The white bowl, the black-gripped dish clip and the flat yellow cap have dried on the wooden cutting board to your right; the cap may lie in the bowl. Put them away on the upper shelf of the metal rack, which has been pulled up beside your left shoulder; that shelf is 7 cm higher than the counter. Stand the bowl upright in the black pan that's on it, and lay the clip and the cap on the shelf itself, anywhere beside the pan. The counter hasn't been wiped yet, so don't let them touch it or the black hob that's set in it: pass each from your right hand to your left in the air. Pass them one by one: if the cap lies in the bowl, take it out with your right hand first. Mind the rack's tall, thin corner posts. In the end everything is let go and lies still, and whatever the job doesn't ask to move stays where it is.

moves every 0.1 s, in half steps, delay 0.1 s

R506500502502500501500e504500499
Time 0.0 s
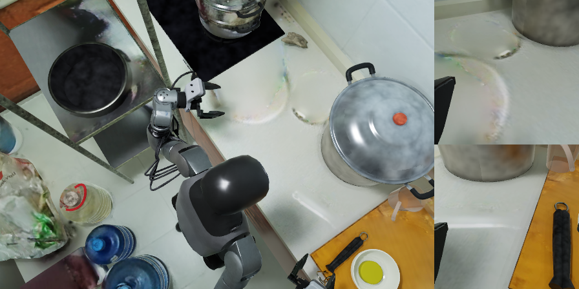C575 R573747231558526577580501439082e504749205 L504730350595528511513496401082e453748324

R524504504507504505500e518502496
R547510510513506511500e541504493
R568518517517510519500e561502489
R585528523517512529500e578496489
R595542526510516537500e591490489
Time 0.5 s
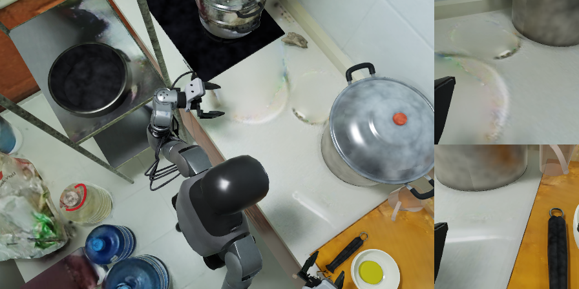C575 R582748233560524576576510436082e512749204 L504730350595528511513496401082e453748324

R597554525501518545500e600480492
R593566518487524549500e600470499
R584568502475528548500e599458502
R572566481463530546500e589450505
R559556457456534542500e580442507
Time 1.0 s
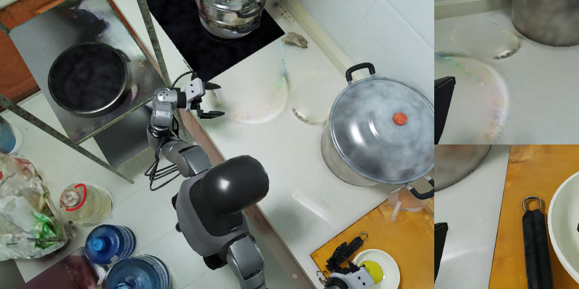C575 R603758237562547563559525423082e533744203 L504730350595528511513496401082e453748324

R548540436452536536500e567440508
R532524424452536530500e552442508
R521508421456532523500e540448507
R512498430464528517500e528458505
R504492451475518510500e516470503
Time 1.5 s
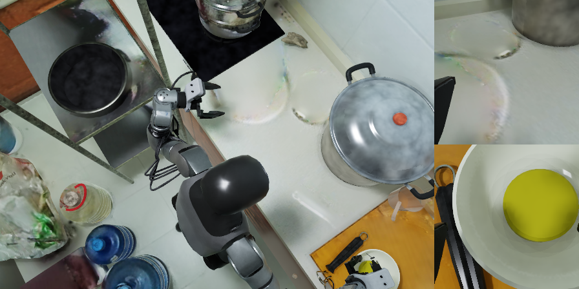C575 R612765223559577526534506406082e546732204 L504730350595528511513496401082e453748324

R502492475488510504500e508484501
R503492491
R506488500
R506486500
R508484501
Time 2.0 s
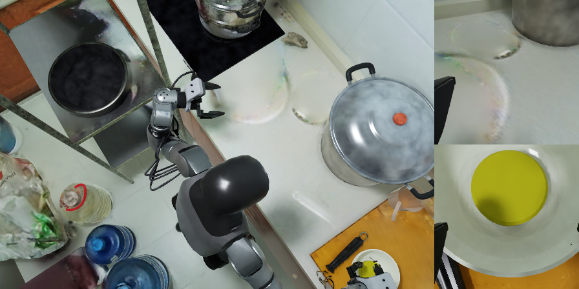C575 R612766219556581516528500404082e548730205 L504730350595528511513496401082e453748324

R508484503
R506488502
R503492499
R503494499
R502496501
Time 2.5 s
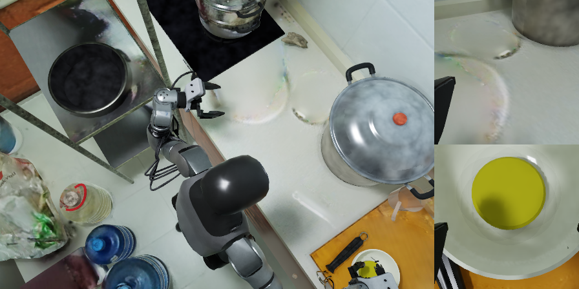C575 R613764219557580516528500404082e548729205 L504730350595528511513496401082e453748324

hold
hold
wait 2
R513526505
R528552510
R528554505
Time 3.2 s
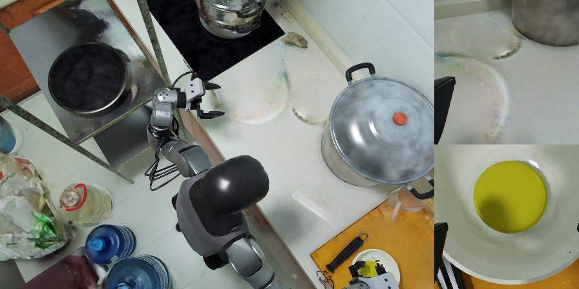C575 R614765220558580517528501404082e549729206 L504730350595528511513496401082e453748324

R529560502
R533560503
R531558502
R523550495
R510532495
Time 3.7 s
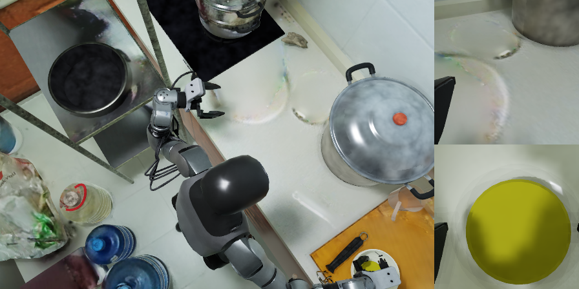C575 R621776222558579518527502404082e553732212 L504730350595528511513496401082e453748324

R503520497
R499510497497498501473
R498508499497498501473
R499506502497498501484
R497506501497498501486
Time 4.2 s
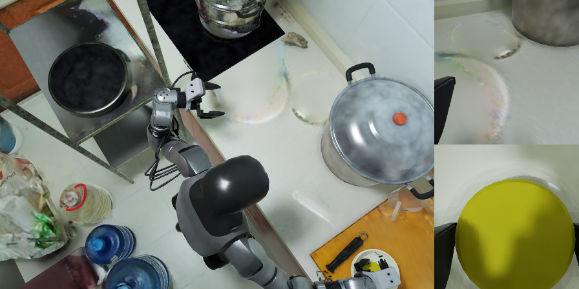C575 R623778222558580517527501404069e554733214 L504730350595528511513496401082e453748324

R497506501497498501486
R497504501499498502486
R497490501
R496476501
R498436499
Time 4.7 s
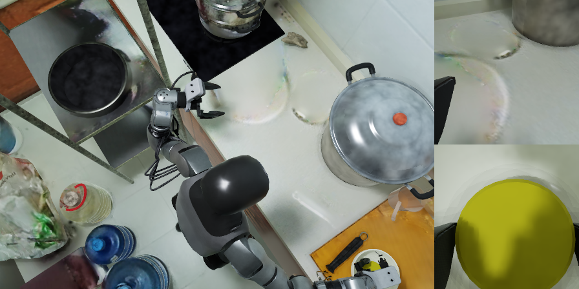C575 R622778222557581516528500404069e554731214 L504730350595528511513496401082e453748324

R504398501
R504378501
R499380504
R497424501
R494470498
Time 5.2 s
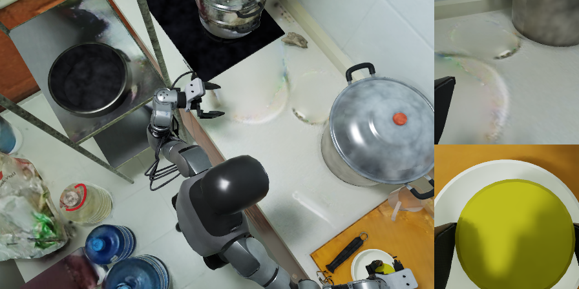C575 R623757222558580517529499404069e556722213 L504730350595528511513496401082e453748324

R497498497
R501494496
R501494496
R503492499
R503492499
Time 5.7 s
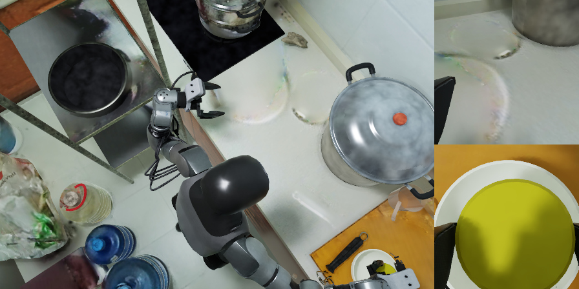C575 R622756222556581517529500404069e557720213 L504730350595528511513496401082e453748324

R503494499
R502496501
hold
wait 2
R499504516503496499490e500506500
R494516566511480499490e501516504
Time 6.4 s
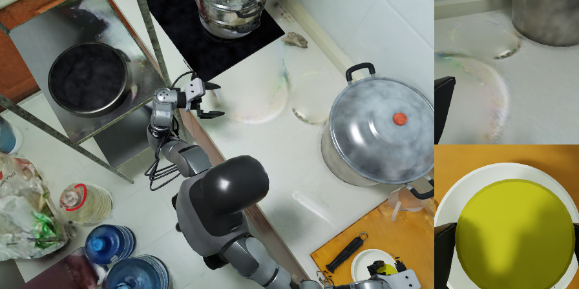C575 R622755222557580517529500404069e556721213 L504730350595528511513496401082e453748324

R480532633525456502490e502534511
R449544702540434506490e502550518
R405540744554418508490e497564520
R357516768570410512490e490570522
R390498682550438509490e492546516
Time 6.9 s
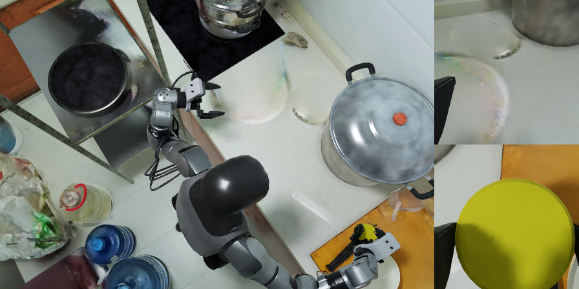C575 R612763257540572556562524425069e556729215 L504730350595528511513496401082e453748324

R361472670557438511490e488548517
R322446667570432518490e480558521
R348452634560444516490e483548518
R343422606562448517490e479544518
R333404584566448523490e474546519
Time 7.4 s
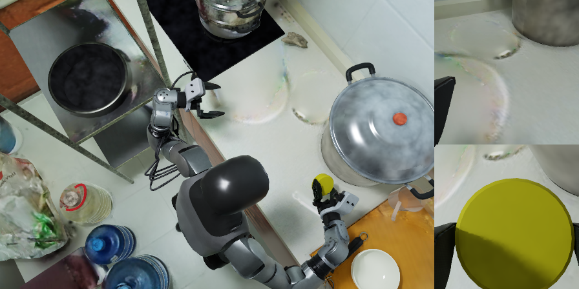C575 R582757292499541591581553477069e553741220 L504730350595528511513496401082e453748324

R309382574577442529490e469552523
R346388540565454525490e473540518
R397418517545468518490e481526512
R447456507522482510490e491514507
R476482502509492505490
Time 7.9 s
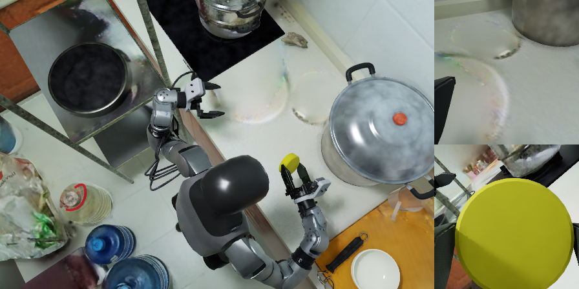C575 R553738303468498595573564526069e548748223 L504730350595528511513496401082e453748324

R487494502505496504490
R487494500503496503490
R491496501
R491496501
R494498500
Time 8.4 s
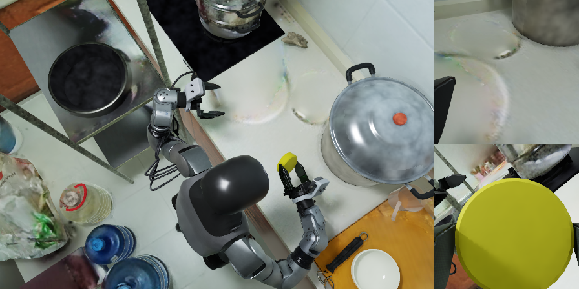C575 R551736303466496594571564529069e548749223 L504730350595528511513496401082e453748324

R496498501
hold
hold
L503502499e500500500
L509506499501504503500e502502501
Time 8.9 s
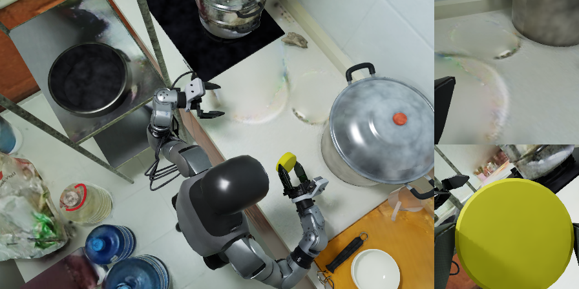C575 R551736303465495594571564530069e548749223 L504730350595528511513496401082e454748324

L518512496501510503500e506504502
L530518491503518503500e509506503
L543522487505522504500e511508504
L551526482508528503500e513508505
L560526472508534501500e517510506
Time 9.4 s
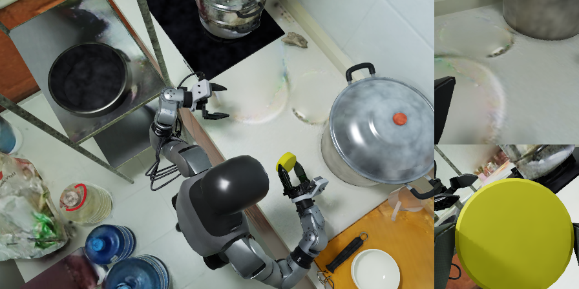C575 R551736303465495594571564530069e548749223 L509733349595531503504498400082e455749324

L567526466507538498500e519512507
L573526455506540496500e521512507
L574524445505542491500e521514505
L575520435505542487500e522516503
L574514428502544482500e525516502
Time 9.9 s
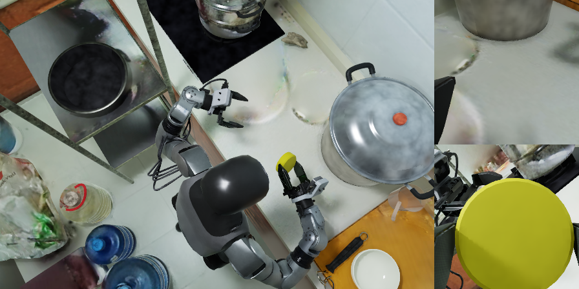C575 R551736303465495594571564530069e548749223 L524740341593530479477502403082e459752325

L571508419499544478500e525514502
L564500414498542476500e525514502
L556494411494538475500e523512502
L547488413492536474500e523512500
L538486416490532475500e522512499
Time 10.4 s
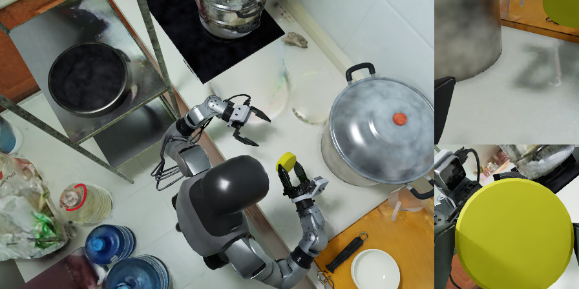C575 R551736303465495594571564530069e548749223 L537742324587516453451506413082e463754325

L531482422489528477500e522510499
L522480431488524479500e517508500
L516480442489520482500e515506501
L511480455491516484500e513506500
L506482470494512487500e511504499
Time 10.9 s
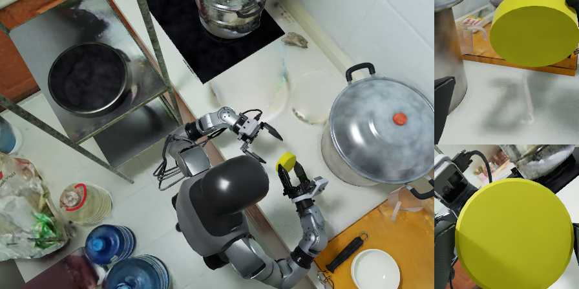C575 R551736303465495594571564530069e548749223 L543740310578501438438507422082e466756325

L503486484496506492500e506504500
L501488492498504495500
L500488494
L500488494
L499490496
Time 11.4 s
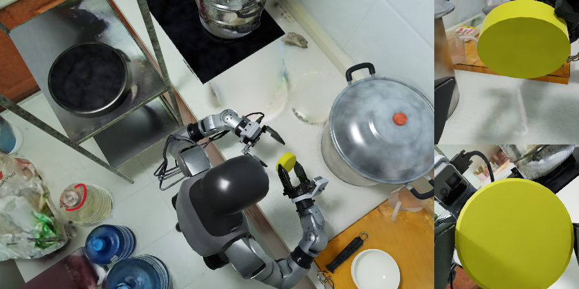C575 R551736303465495594571564530069e548749223 L544739308576498436436507424082e467757325

L499492496
L499494496
L499496497
hold
hold
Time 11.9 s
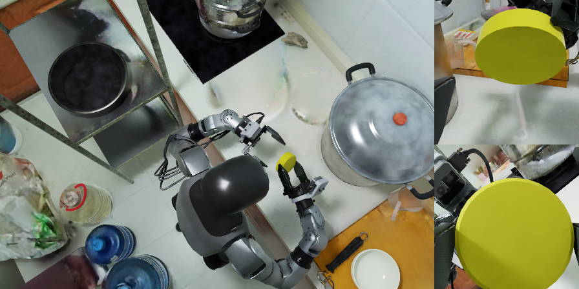C575 R551736303465495594571564530069e548749223 L544738307576497435435508424082e468757325

hold
R494504506501500503490
R489504513
R486506516
R488508515500500500490
R488506515
R489506513500500500490
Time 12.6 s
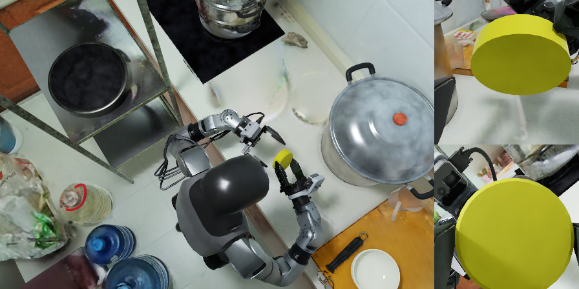C575 R548737306464493593569566531069e547751225 L544738307576496435435508424082e468757325

R490504511
R490504509
R492504510
R493502508501502498490
R493502508
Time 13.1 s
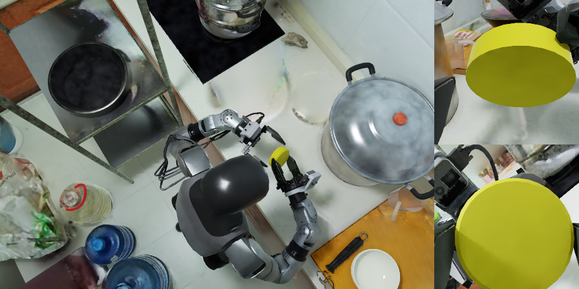C575 R546737308464493593568566531069e546752227 L544738308576496435435508424082e468757325

R494502506502500501490
R494504506
R494504506
R496504505
R496504505
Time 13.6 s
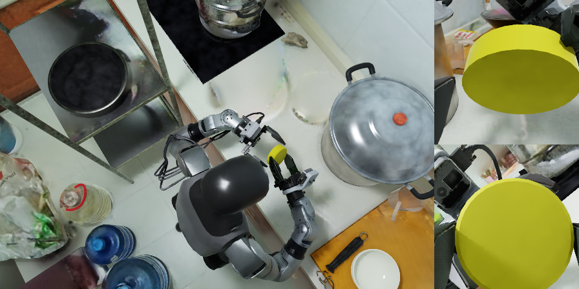C575 R544737310464491593568566532069e545753228 L544738308576496435435508424082e468757325

R495504507
R493504508
R494504506
R494502506 Le494492506
R494502506 Le494492506
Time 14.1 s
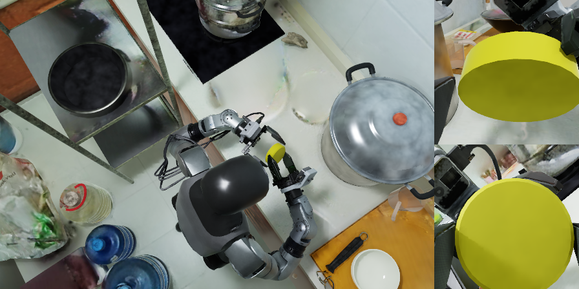C575 R543737311464492593567566532069e545753229 L544738308576497435435508424082e468757325

R494502504
R497502503
L502502501500500500473
L502502501500500500473
L500500500500500500483
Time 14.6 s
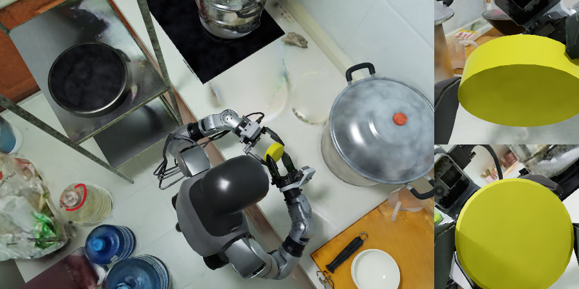C575 R542737311464492593567566532069e545754229 L544738308576496435436508424071e467756326

L499500497500500500486
L499500497500500500486
L499500497500500500486
hold
hold
hold
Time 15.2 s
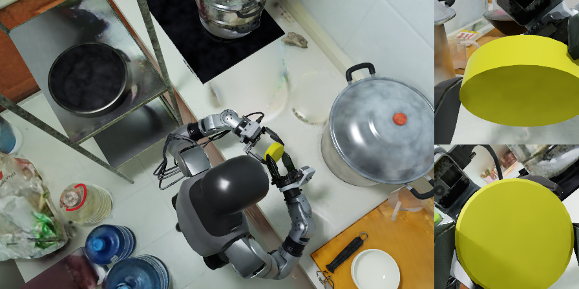C575 R542737311464492593568566532069e545754229 L544738308577496436436508423070e467756326

hold
R500500500500500500514
R500500500500500500513
R500500500500500500510
L503500503
L501500503
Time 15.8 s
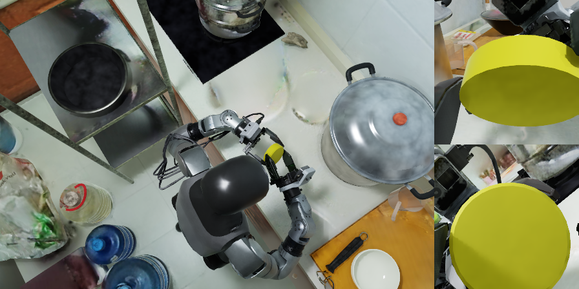C575 R542737312465492593568566532081e544754229 L544738307576496435435508424070e467756326

hold
R506502483
R510504470
R515502463
R509498475
R507496479
R507498479
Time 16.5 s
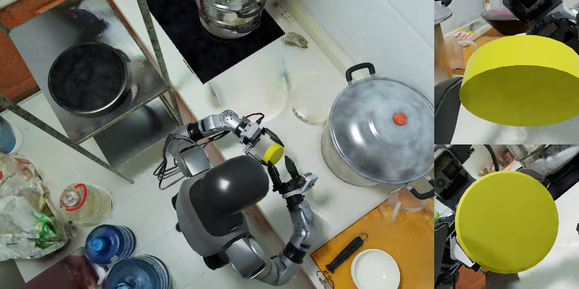C575 R544738307464492593569566532081e544753225 L544738307576496435435508424070e467756326

R510500478
R507498481
R506498483
R506498483
R508498484
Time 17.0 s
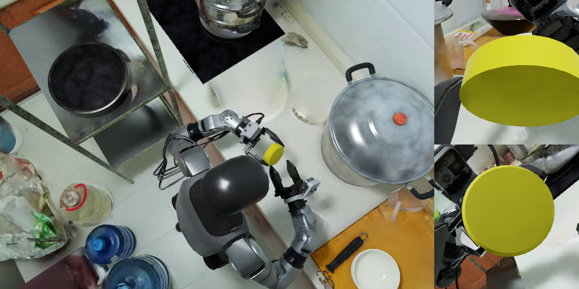C575 R546739303464492593569565532081e544752222 L544738307576496435436508424070e467756326

R506498487
R505500491
R502500494
R503500497
R503500497
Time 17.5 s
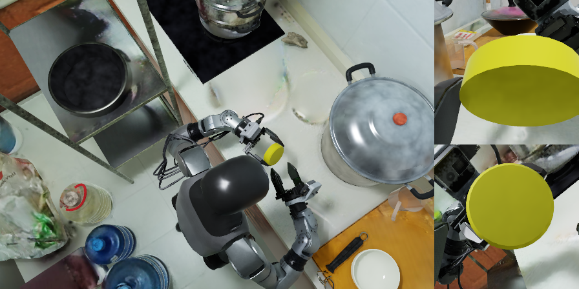C575 R546738301464492593568565533081e543751221 L544738307576496435436508424070e467756326

R503500497
hold
hold
hold
hold
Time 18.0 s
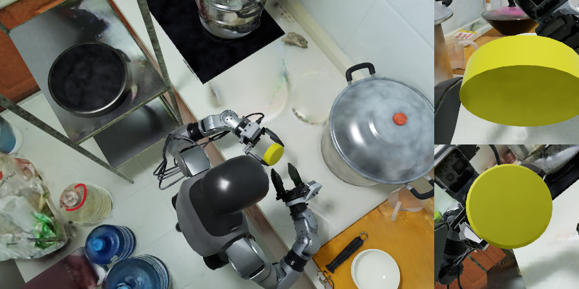C575 R546738301464492593568566532081e543751220 L544738307576496435436508424070e466756326

L499502508500498500490e498500499
L495512526501492504490e489498494
L489526551499482508490e475496487
L477544579500470513490e459492477
L460558603503460516490e447488471
L438568618507454522490e438480464
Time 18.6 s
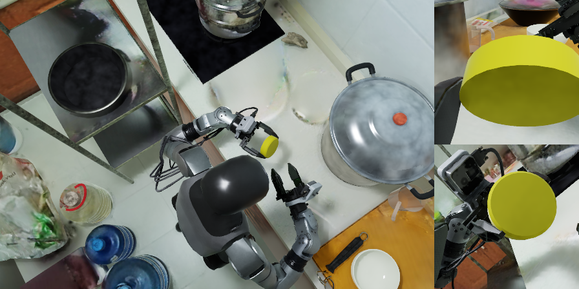C575 R546738301464492593568566532081e543751220 L541744317584500445445502416070e461755323

L411574628514450528490e435472461
L383576631517446536490e433462456
L352572627522446541490e432452453
L327560616526450547490e436442452
L309542599529454552490e442434453
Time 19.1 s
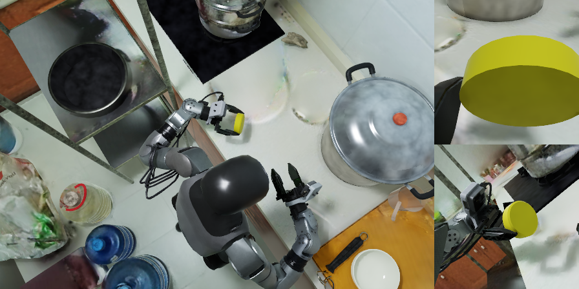C575 R546738301464492593568566532081e543751220 L516761343594527481480500402070e447747313

L299520581527458556490e451428453
L299498562527462558490e458426456
L311480545525468557490e469428462
L333466529522476552490e478434467
L360460519520482547490e486442474
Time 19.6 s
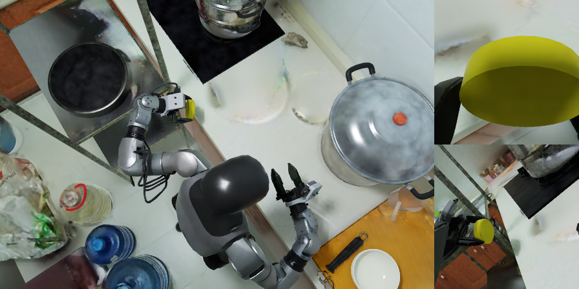C575 R546738301464492593568566532081e543751220 L475764356576564514506514401070e437732303

L390462511515486537490e490454480
L428472505510490527490e494468485
L461484503506494515490e498482493
L480492502502496507490
L487496502
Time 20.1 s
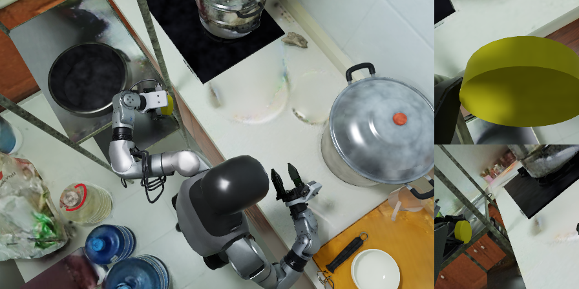C575 R546738301464492593568566532081e543751220 L458759358561575524509523403070e435724300

L487496500
L487496500500498506490
L487496500
L491498501
L496500501
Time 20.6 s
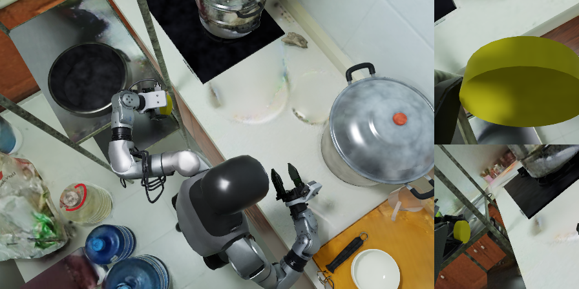C575 R546738301464492593568566532081e543751220 L457758358560576524509524403070e435724300

hold
L494502504501500504490e501494504
L483508518500500517490e499482515
L467518533503502535490e500464530
L451528544505506553490e505450546
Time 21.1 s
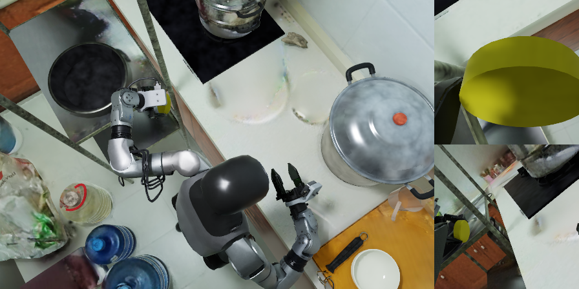C575 R546738301464492593568566532081e543751220 L455759360554580525508525403070e435721302

L435534554507510566490e512440557
L425534559505518576490e521438567
L419532557506526580490e533440575
L418528552504532580490e540450573
L423524545501538577490e546462569
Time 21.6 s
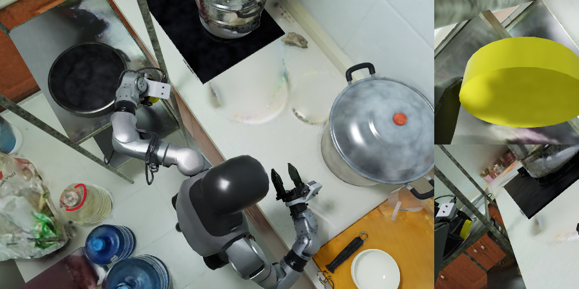C575 R546738301464492593568566532081e543751220 L442764372509597524478526406070e439708316

L431520540497540569490e548476563
L439516530495538557490e544486551
L451512519495530545490e534494537
L463506508497518528490e520500522
L474502502497508514490e508500507
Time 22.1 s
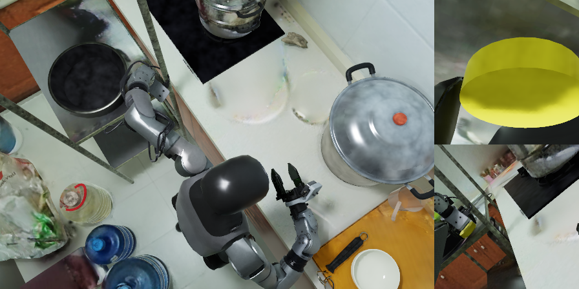C575 R546738301464492593568566532081e543751220 L432768380473593525443505418070e449703329

L481498500
L484498497
L487498495
L487500495
L487500495
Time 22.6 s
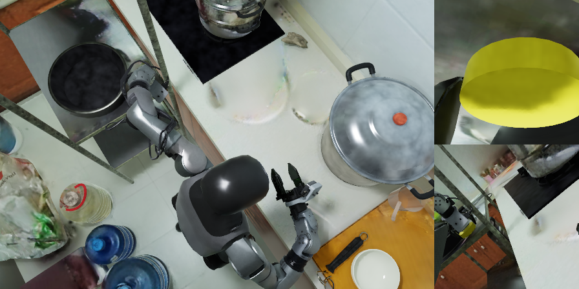C575 R546738301464492593568566532081e543751220 L431768381471592525441503420070e450703330

L489500496
L494500498
hold
hold
hold
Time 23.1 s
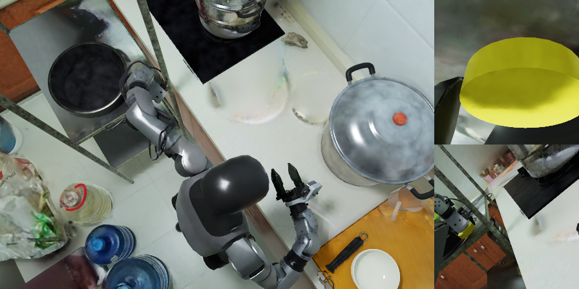C575 R546738301464492593568566532081e543751220 L429768380470592524441502419070e450703330

L500502500
L500506500
L500508500
L500510500
L500510500
L499508502
L501508503
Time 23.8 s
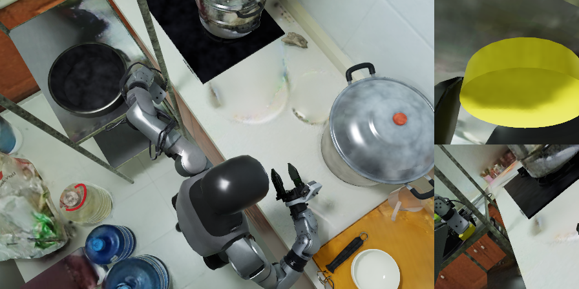C575 R546738301464492593568566532081e543751220 L429770380470592524441502419070e450703330

L501508503
L502508501
L502508501
L502508501
L504510499
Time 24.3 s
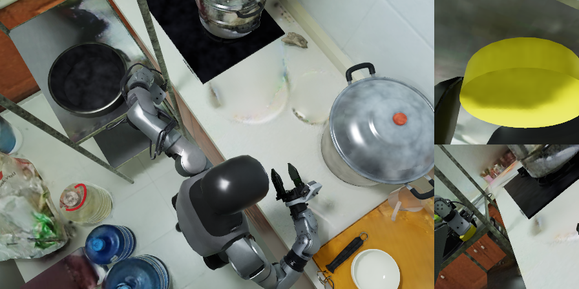C575 R546738301464492593568566532081e543751220 L429771380469592525442502419070e450704330

L505512498
L500500500500500500490
L500500500
hold
hold
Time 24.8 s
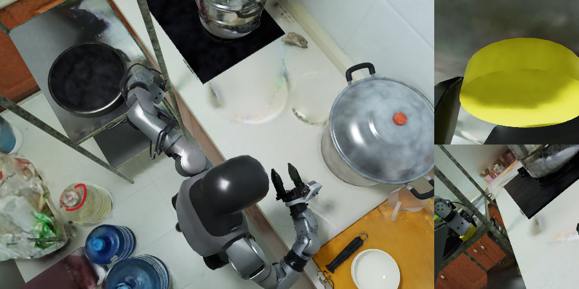C575 R546738301464492593568566532081e543751220 L428771381468591526442503419070e450704331

L503502499500500500514
L504502499500500500512
L504502499500500500510
hold
hold
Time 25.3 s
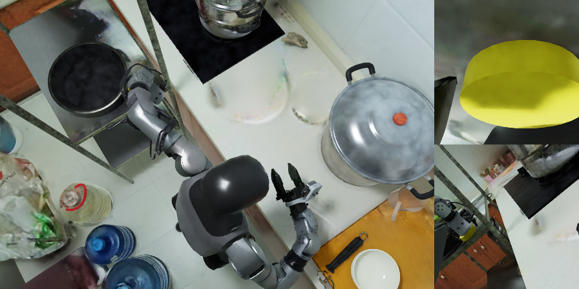C575 R546738301464492593568566532081e543751220 L428771381468591526442503419080e450704330

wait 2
L502478501
L502454501
L501436503
L504434506
L504456506
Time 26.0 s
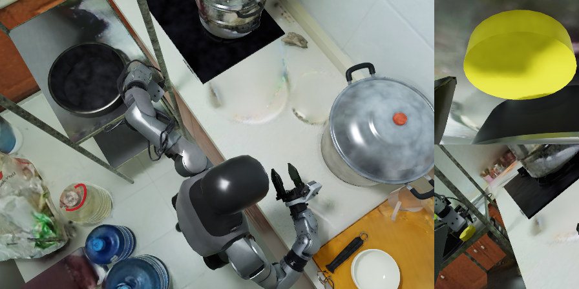C575 R546738301464492593568566532081e543751220 L428764380468591525443502418080e450701329

L501476504
L497490503
L493494502
L493496502
L493496502
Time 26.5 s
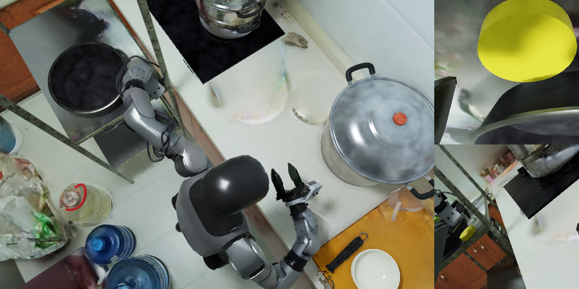C575 R546738301464492593568566532081e543751220 L429761380469592526442503419080e449700327

L494496500
L496498501
hold
hold
hold
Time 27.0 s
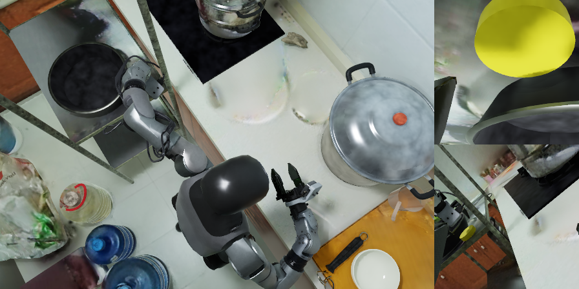C575 R546738301464492593568566532081e543751220 L428760381468591526442503419080e449700327

hold
L503504491498498495500e497500497
L511512468491496484500e488500485
L525524435482492466500e473502467
L547536400473490448500e462508451
L572540377468492434500e454514437
L600538365465498422500e455524429
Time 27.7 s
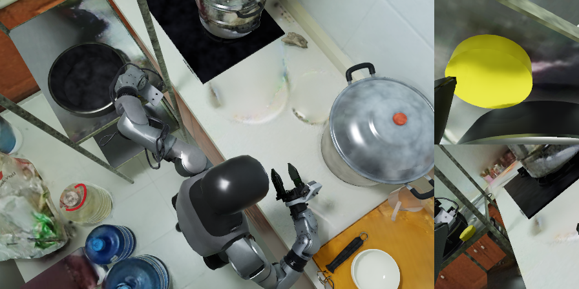C575 R546738301464492593568566532081e543751220 L431764369486598516448506415080e444701321

L621528364466506414500e458536426
L631512372471512412500e464544426
L630496386481518415500e474548429
L619482406488518424500e483546439
L597476428494518439500e491538452
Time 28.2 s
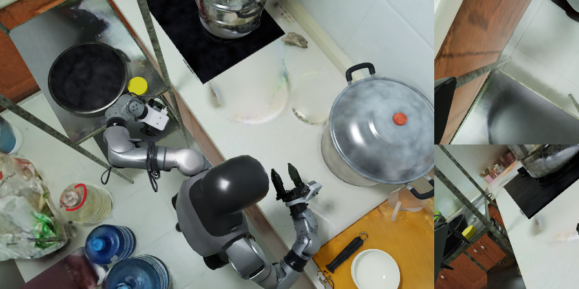C575 R546738301464492593568566532081e543751220 L454768342545589496455519413080e436709305

L567478453497514459500e495524471
L538484477499510478500e499508489
L518490491501506492500
L511492498499504496500
L509492499
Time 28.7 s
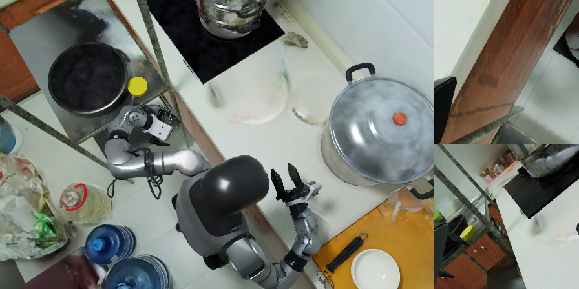C575 R546738301464492593568566532081e543751220 L463766334563577492455528415080e435714299

L509492499
L509494499
L506494500
L504496501
hold
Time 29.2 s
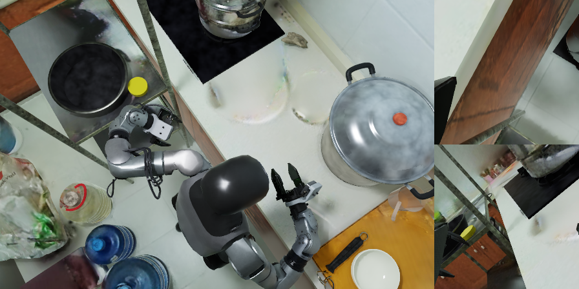C575 R546738301464492593568566532081e543751220 L465765334564576491454528416080e435714299

hold
R514508496496506499500e500498494
R552532484489520494500e499490478
R605562458478538484500e496478456
R654588422466554469500e492462438
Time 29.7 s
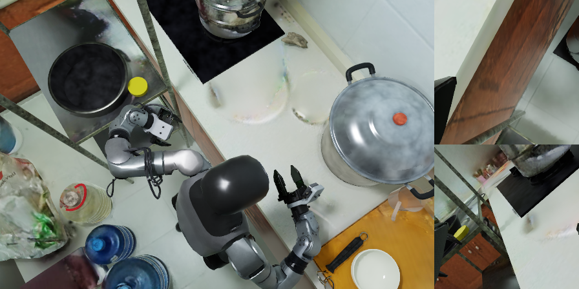C575 R551742299470497595571566524081e543750217 L465765334564576491454528416080e435714299

R680600378454562456500e489448428
R687596332443558444500e488432426
R674574296432548434500e487420432
R652546275420532430500e489410441
R620514275413516432500e490408456
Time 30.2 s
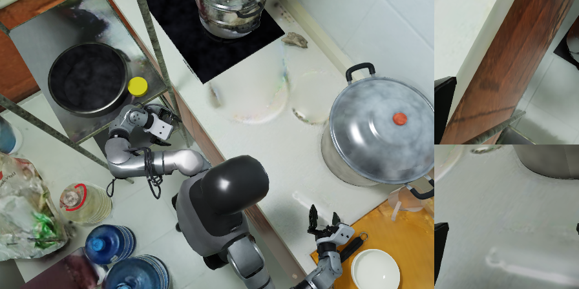C575 R586763266514540591588536470081e541736203 L465765334564576491454528416080e435714299

R593488293414502443500e495410471
R566472326420494455500e497422484
R546466366435490467500e500438494
R528470412457492479500e501460498
R518478455477496488500e500480500
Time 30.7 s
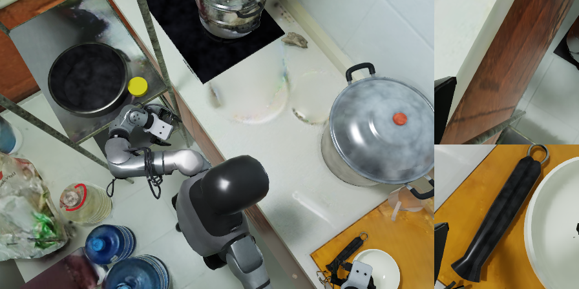C575 R601763228533575557593485465081e539720197 L465765334564576491454528416080e435714299

R511486481492500493500
R508492490495502496500
R509492493
R507494492
R507494492
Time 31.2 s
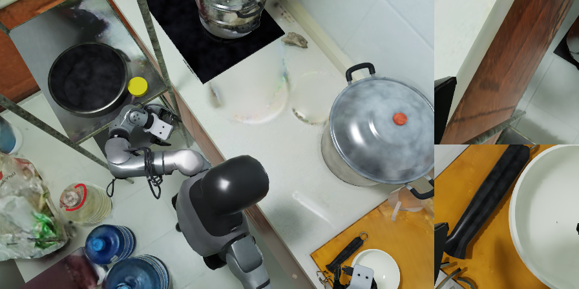C575 R602761225534577553593481468081e539718197 L465765334564576491454528416080e435714299

R505494493
R506494496
R503498497
hold
hold
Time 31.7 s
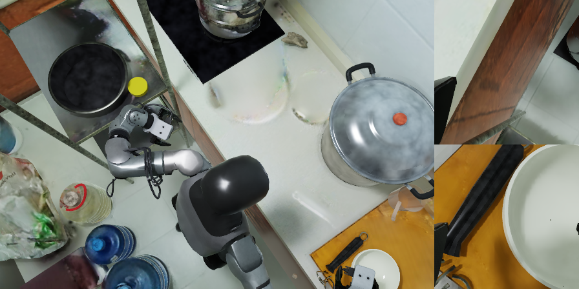C575 R603761224536578552592480467081e540718197 L465765334564576491454528416080e435714299

hold
R507526511500500500460
R516552522500500500460
R519568526499500502468
R511574518496500505488
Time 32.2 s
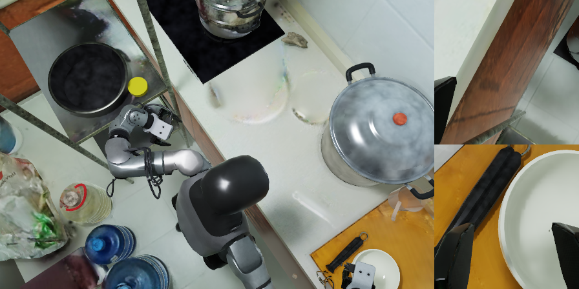C575 R605764228537576553592478467044e541721198 L465765334564576491454528416080e435714299

R505560510
R503546510
R502526507
R499514504
R497506503502498501463
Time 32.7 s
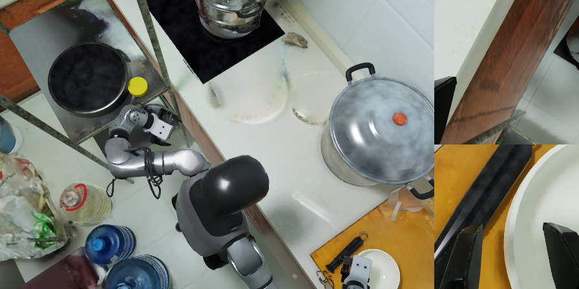C575 R607774229536578551592479467037e545727202 L465765334564576491454528416080e435714299

R498504506503498499463
R498504506502498501478
R501500504500500500494
R498500506502498501494
R498500506502498501494
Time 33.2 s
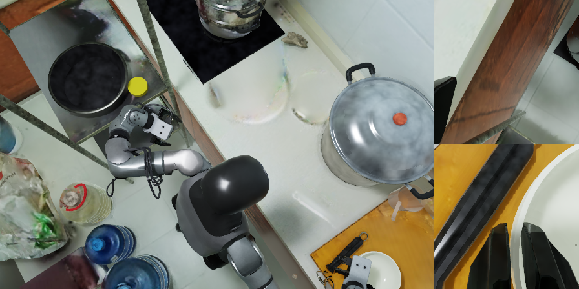C575 R607774229536578551592479467007e545727202 L465765334564576491454528416080e435714299

R499486504
R499470502
R501424503
R507380505
R510350508503500492494
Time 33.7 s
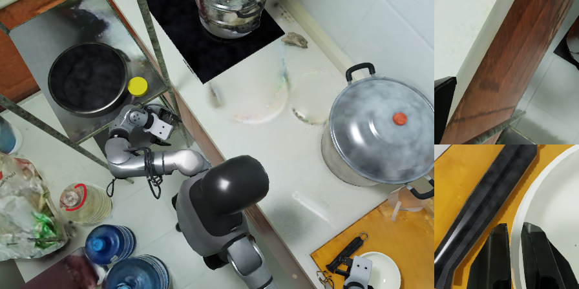C575 R606769229533580551593481468007e544724201 L465765334564576491454528416080e435714299

R507350511506500496494
R505398510506502496494
R506446508506502496494
R503480503
R508482503
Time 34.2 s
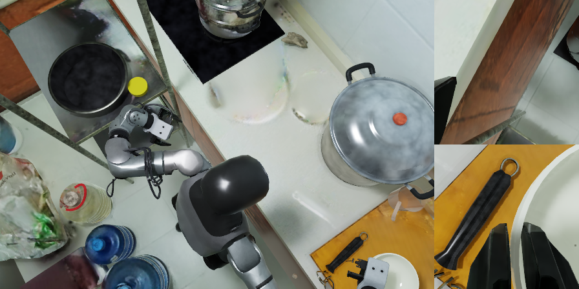C575 R606749229534579551593481467007e544712200 L465765334564576491454528416080e435714299

R508482503
R508484503
R506490502
R504492501
R502494501
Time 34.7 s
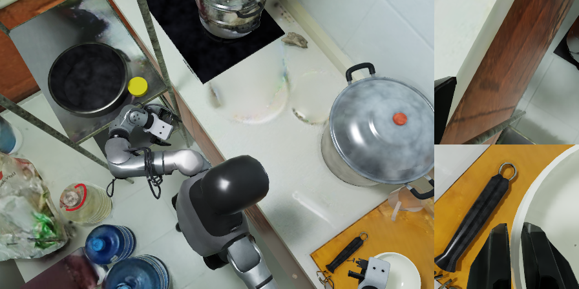C575 R606748230535578552593480468007e544712200 L465765334564576491454528416080e435714299

R502496501
hold
hold
R499504497
R499504497
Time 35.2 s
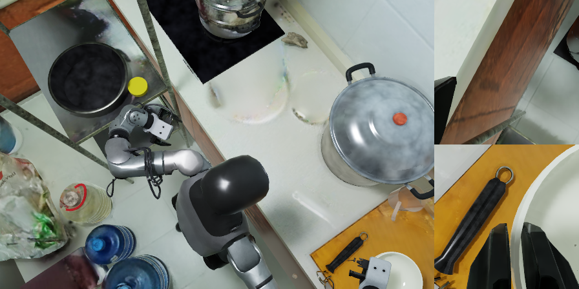C575 R607746230536577552592479468007e544712200 L465765334564576491454528416080e435714299

hold
hold
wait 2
R496506505499496502494e502504501
R487520525497484501494e506512502
R472540558495466502494e511524506
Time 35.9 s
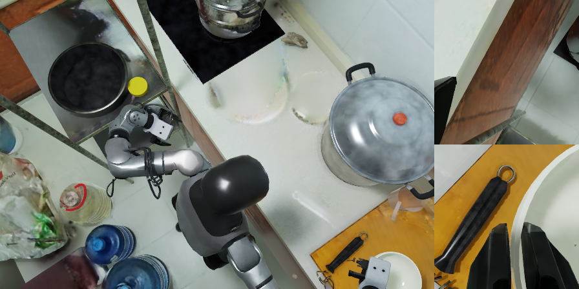C575 R607747231535578553593480469007e544713200 L465765334564576491454528416080e435714299

R452560591492446504494e516536510
R428570623491428501494e524544517
R403572646489412496494e529548525
R375564664491396490494e534550535
R350550670495384483494e539548547
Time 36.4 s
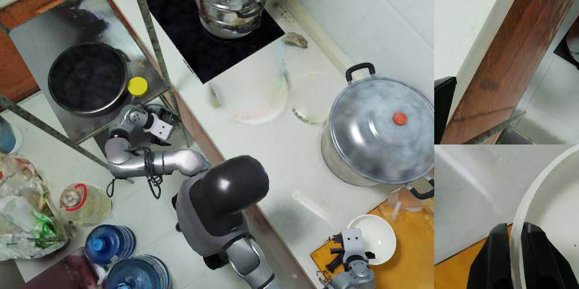C575 R594759254509580560597478514007e549720204 L465765334564576491454528416080e435714299

R329538659497376478494e542542557
R316526635499374472494e540534562
R313514605502378469494e538526566
R324508575504386470494e533518564
R347504544505402472494e527510558
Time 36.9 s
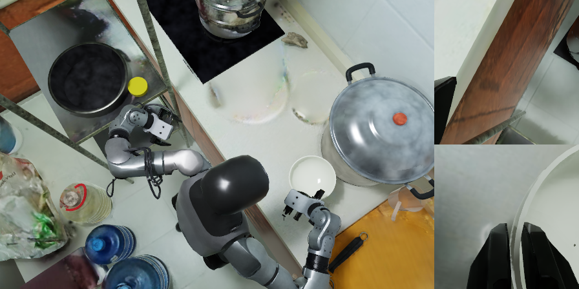C575 R559763285474582551544463582007e557728216 L465765334564576491454528416080e435714299

R380504524508422477494e520506547
R419504508505450487494e511504529
R454502505504472495494e505504517
R477500505503488499494
R485498506502494501494
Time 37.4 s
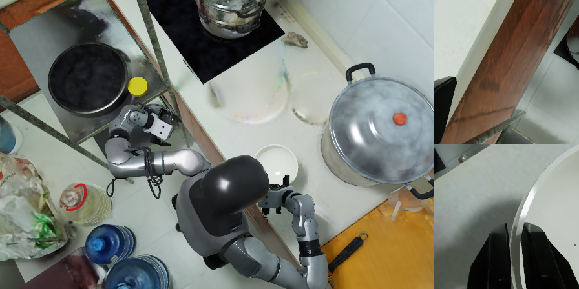C575 R541764289465585540501458591007e560728223 L465765334564576491454528416080e435714299

R487498506
R487496506
R485496506
R490496505
R495498502
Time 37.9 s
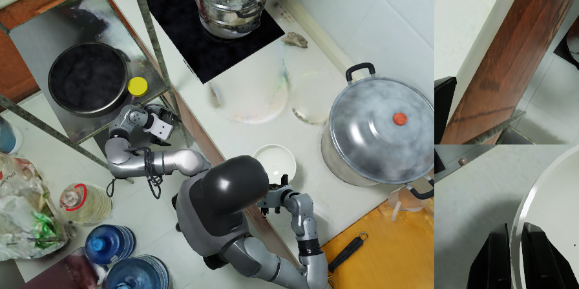C575 R540764289464585540500457591007e561729224 L465765334564576491454528416080e435714299

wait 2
L508502501501502498500e499504502
L532504505500510494500e499510515
L568506506498522487500e500518536
L602506504495536483500e505524559
L629502494494544481500e512528574
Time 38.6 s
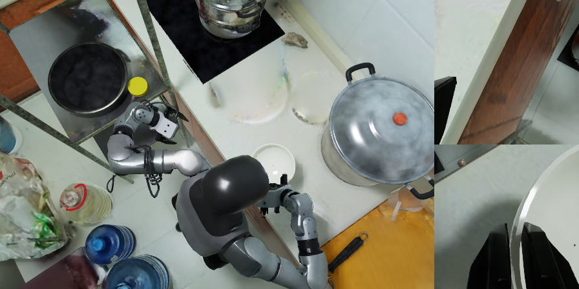C575 R539763290464584540500457590007e561729224 L472765336567573485449531420080e435716304

L644496480496552482500e522528584
L650488463498558482500e533526590
L646478445503562484500e544520593
L634472430508564488500e555510591
L615472419516562491500e562500583
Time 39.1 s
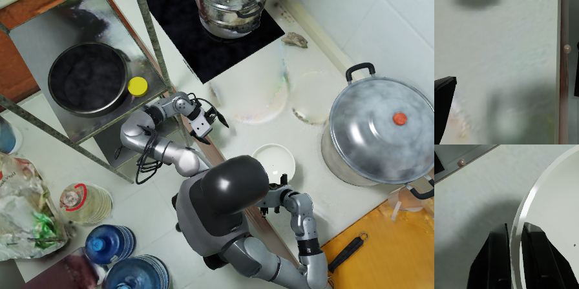C575 R539763290464584540499457590007e561729224 L504763330563564456424539448080e442720322

L591474415519560494500e566492573
L567478417523554495500e564484558
L547482425525546496500e560480546
L530488438525538496500e550478532
L518492453520528496500e539480522
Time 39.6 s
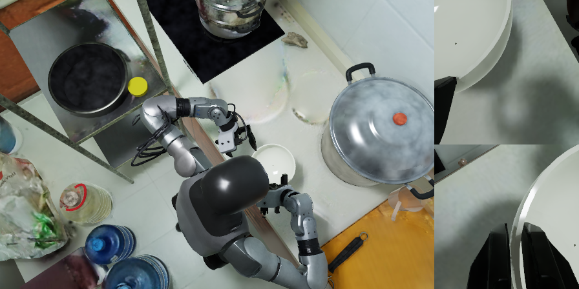C575 R539764290464585540500457590007e561729224 L521757313543570443412547490080e455718337

L512496472516518497500e527486514
L506498487510508497500e513494506
L506498496505504498500
L504498499
L504496501
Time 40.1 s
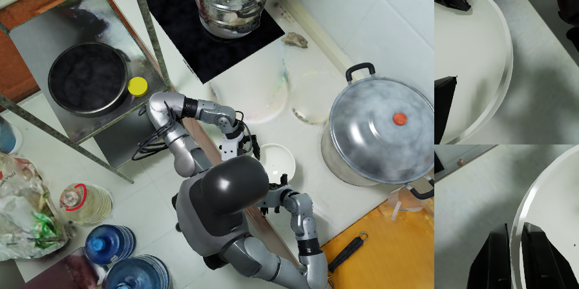C575 R539764290464584540499457590007e561729224 L523757308537574444412547503080e460715340

L504496501
L504496501
L504498501
hold
hold
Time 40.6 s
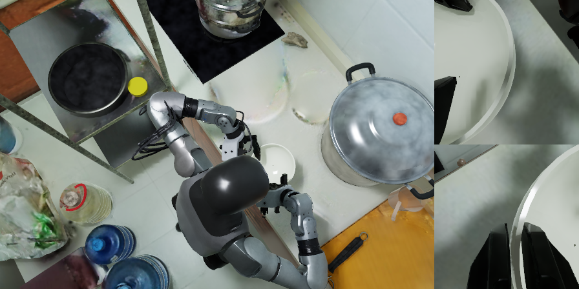C575 R539764290464584540499457590007e561729224 L523757308538574444412548503080e460715340

hold
hold
R495496507 L500500500500500500460
R492490512 L500500500500500500460
R490488518500498500494 L500500500500500500467
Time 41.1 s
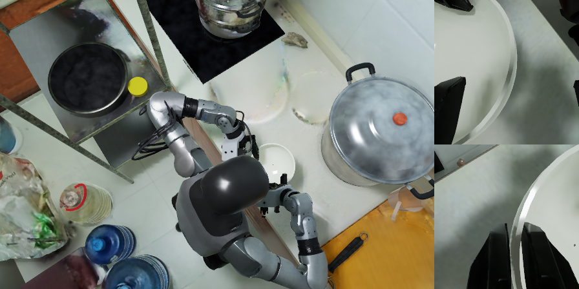C575 R539763291464584540499457590007e561729225 L523757308538574444412548504059e460715340

R491490514 L500500500500500500486
R492492512
R497494509
R495492507
R494492506
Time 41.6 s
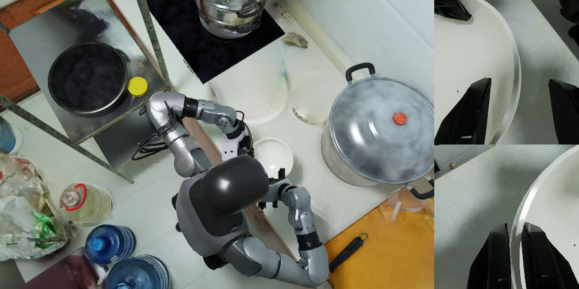C575 R537760294464584540498456590007e562728229 L523757308538574444412548504036e460715340

R496492505e507484509
R495492507498500499494e507482509
R497496503
R495498502
R496498505
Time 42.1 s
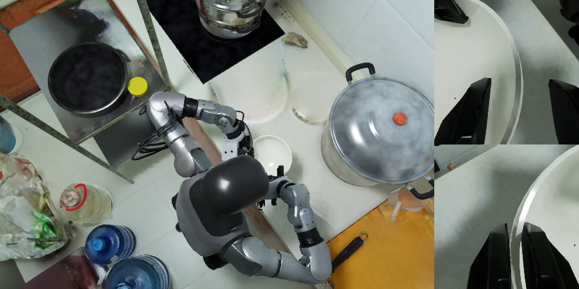C575 R536758295464585539497457590007e563726231 L523757308538574444412548504036e460715340

R498496506
R499496504
R499496504
R498494506
R498494506
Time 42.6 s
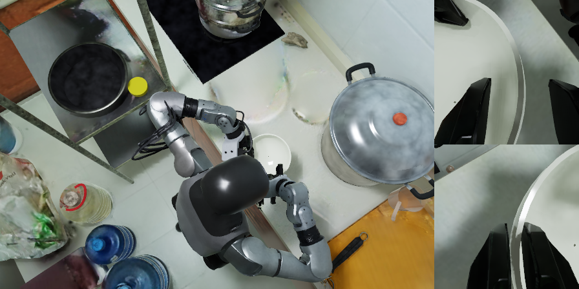C575 R535757296464585539497457590007e563725233 L523757308538574444412548504036e460715340

R499494504
R500494506e503484503
R500494506e504484506
R501498504
hold
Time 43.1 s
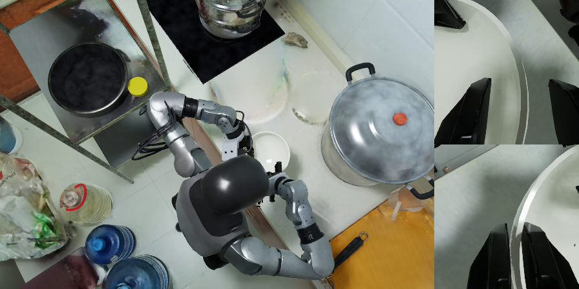C575 R534755297464585539496457590007e564723234 L523757308538574444412548504036e460715340

R504500501
R504500501 L500500500500500500464
R504500501 L500500500500500500464
R504500501 L500500500500500500477
R508500503 L501500503500498500488
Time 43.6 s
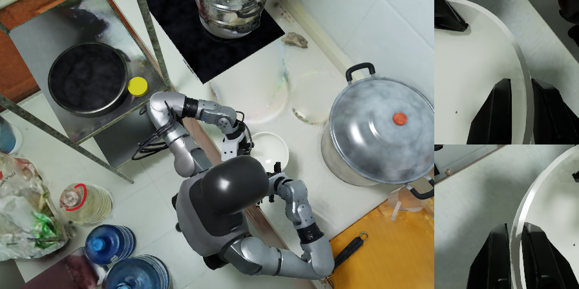C575 R534756297463585538496458590007e564723234 L523756307537574444412548505012e460715340

R508500503 L501500503500498500489
R506500502 L501500503500498500489
R506500502
R506500502
R504500501
R504500501
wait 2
R502500501500500500530
R502500501500500500530
R495506490496494499521 L503498499499500497491
R491506490498492499500 L500496494499504497491
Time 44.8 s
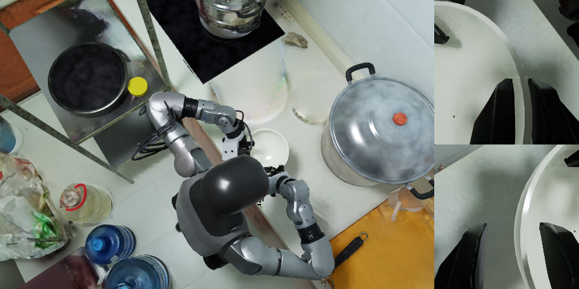C575 R536755298465584541500456590034e564723234 L523757309538575445412547503010e460715340

R492504493498494499500 L501496496499502497491
R495504496
hold
R505482491
R514462484
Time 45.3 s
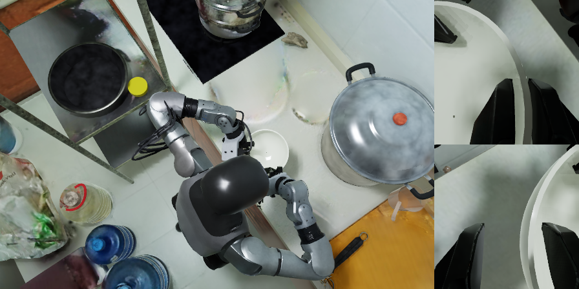C575 R535756297464585539497457590035e564723234 L523757308538574444412548503010e460715340

R520444477501500503521
R519440477501498503521
R512458485501500503512
R504478495e499480491
R498492499
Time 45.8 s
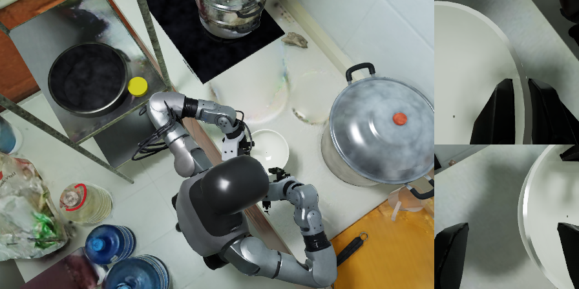C575 R539747293465585539496457590056e564718230 L523757308538574444412548503010e460715340

hold
hold
hold
hold
hold
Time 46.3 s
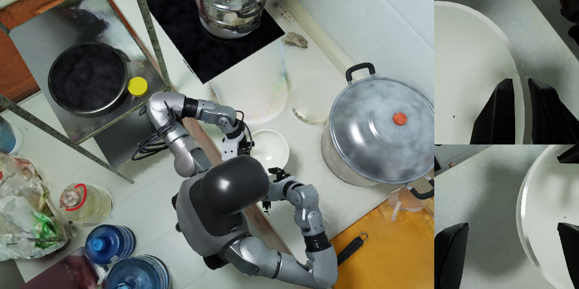C575 R538746293464585539496457590056e564717229 L523757308538574444412548503010e460715340

L499502502497498501491e496502499
L495502509492490504491e487506494
L486506521483478507491e473512486
L479508537476464513491e460516476
L470508549471454515491e449516465
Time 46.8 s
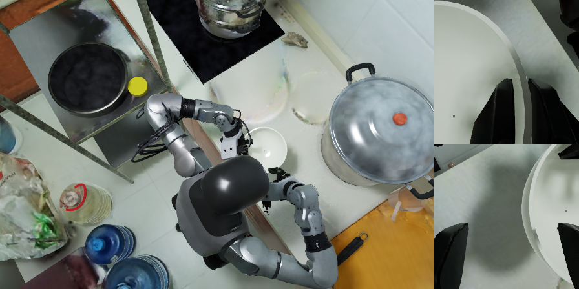C575 R538746293464585539497457590056e564717229 L522758310541571443411545493010e457716338

L456510561467446516491e442514454
L438514570464436519491e434504439
L418514577466428520491e434494427
L397510579469424521491e438480415
L376502578478420522491e446466405
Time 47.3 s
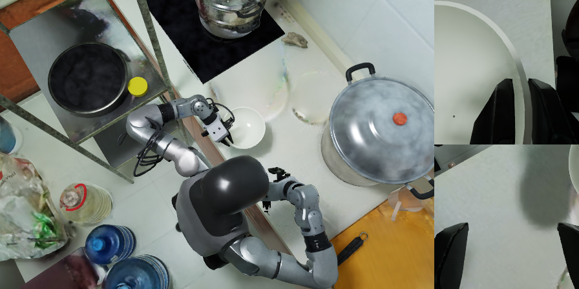C575 R538746293464585539497457590056e564717229 L508761325558564450423524441010e444717325

L358490567483420524491e459452399
L347476557491420525491e473442395
L341460544500424525491e489436399
L343446530505430527491e504434404
L354434517511436529491e517434415
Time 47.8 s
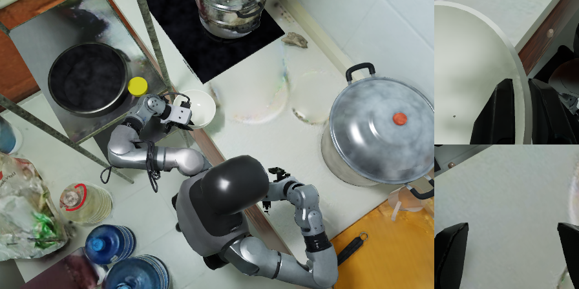C575 R538746293464585539497457590056e564717229 L476758337567572484470507405010e436707304

L373428505514446528491e524440426
L395430498515456524491e527450440
L421440496512468519491e525462458
L449458495507480515491e519472475
L472476497503490510491e511484487
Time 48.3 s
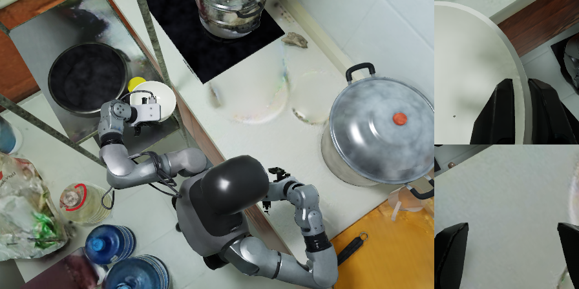C575 R538746293464585539497457590056e564717229 L454745338556582513503514401010e440697289

L484488497500496506491
L488492498500496506491
L488494498500496506491
L491494497500496506491
L489494496498498506491
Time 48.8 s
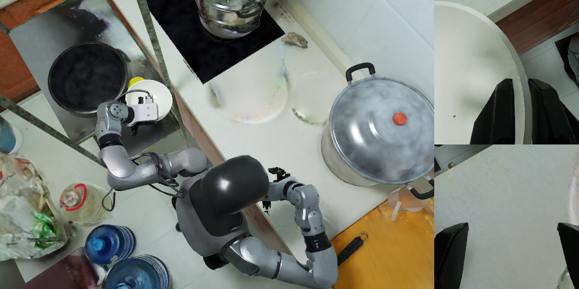C575 R538746293464585539497457590056e564717229 L452743338554583515505515401010e441696288

L492496497
L494498498
L496498499
L494500506501496503491e500500500
L482504521506488502491e494510506
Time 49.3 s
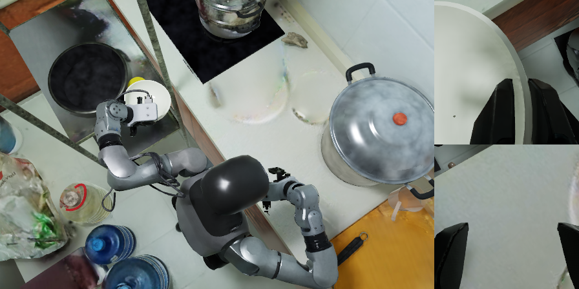C575 R538746293464585539497457590056e564717229 L451743338552584515505515401010e441696288

L463508544509478503491e487522514
L443512567513468505491e479536524
L423512588517456506491e476544532
L408512600521446505491e476552538
L396510606523436502491e481556544
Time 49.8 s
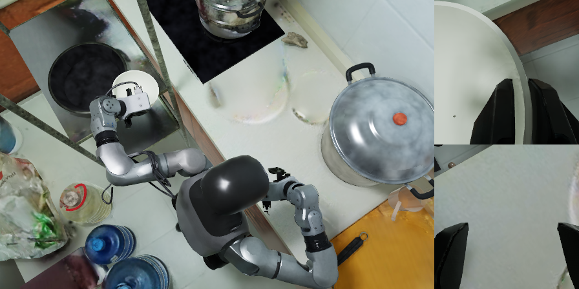C575 R538746293464585539497457590056e564717229 L442745351547582533525523406010e438702292

L387510605523430500491e483558549
L382510597521424495491e490558554
L383516582518422491491e496556554
L389522565513422486491e501552551
L403530549510428484491e506546551
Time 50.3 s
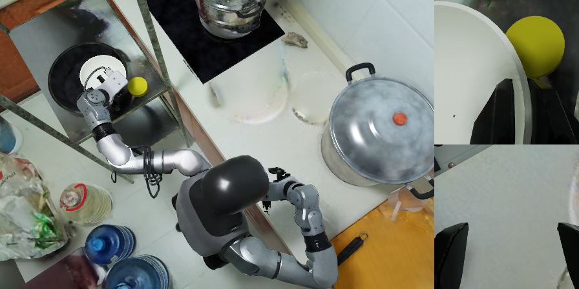C575 R538746293464585539497457590056e564717229 L419749372525572565570533437010e435715303

L419534533504436482491e510538546
L438536521501446484491e512528540
L457530513498460487491e510520531
L477522507496476492491e507512522
L493508508498492499491e506504515
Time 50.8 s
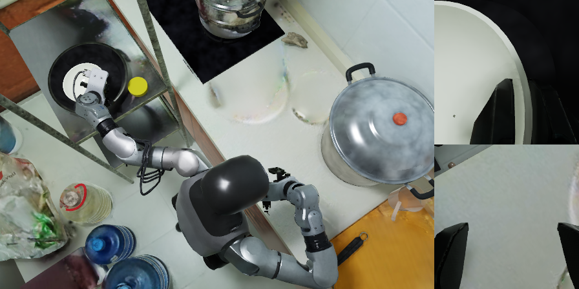C575 R538746293464585539497457590056e564717229 L404756377505567574595521475010e436723311

L499500508
L505496510498504506491
L507496509498506506491
L511498510499506504491
L509498510499506504491
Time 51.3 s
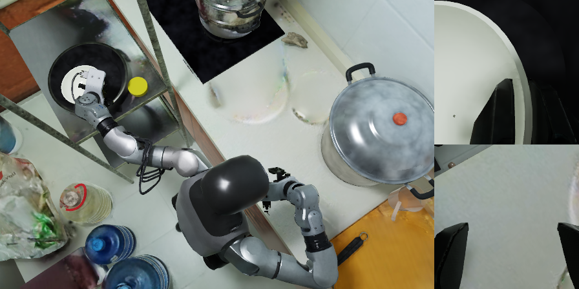C575 R538746293464585539497457590056e564717229 L403757377502567574596520479010e437724312

L508498507499506504491
L505500504
hold
hold
L502502501
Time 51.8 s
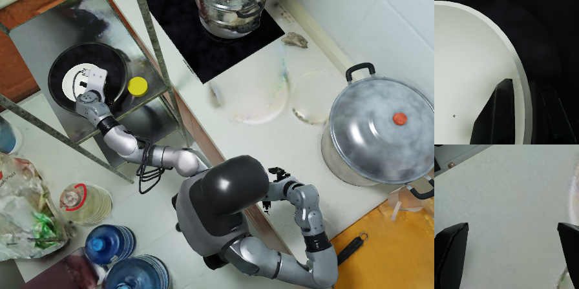C575 R538746293464585539497457590056e564717229 L404757378503568573595521477010e437724313

L500506500
L500508500
L500510500
L498510499
L498510499
L496510499
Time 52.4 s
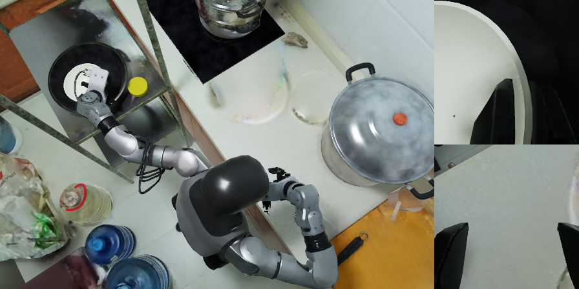C575 R538746293464585539497457590056e564717229 L404758378504568573595521476010e437724313

L498510499
L497510497
L497510497
L495510496
L496510499
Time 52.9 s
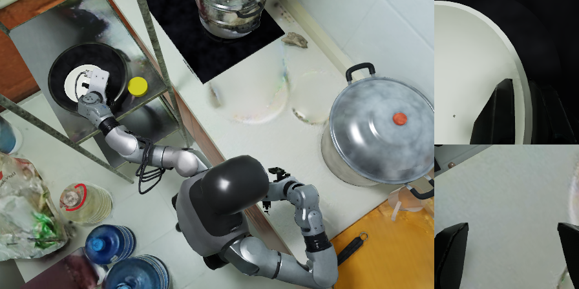C575 R538746293464585539497457590056e564717229 L404760378504568573595521476010e437725313

L496510499
L500510500
L500510500
L501512498
L499514497
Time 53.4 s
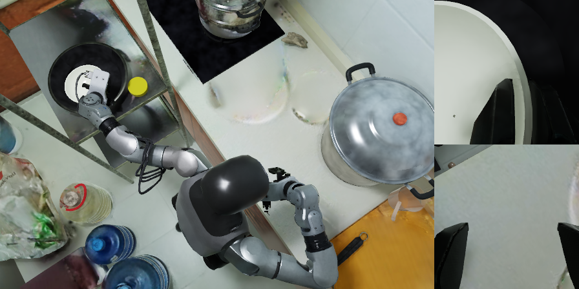C575 R538746293464585539497457590056e564717229 L404761378503567574594523476010e438726313

L499516496
L499518496
L500518494
L501520492497496497491
L500500500500500500491
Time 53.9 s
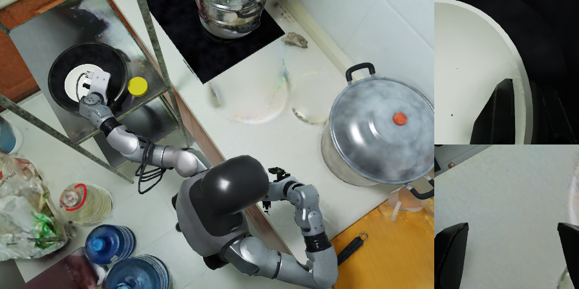C575 R538746293464585539497457590056e564717229 L404762379503566575594524476010e438727314

hold
hold
hold
L498502499500498500527
L498502499500498500527
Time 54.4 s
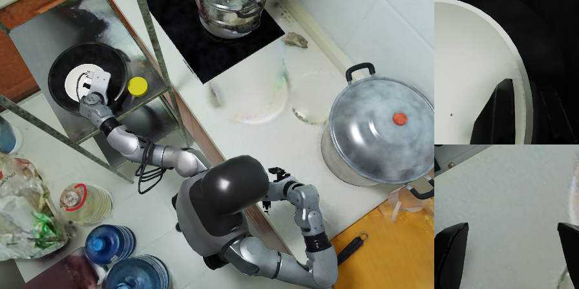C575 R538746293464585539497457590056e564717229 L404762379503566575594524475012e438727314

L499502497500498500521
L499504496499500497505
hold
hold
hold
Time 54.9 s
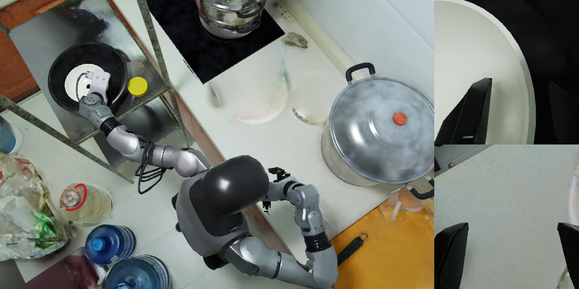C575 R538746293464585539497457590056e564717229 L404762379503566575594524475035e438726314

L502478501
L502456501
L502436501500500500520
L507432505503500497520
L508456507503500497512
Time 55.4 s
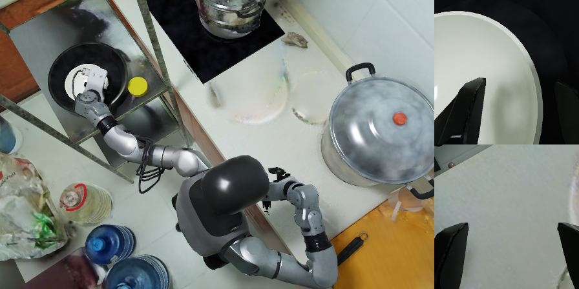C575 R538746293464585539497457590056e564717229 L403755378501567574594525476048e437723313

L507480505
L505494504
L502496501
hold
hold
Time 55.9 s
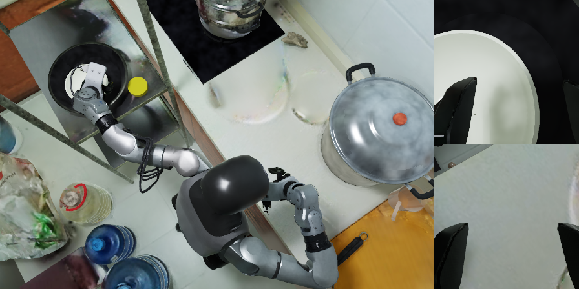C575 R538746293464585539497457590056e564717229 L404751379502567574594524476054e437721313

hold
hold
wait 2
L508500503500504500500e499500502
L532502507498518499500e500500500
L568506511496536499500e498500495
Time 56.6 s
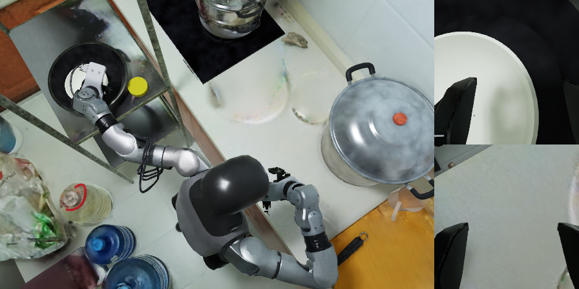C575 R538746293464585539497457590056e564717229 L404751379503566575594524475054e437721312

L607514508492554497500e497500490
L642522498487568494500e494502485
L667528482485580488500e495502483
L682532457482586483500e495502483
L682532432480588478500e496502480
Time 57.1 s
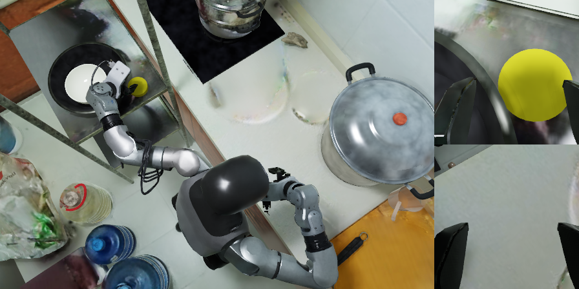C575 R538746293464585539497457590056e564717229 L430754379537570561575517436054e436721310

L676530413479584476500e496502482
L657522402479578476500e497502484
L632512400479566476500e497502484
L602504415483554477500e498502489
L565500442489534483500e498502493
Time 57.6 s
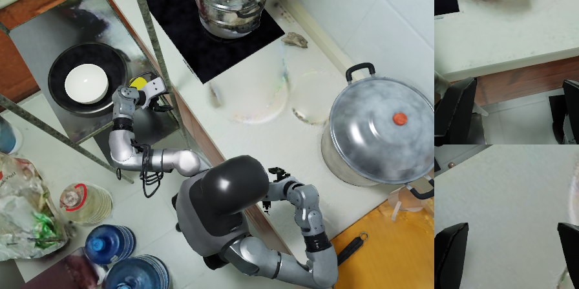C575 R538746293464585539497457590056e564717229 L463759360572567518529495404054e435721306

L531500471494518492500e499502497
L512500489499506496500
L505500498
L504500499
L504500501
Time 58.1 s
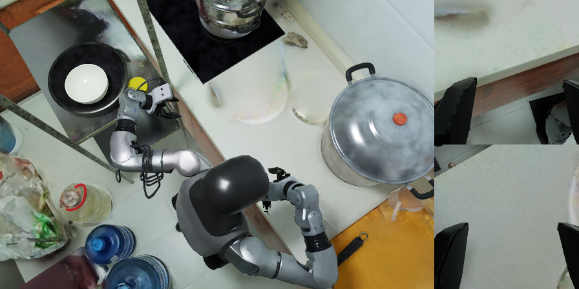C575 R538746293464585539497457590056e564717229 L468759355577564508518490402054e435721305

L504498501
hold
R505498504501504503500e501502498
R522494510504518508500e498508495
R546488520507538515500e496516486
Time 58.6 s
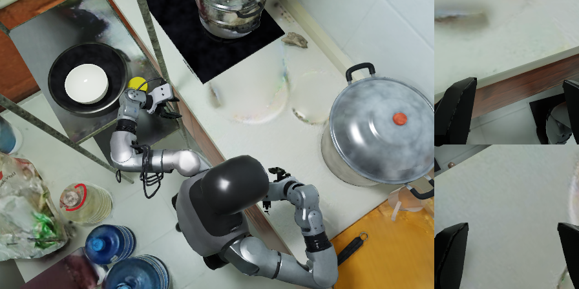C575 R539746293464584540498457590056e564717229 L469759355577563508518490402054e435721305

R574482524511560523500e493522478
R603480521513578530500e490528473
R631480507513594536500e486530468
R655486486513608541500e481532462
R670496455512618544500e476530458
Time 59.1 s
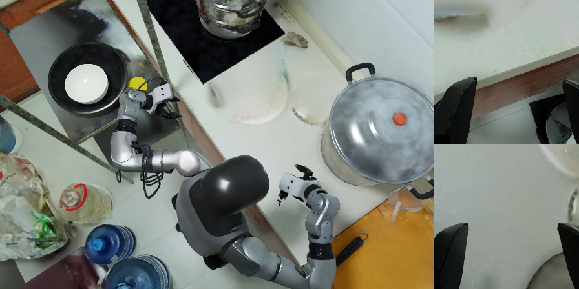C575 R558744296474575561552457574056e561723223 L469759355577563508517490402054e435721305

R676510419511624548500e471530454
R669522385506626549500e470526453
R650532353505626548500e467520455
R621542333503622547500e464516456
R589546321501614547500e464510458
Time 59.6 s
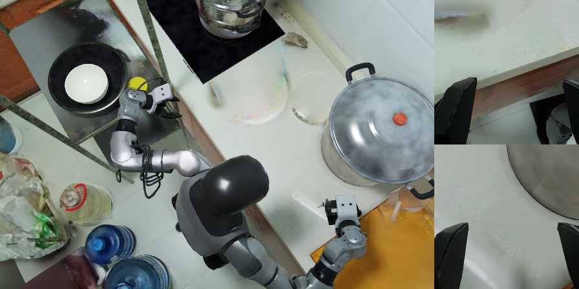C575 R593752274512570570599487496056e555729214 L469759355577563508517490402054e435721305

R560544326500602542500e468506464
R532538340500590538500e471500469
R511530364500574532500e476498473
R500520396498556525500e482496479
R497510435499534515500e489496488
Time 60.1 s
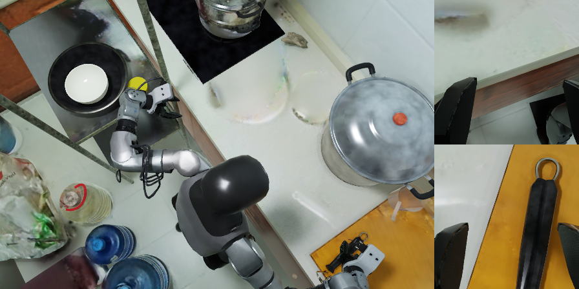C575 R603763239533578553572515432056e548732206 L469759355577563508517490402054e435721305

R498502468500516506500e496496494
R500498487
R500496494
R499496496
R499496497
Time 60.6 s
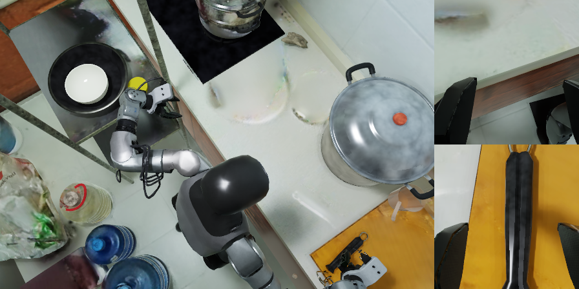C575 R603764233535580549563519425056e547731205 L469759355577563508517490402054e435721305

R499498497
hold
hold
hold
hold
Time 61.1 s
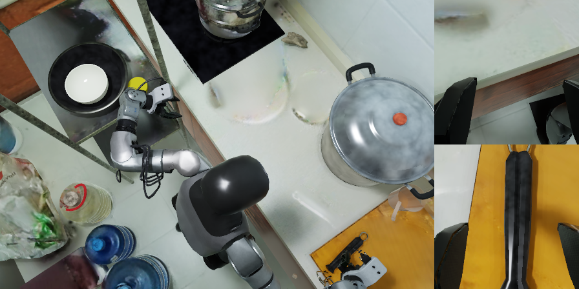C575 R602764233535580549564518425056e547732205 L469759355577563508517490402054e435721305

R506528506498500499492
R514556513498502499492
R517576519499502502495
R516578514
R511566510
R509558510
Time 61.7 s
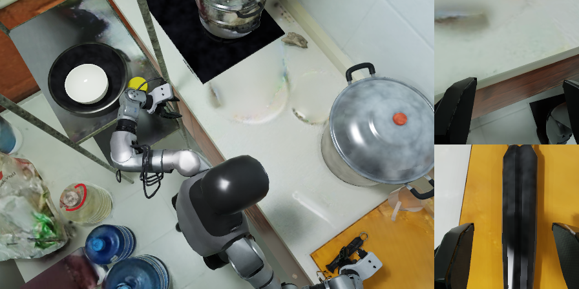C575 R605775236535580549563519424048e547737208 L469759355577563508517490402054e435721305

R507544509
R507536509
R504522506
R501512504
R497508503498500499464
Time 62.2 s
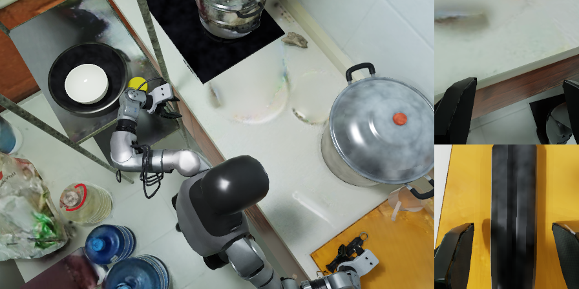C575 R606782238536580549563519424048e548740211 L469759355577563508517490402054e435721305

R497508503498500499464
R498506506500500500477
R499504504499500502484
R497504503499500502484
R497504501497500501484
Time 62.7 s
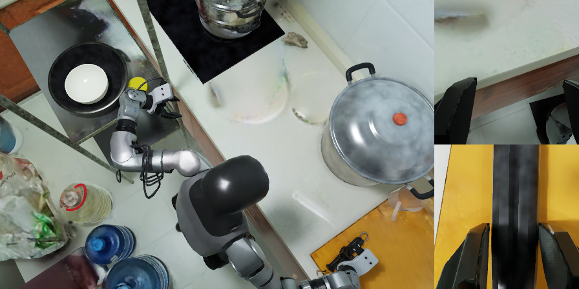C575 R606783238536580548562518424029e547740211 L469759355577563508517490402054e435721305

R497488501
R497474501
R498450499
R504426501
R505414504
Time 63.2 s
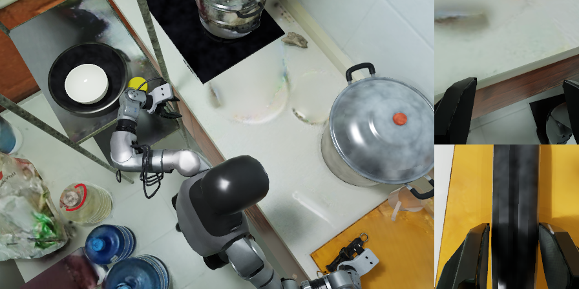C575 R605779237535582546562517423029e548739211 L469759355577563508517490402054e435721305

R504414508
R502442505
R501468504
R501486503
R504486501
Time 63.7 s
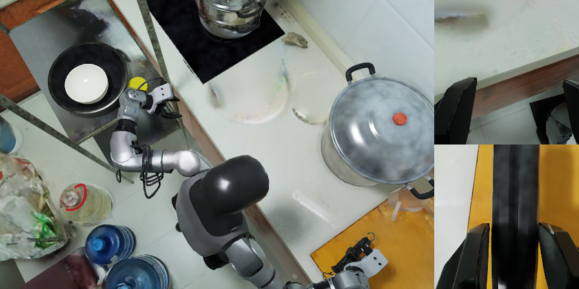C575 R606768238535581546562517423029e550733209 L469759355577563508517490402054e435721305

R504488501
R504488501
R504490501
R504494501
R503496503
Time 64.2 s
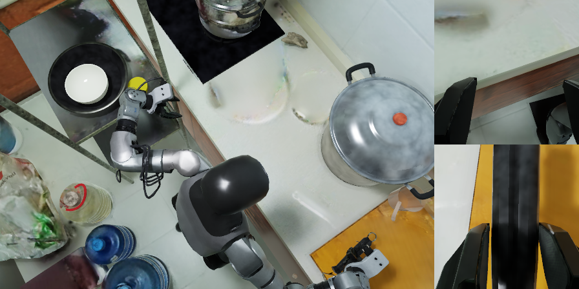C575 R606767238535581547562517423029e550733209 L469759355577563508517490402054e435721305

hold
hold
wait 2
R498504512501494498490e501504503
R494508549500476494490e504512512
R483512604499450485490e509526529
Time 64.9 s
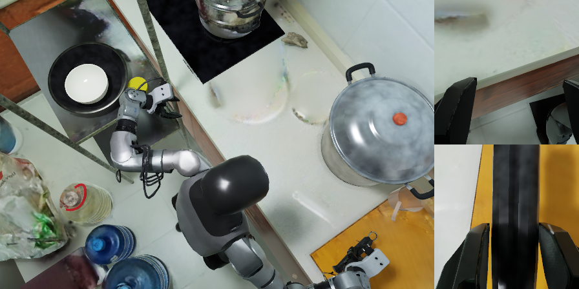C575 R606766239535580548564517425029e551734210 L469759355577563508517490402054e435721305

R463512661498424474490e514536545
R434504702500402464490e515542560
R395488730505384455490e515542573
R353470735510374446490e512540580
R319454719516370442490e509532584
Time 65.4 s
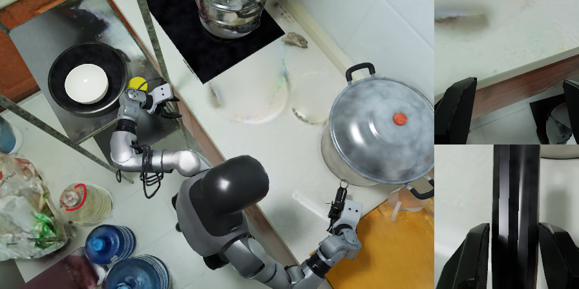C575 R593766279514572568598500480029e554740221 L469759355577563508517490402054e435721305

R299442682522376442490e505524582
R302444637523388446490e502518575
R329454589522412455490e498512561
R381468552515442469490e496506541
R437484523508470484490e498504523
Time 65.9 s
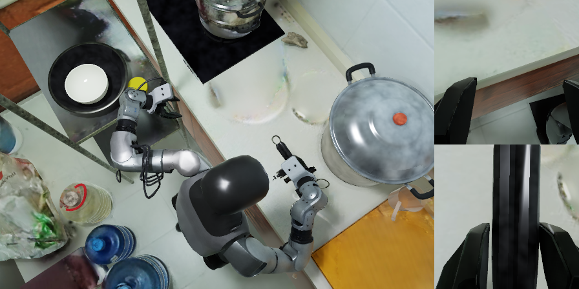C575 R555755311478562576577463552029e555745236 L469759355577563508517490402054e435721305

R475492510505488493490
R491496507
R492496506
R492496506
R492496506
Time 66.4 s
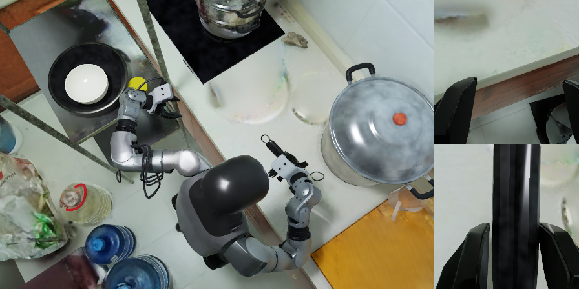C575 R550753313475561575570458558029e555745238 L469759355577563508517490402054e435721305

R494498504
R497500503
hold
hold
L512502502502504501500e500500506
L546500507506516500500e504502520
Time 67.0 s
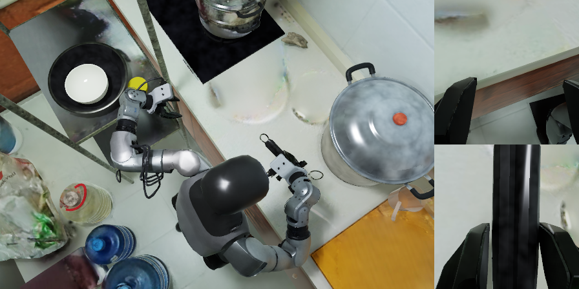C575 R550753313475561575569457558029e554745239 L469759355577563507517490402054e435721306

L594498509515532501500e508506543
L640492504523548502500e516508563
L672486486534560501500e526506577
L689476462541568497500e536502585
L689468430549572494500e546496586
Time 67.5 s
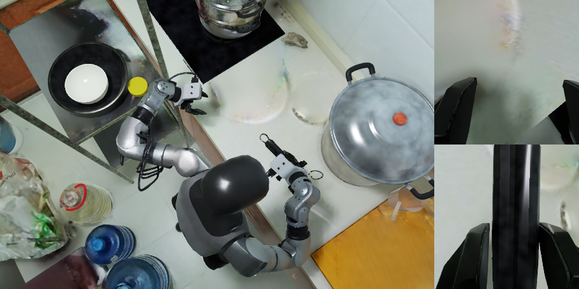C575 R550753313475561575569457558029e554745239 L496756355578562493485507401054e439722317

L676460402552574490500e555490580
L651460381553572487500e557484573
L618462374550566483500e558480560
L584470381544556483500e552478545
L552478404535542485500e542480531
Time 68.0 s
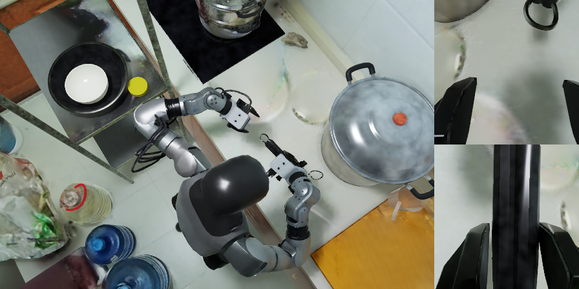C575 R550753313475561575569457558029e554745239 L530747333574562474440544433054e450719333

L528488438523526489500e527488520
L512494472511512493500e512496508
L506498494506504496500
L504500501
L504500501
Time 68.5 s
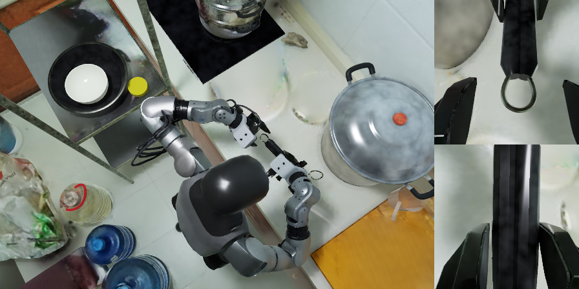C575 R550753313475561575569457558029e554745239 L535745323574561470434554448054e455717337

hold
hold
hold
hold
hold
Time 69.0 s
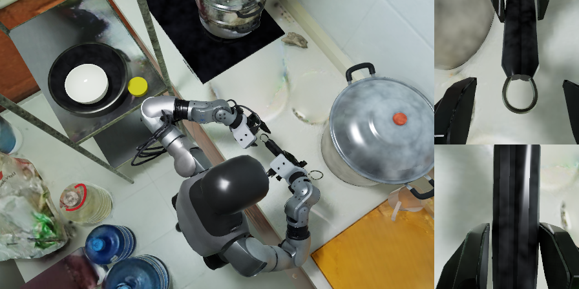C575 R550753313475561575569457558029e554745239 L536745323574561470434555449054e455717337

R494494504 L500498500500500500493
R488488511 L500498500500500500493
R485482514 L500500500500500500495
R485484512
R489486509
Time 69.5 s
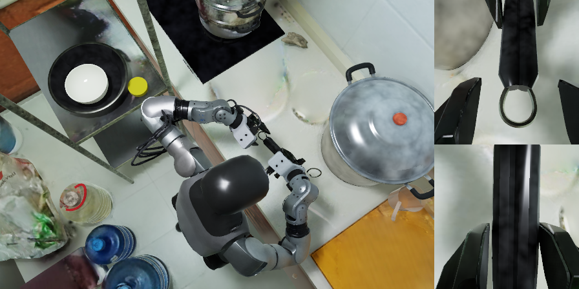C575 R548751315474561575569457558029e555745241 L536745323574560470434556449048e455717337

R487488506
R487488506
R488490504
R490490505
R490490503
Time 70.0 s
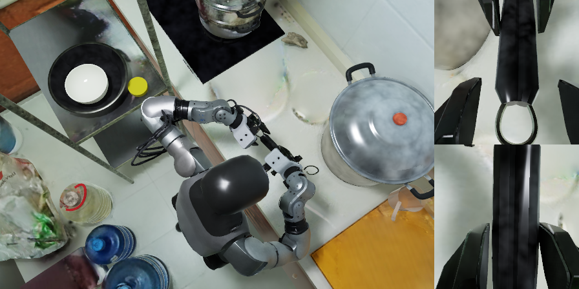C575 R545749317474561575570458558029e555744244 L536745323574560470434556449048e455717337

R492490504
R492492504
R494492504
R495492502
R495492502
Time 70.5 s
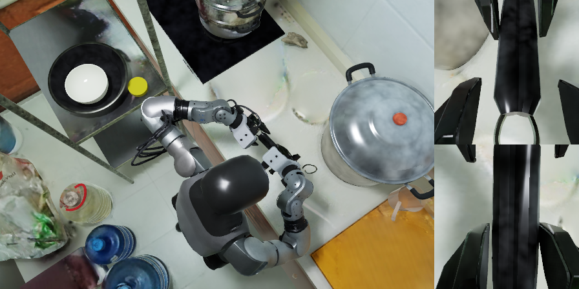C575 R544748317474561575570458558029e556743246 L536745323574560470434556449048e455717337

R493492502 Le500488500
R492492504 Le500488500
R492492504 L503494499
R494492504 L504490501
R495492502
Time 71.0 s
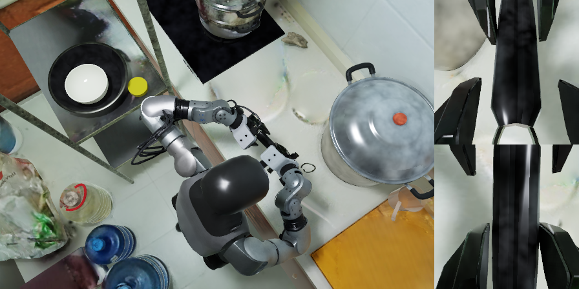C575 R542747318474561575570458558029e556742248 L536744322574561470434556450048e455715337

R495492502
R495494502
R497496501
hold
L500500500500500500464
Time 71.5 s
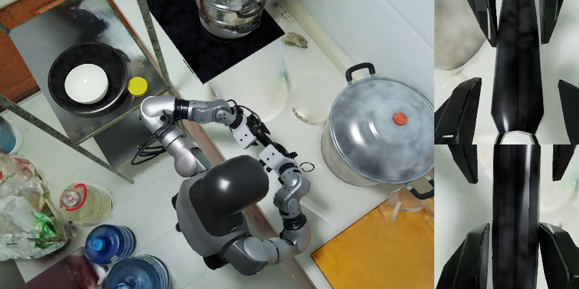C575 R541746318474561575570458558029e556741249 L536745322574561470434556450048e455715337

L500500500500500500464
L500500500500500500476
R501496503 L500502500499500502482
R501496503 L500502500499500502482
L499502497499500502482
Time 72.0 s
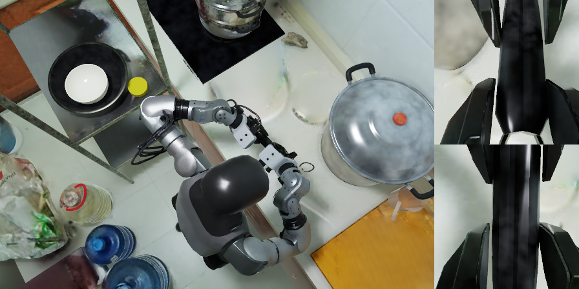C575 R541746318474561575569458558029e556741249 L536744323574560470434556450031e455715337

hold
hold
hold
hold
R502498501500502500520
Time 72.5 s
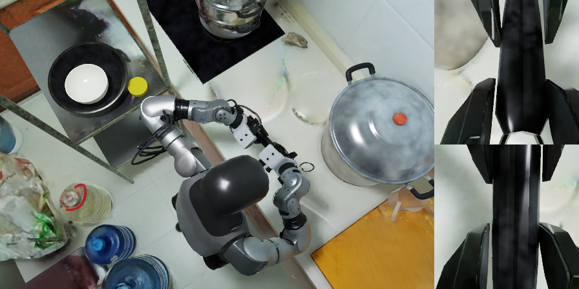C575 R541746318474561575569458558029e556741249 L536744323574560471434556450031e455715337

R502498501500502500520
R501500498499500502515
R498506495 L503496499
R495506496 L503496499
R497506497
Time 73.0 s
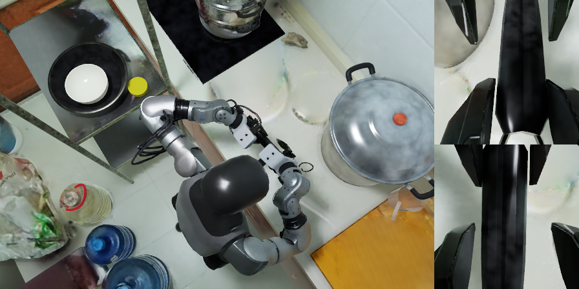C575 R541744319476560576569456557047e556741249 L535745323573561470434555449031e455715337

R497506497
R496484480
R497462461
R497440448
R497436446
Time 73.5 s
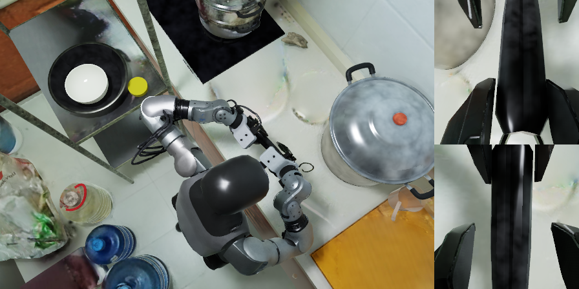C575 R541741315475561575570458558047e557739248 L536745322574561470434555449031e455715337

R498458463
R500482483e511480491
R499496496e506490494
hold
hold
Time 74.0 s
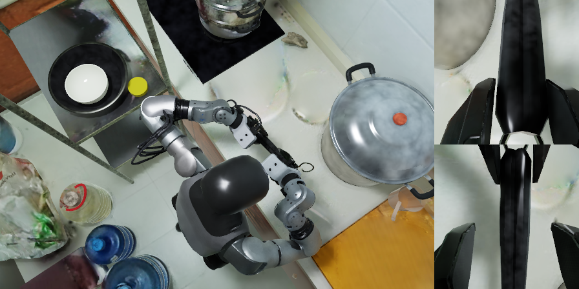C575 R540735309474561575570458558047e561734246 L536745322574561470434555449031e455715337

R504498501
R504498501
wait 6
L503492510501498496490e498502499
L508466532503488486490e489508494
L511426565504474470490e479518486
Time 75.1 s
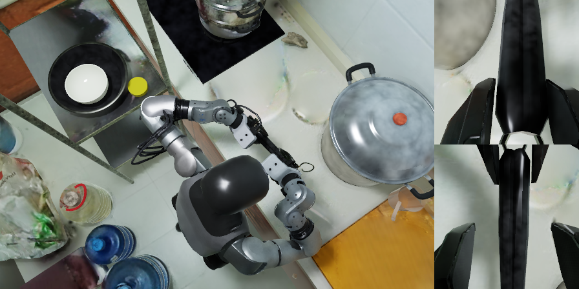C575 R540735309474561575570458558047e561734246 L536744323575560471435556449031e454716336

L505382601504458453490e467530478
L482344625500448439490e464540470
L443316639498440425490e462552464
L391302642497436416490e464562456
L336306632493434409490e471570450
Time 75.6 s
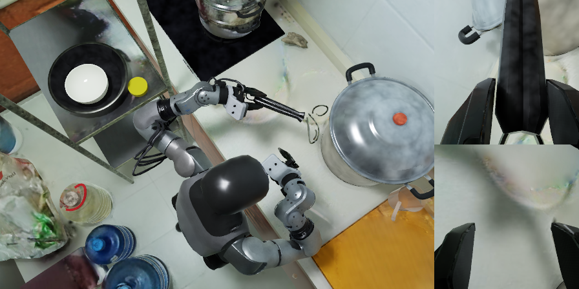C575 R540735309474561575570458558047e561734246 L531714347597523503485575436031e448724331

L286326610493436404490e480574447
L250362581492438402490e492576444
L232406547493444404490e500574445
L235450514493452411490e508568446
L260488489496460420490e514558452
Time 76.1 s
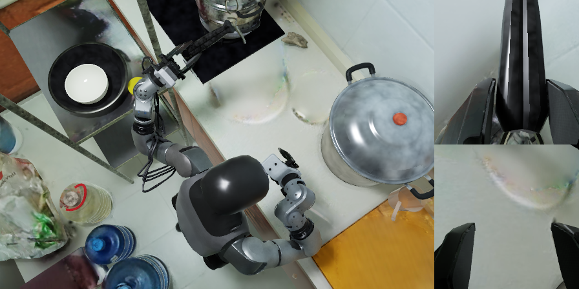C575 R540735309474561575570458558047e561734246 L481683367574455549567551446031e446741319

L300512471498468434490e517548457
L353522466500476451490e516534467
L414516472501486473490e507518479
L467506486499496489490e501506490
L499498496
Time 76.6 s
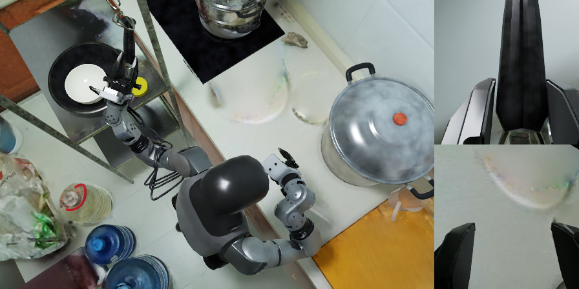C575 R540735309474561575570458558047e561734246 L443686363535431563593515465031e449751311

L511498499
L513498500501506504490
L513498500501504504490
L513498500501504504490
L513496500498504506490
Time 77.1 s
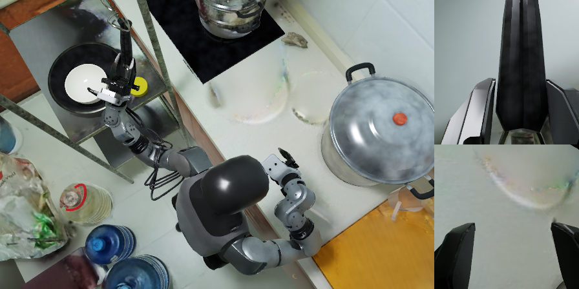C575 R540735309474561575570458558047e561734246 L442686363534431563593514465031e449751311

L513498500
L508498501
hold
hold
L494506513496498494490e502500505
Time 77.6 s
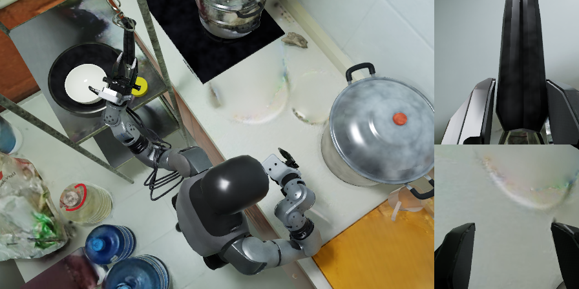C575 R540735309474561575570458558047e561734246 L444686363537432563592516463031e449751311

L474526550482492483490e506500515
L449562603460484469490e512500527
L429610655434474458490e515496541
L427662686412468455490e521494550
L438710690394462459490e525490555
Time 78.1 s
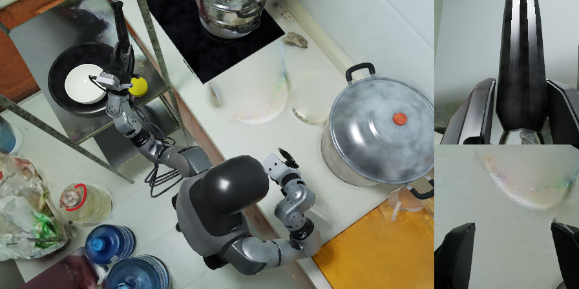C575 R540735309474561575570458558047e561734246 L436697381518444581595490471031e451751316

L454746668381456470490e528486559
L471762626376454485490e530484555
L481752574379454501490e529480550
L481718525388458516490e527478545
L478672490403464524490e525478538
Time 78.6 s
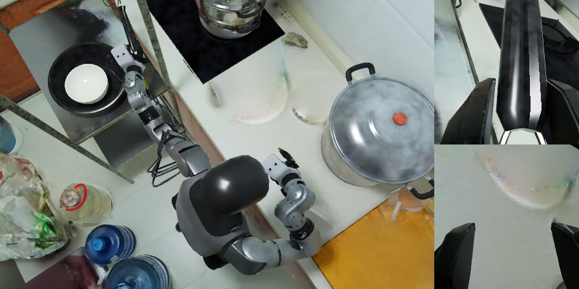C575 R540735309474561575570458558047e561734246 L429747409484524596592470524031e457747328

L476618473425472527490e519480530
L481570474450480521490e512486519
L488530485476490513490e507494509
L494504498493496508490
L499494502
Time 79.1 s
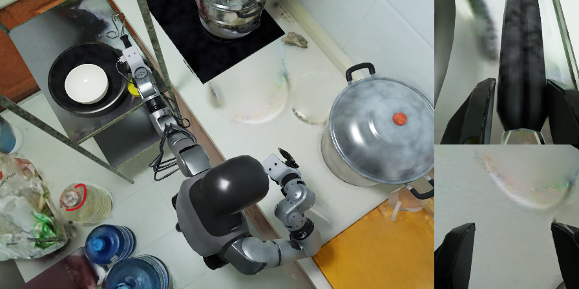C575 R540735309474561575570458558047e561734246 L425768405465559573589497546031e460744333

L499492502
L501492504
L499492504
L501494504
L499494502
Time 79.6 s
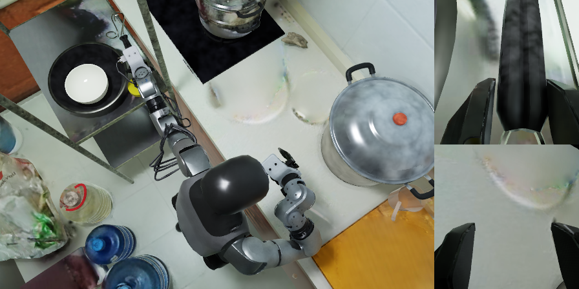C575 R540735309474561575570458558047e561734246 L425768405464558573589498546031e460744333

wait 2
L500502500
L500506500
L500508500
L500512500
L501516498
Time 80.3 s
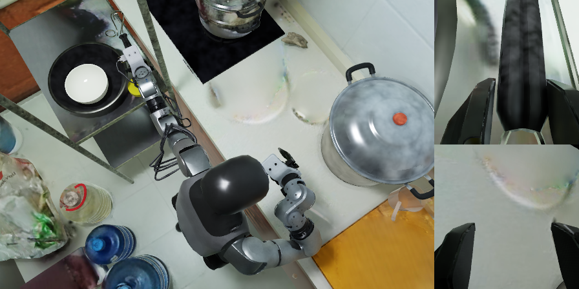C575 R540735309474561575570458558047e561734246 L425767406463557573589499546031e460745333

L501516498
L501514498
L501516498
L501518496
L501518496
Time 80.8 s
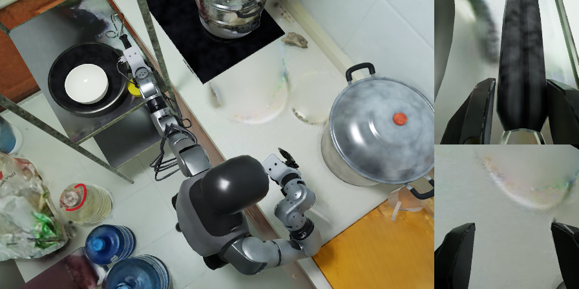C575 R540735309474561575570458558047e561734246 L425769406463557573589499546031e461745333

L501516496
L501516496
L501518496
L501520496
L504524495
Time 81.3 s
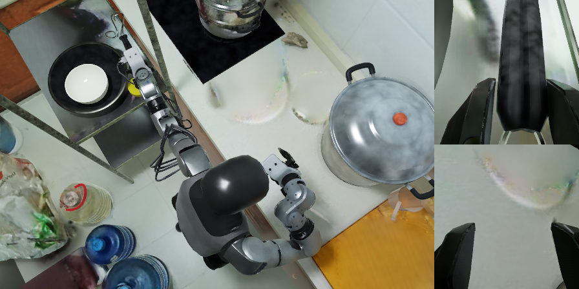C575 R540735309474561575570458558047e561734246 L425770406462556574589499546031e461745333

L504526495495500496490
L505526493495500496490
L503526492493500495490
L503528492493502495490
L503532491493500495490
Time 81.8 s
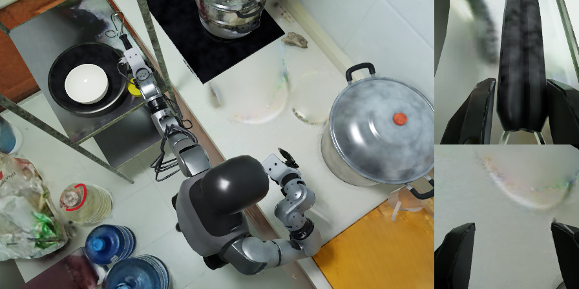C575 R540735309474561575570458558047e561734246 L425770407462555575589498546031e461746333

L500500500500500500490
L500500500
hold
hold
L501504498500500500514
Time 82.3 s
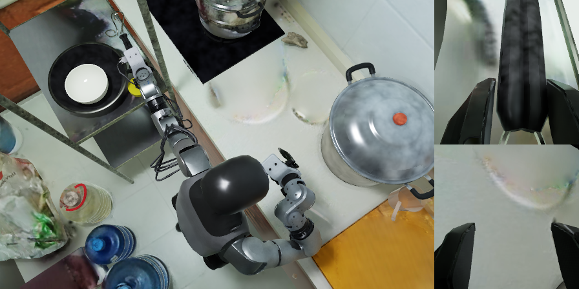C575 R540735309474561575570458558047e561734246 L425770407462555575589498546031e461745333

L501504498500500500509
L501504498500500500506
L501506498
L501506498
L501506498
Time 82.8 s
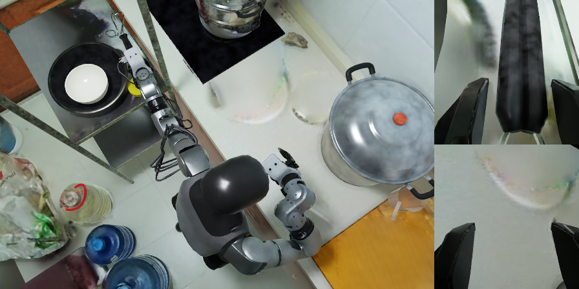C575 R540735309474561575570458558047e561734246 L425770407462554575589498546039e461745333

L501476498
L500448500
L500426500
L500420500
L503424499499500496509
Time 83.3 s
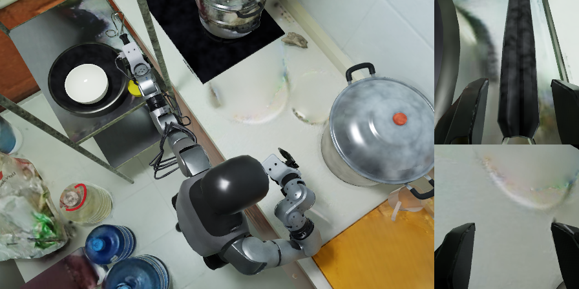C575 R540735309474561575570458558047e561734246 L425762407461554575589500546039e460742334

L503424499499502496509
L501450498501502498506
L503486497
L503502499
hold
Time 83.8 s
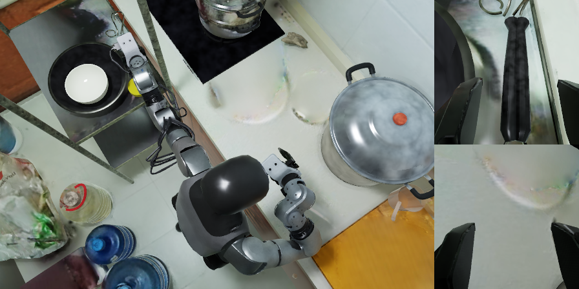C575 R540735309474561575570458558047e561734246 L424751407462554575589500546047e459736337

hold
hold
hold
hold
hold
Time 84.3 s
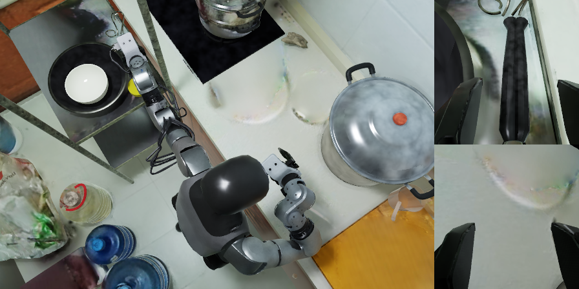C575 R540735309474561575570458558047e561734246 L424751407462554575589499546047e459736336

hold
hold
hold
hold
hold
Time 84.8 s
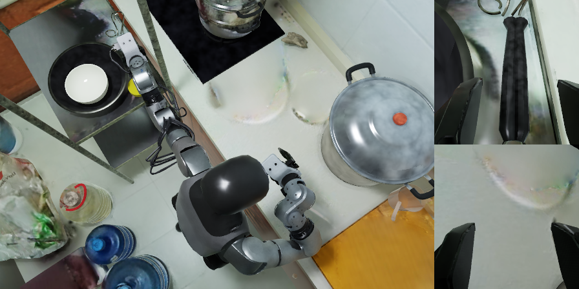C575 R540735309474561575570458558047e561734246 L425751407462554575589499546047e459736336

hold
hold
hold
hold
hold
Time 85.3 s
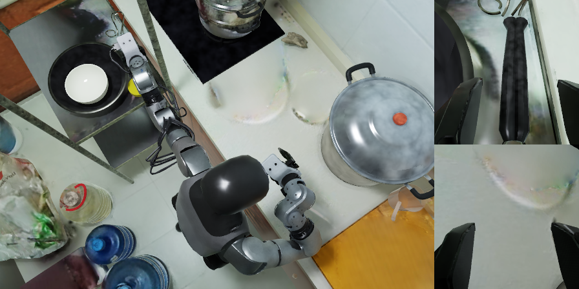C575 R540735309474561575570458558047e561734246 L425750407462554575589499546047e459736336

done
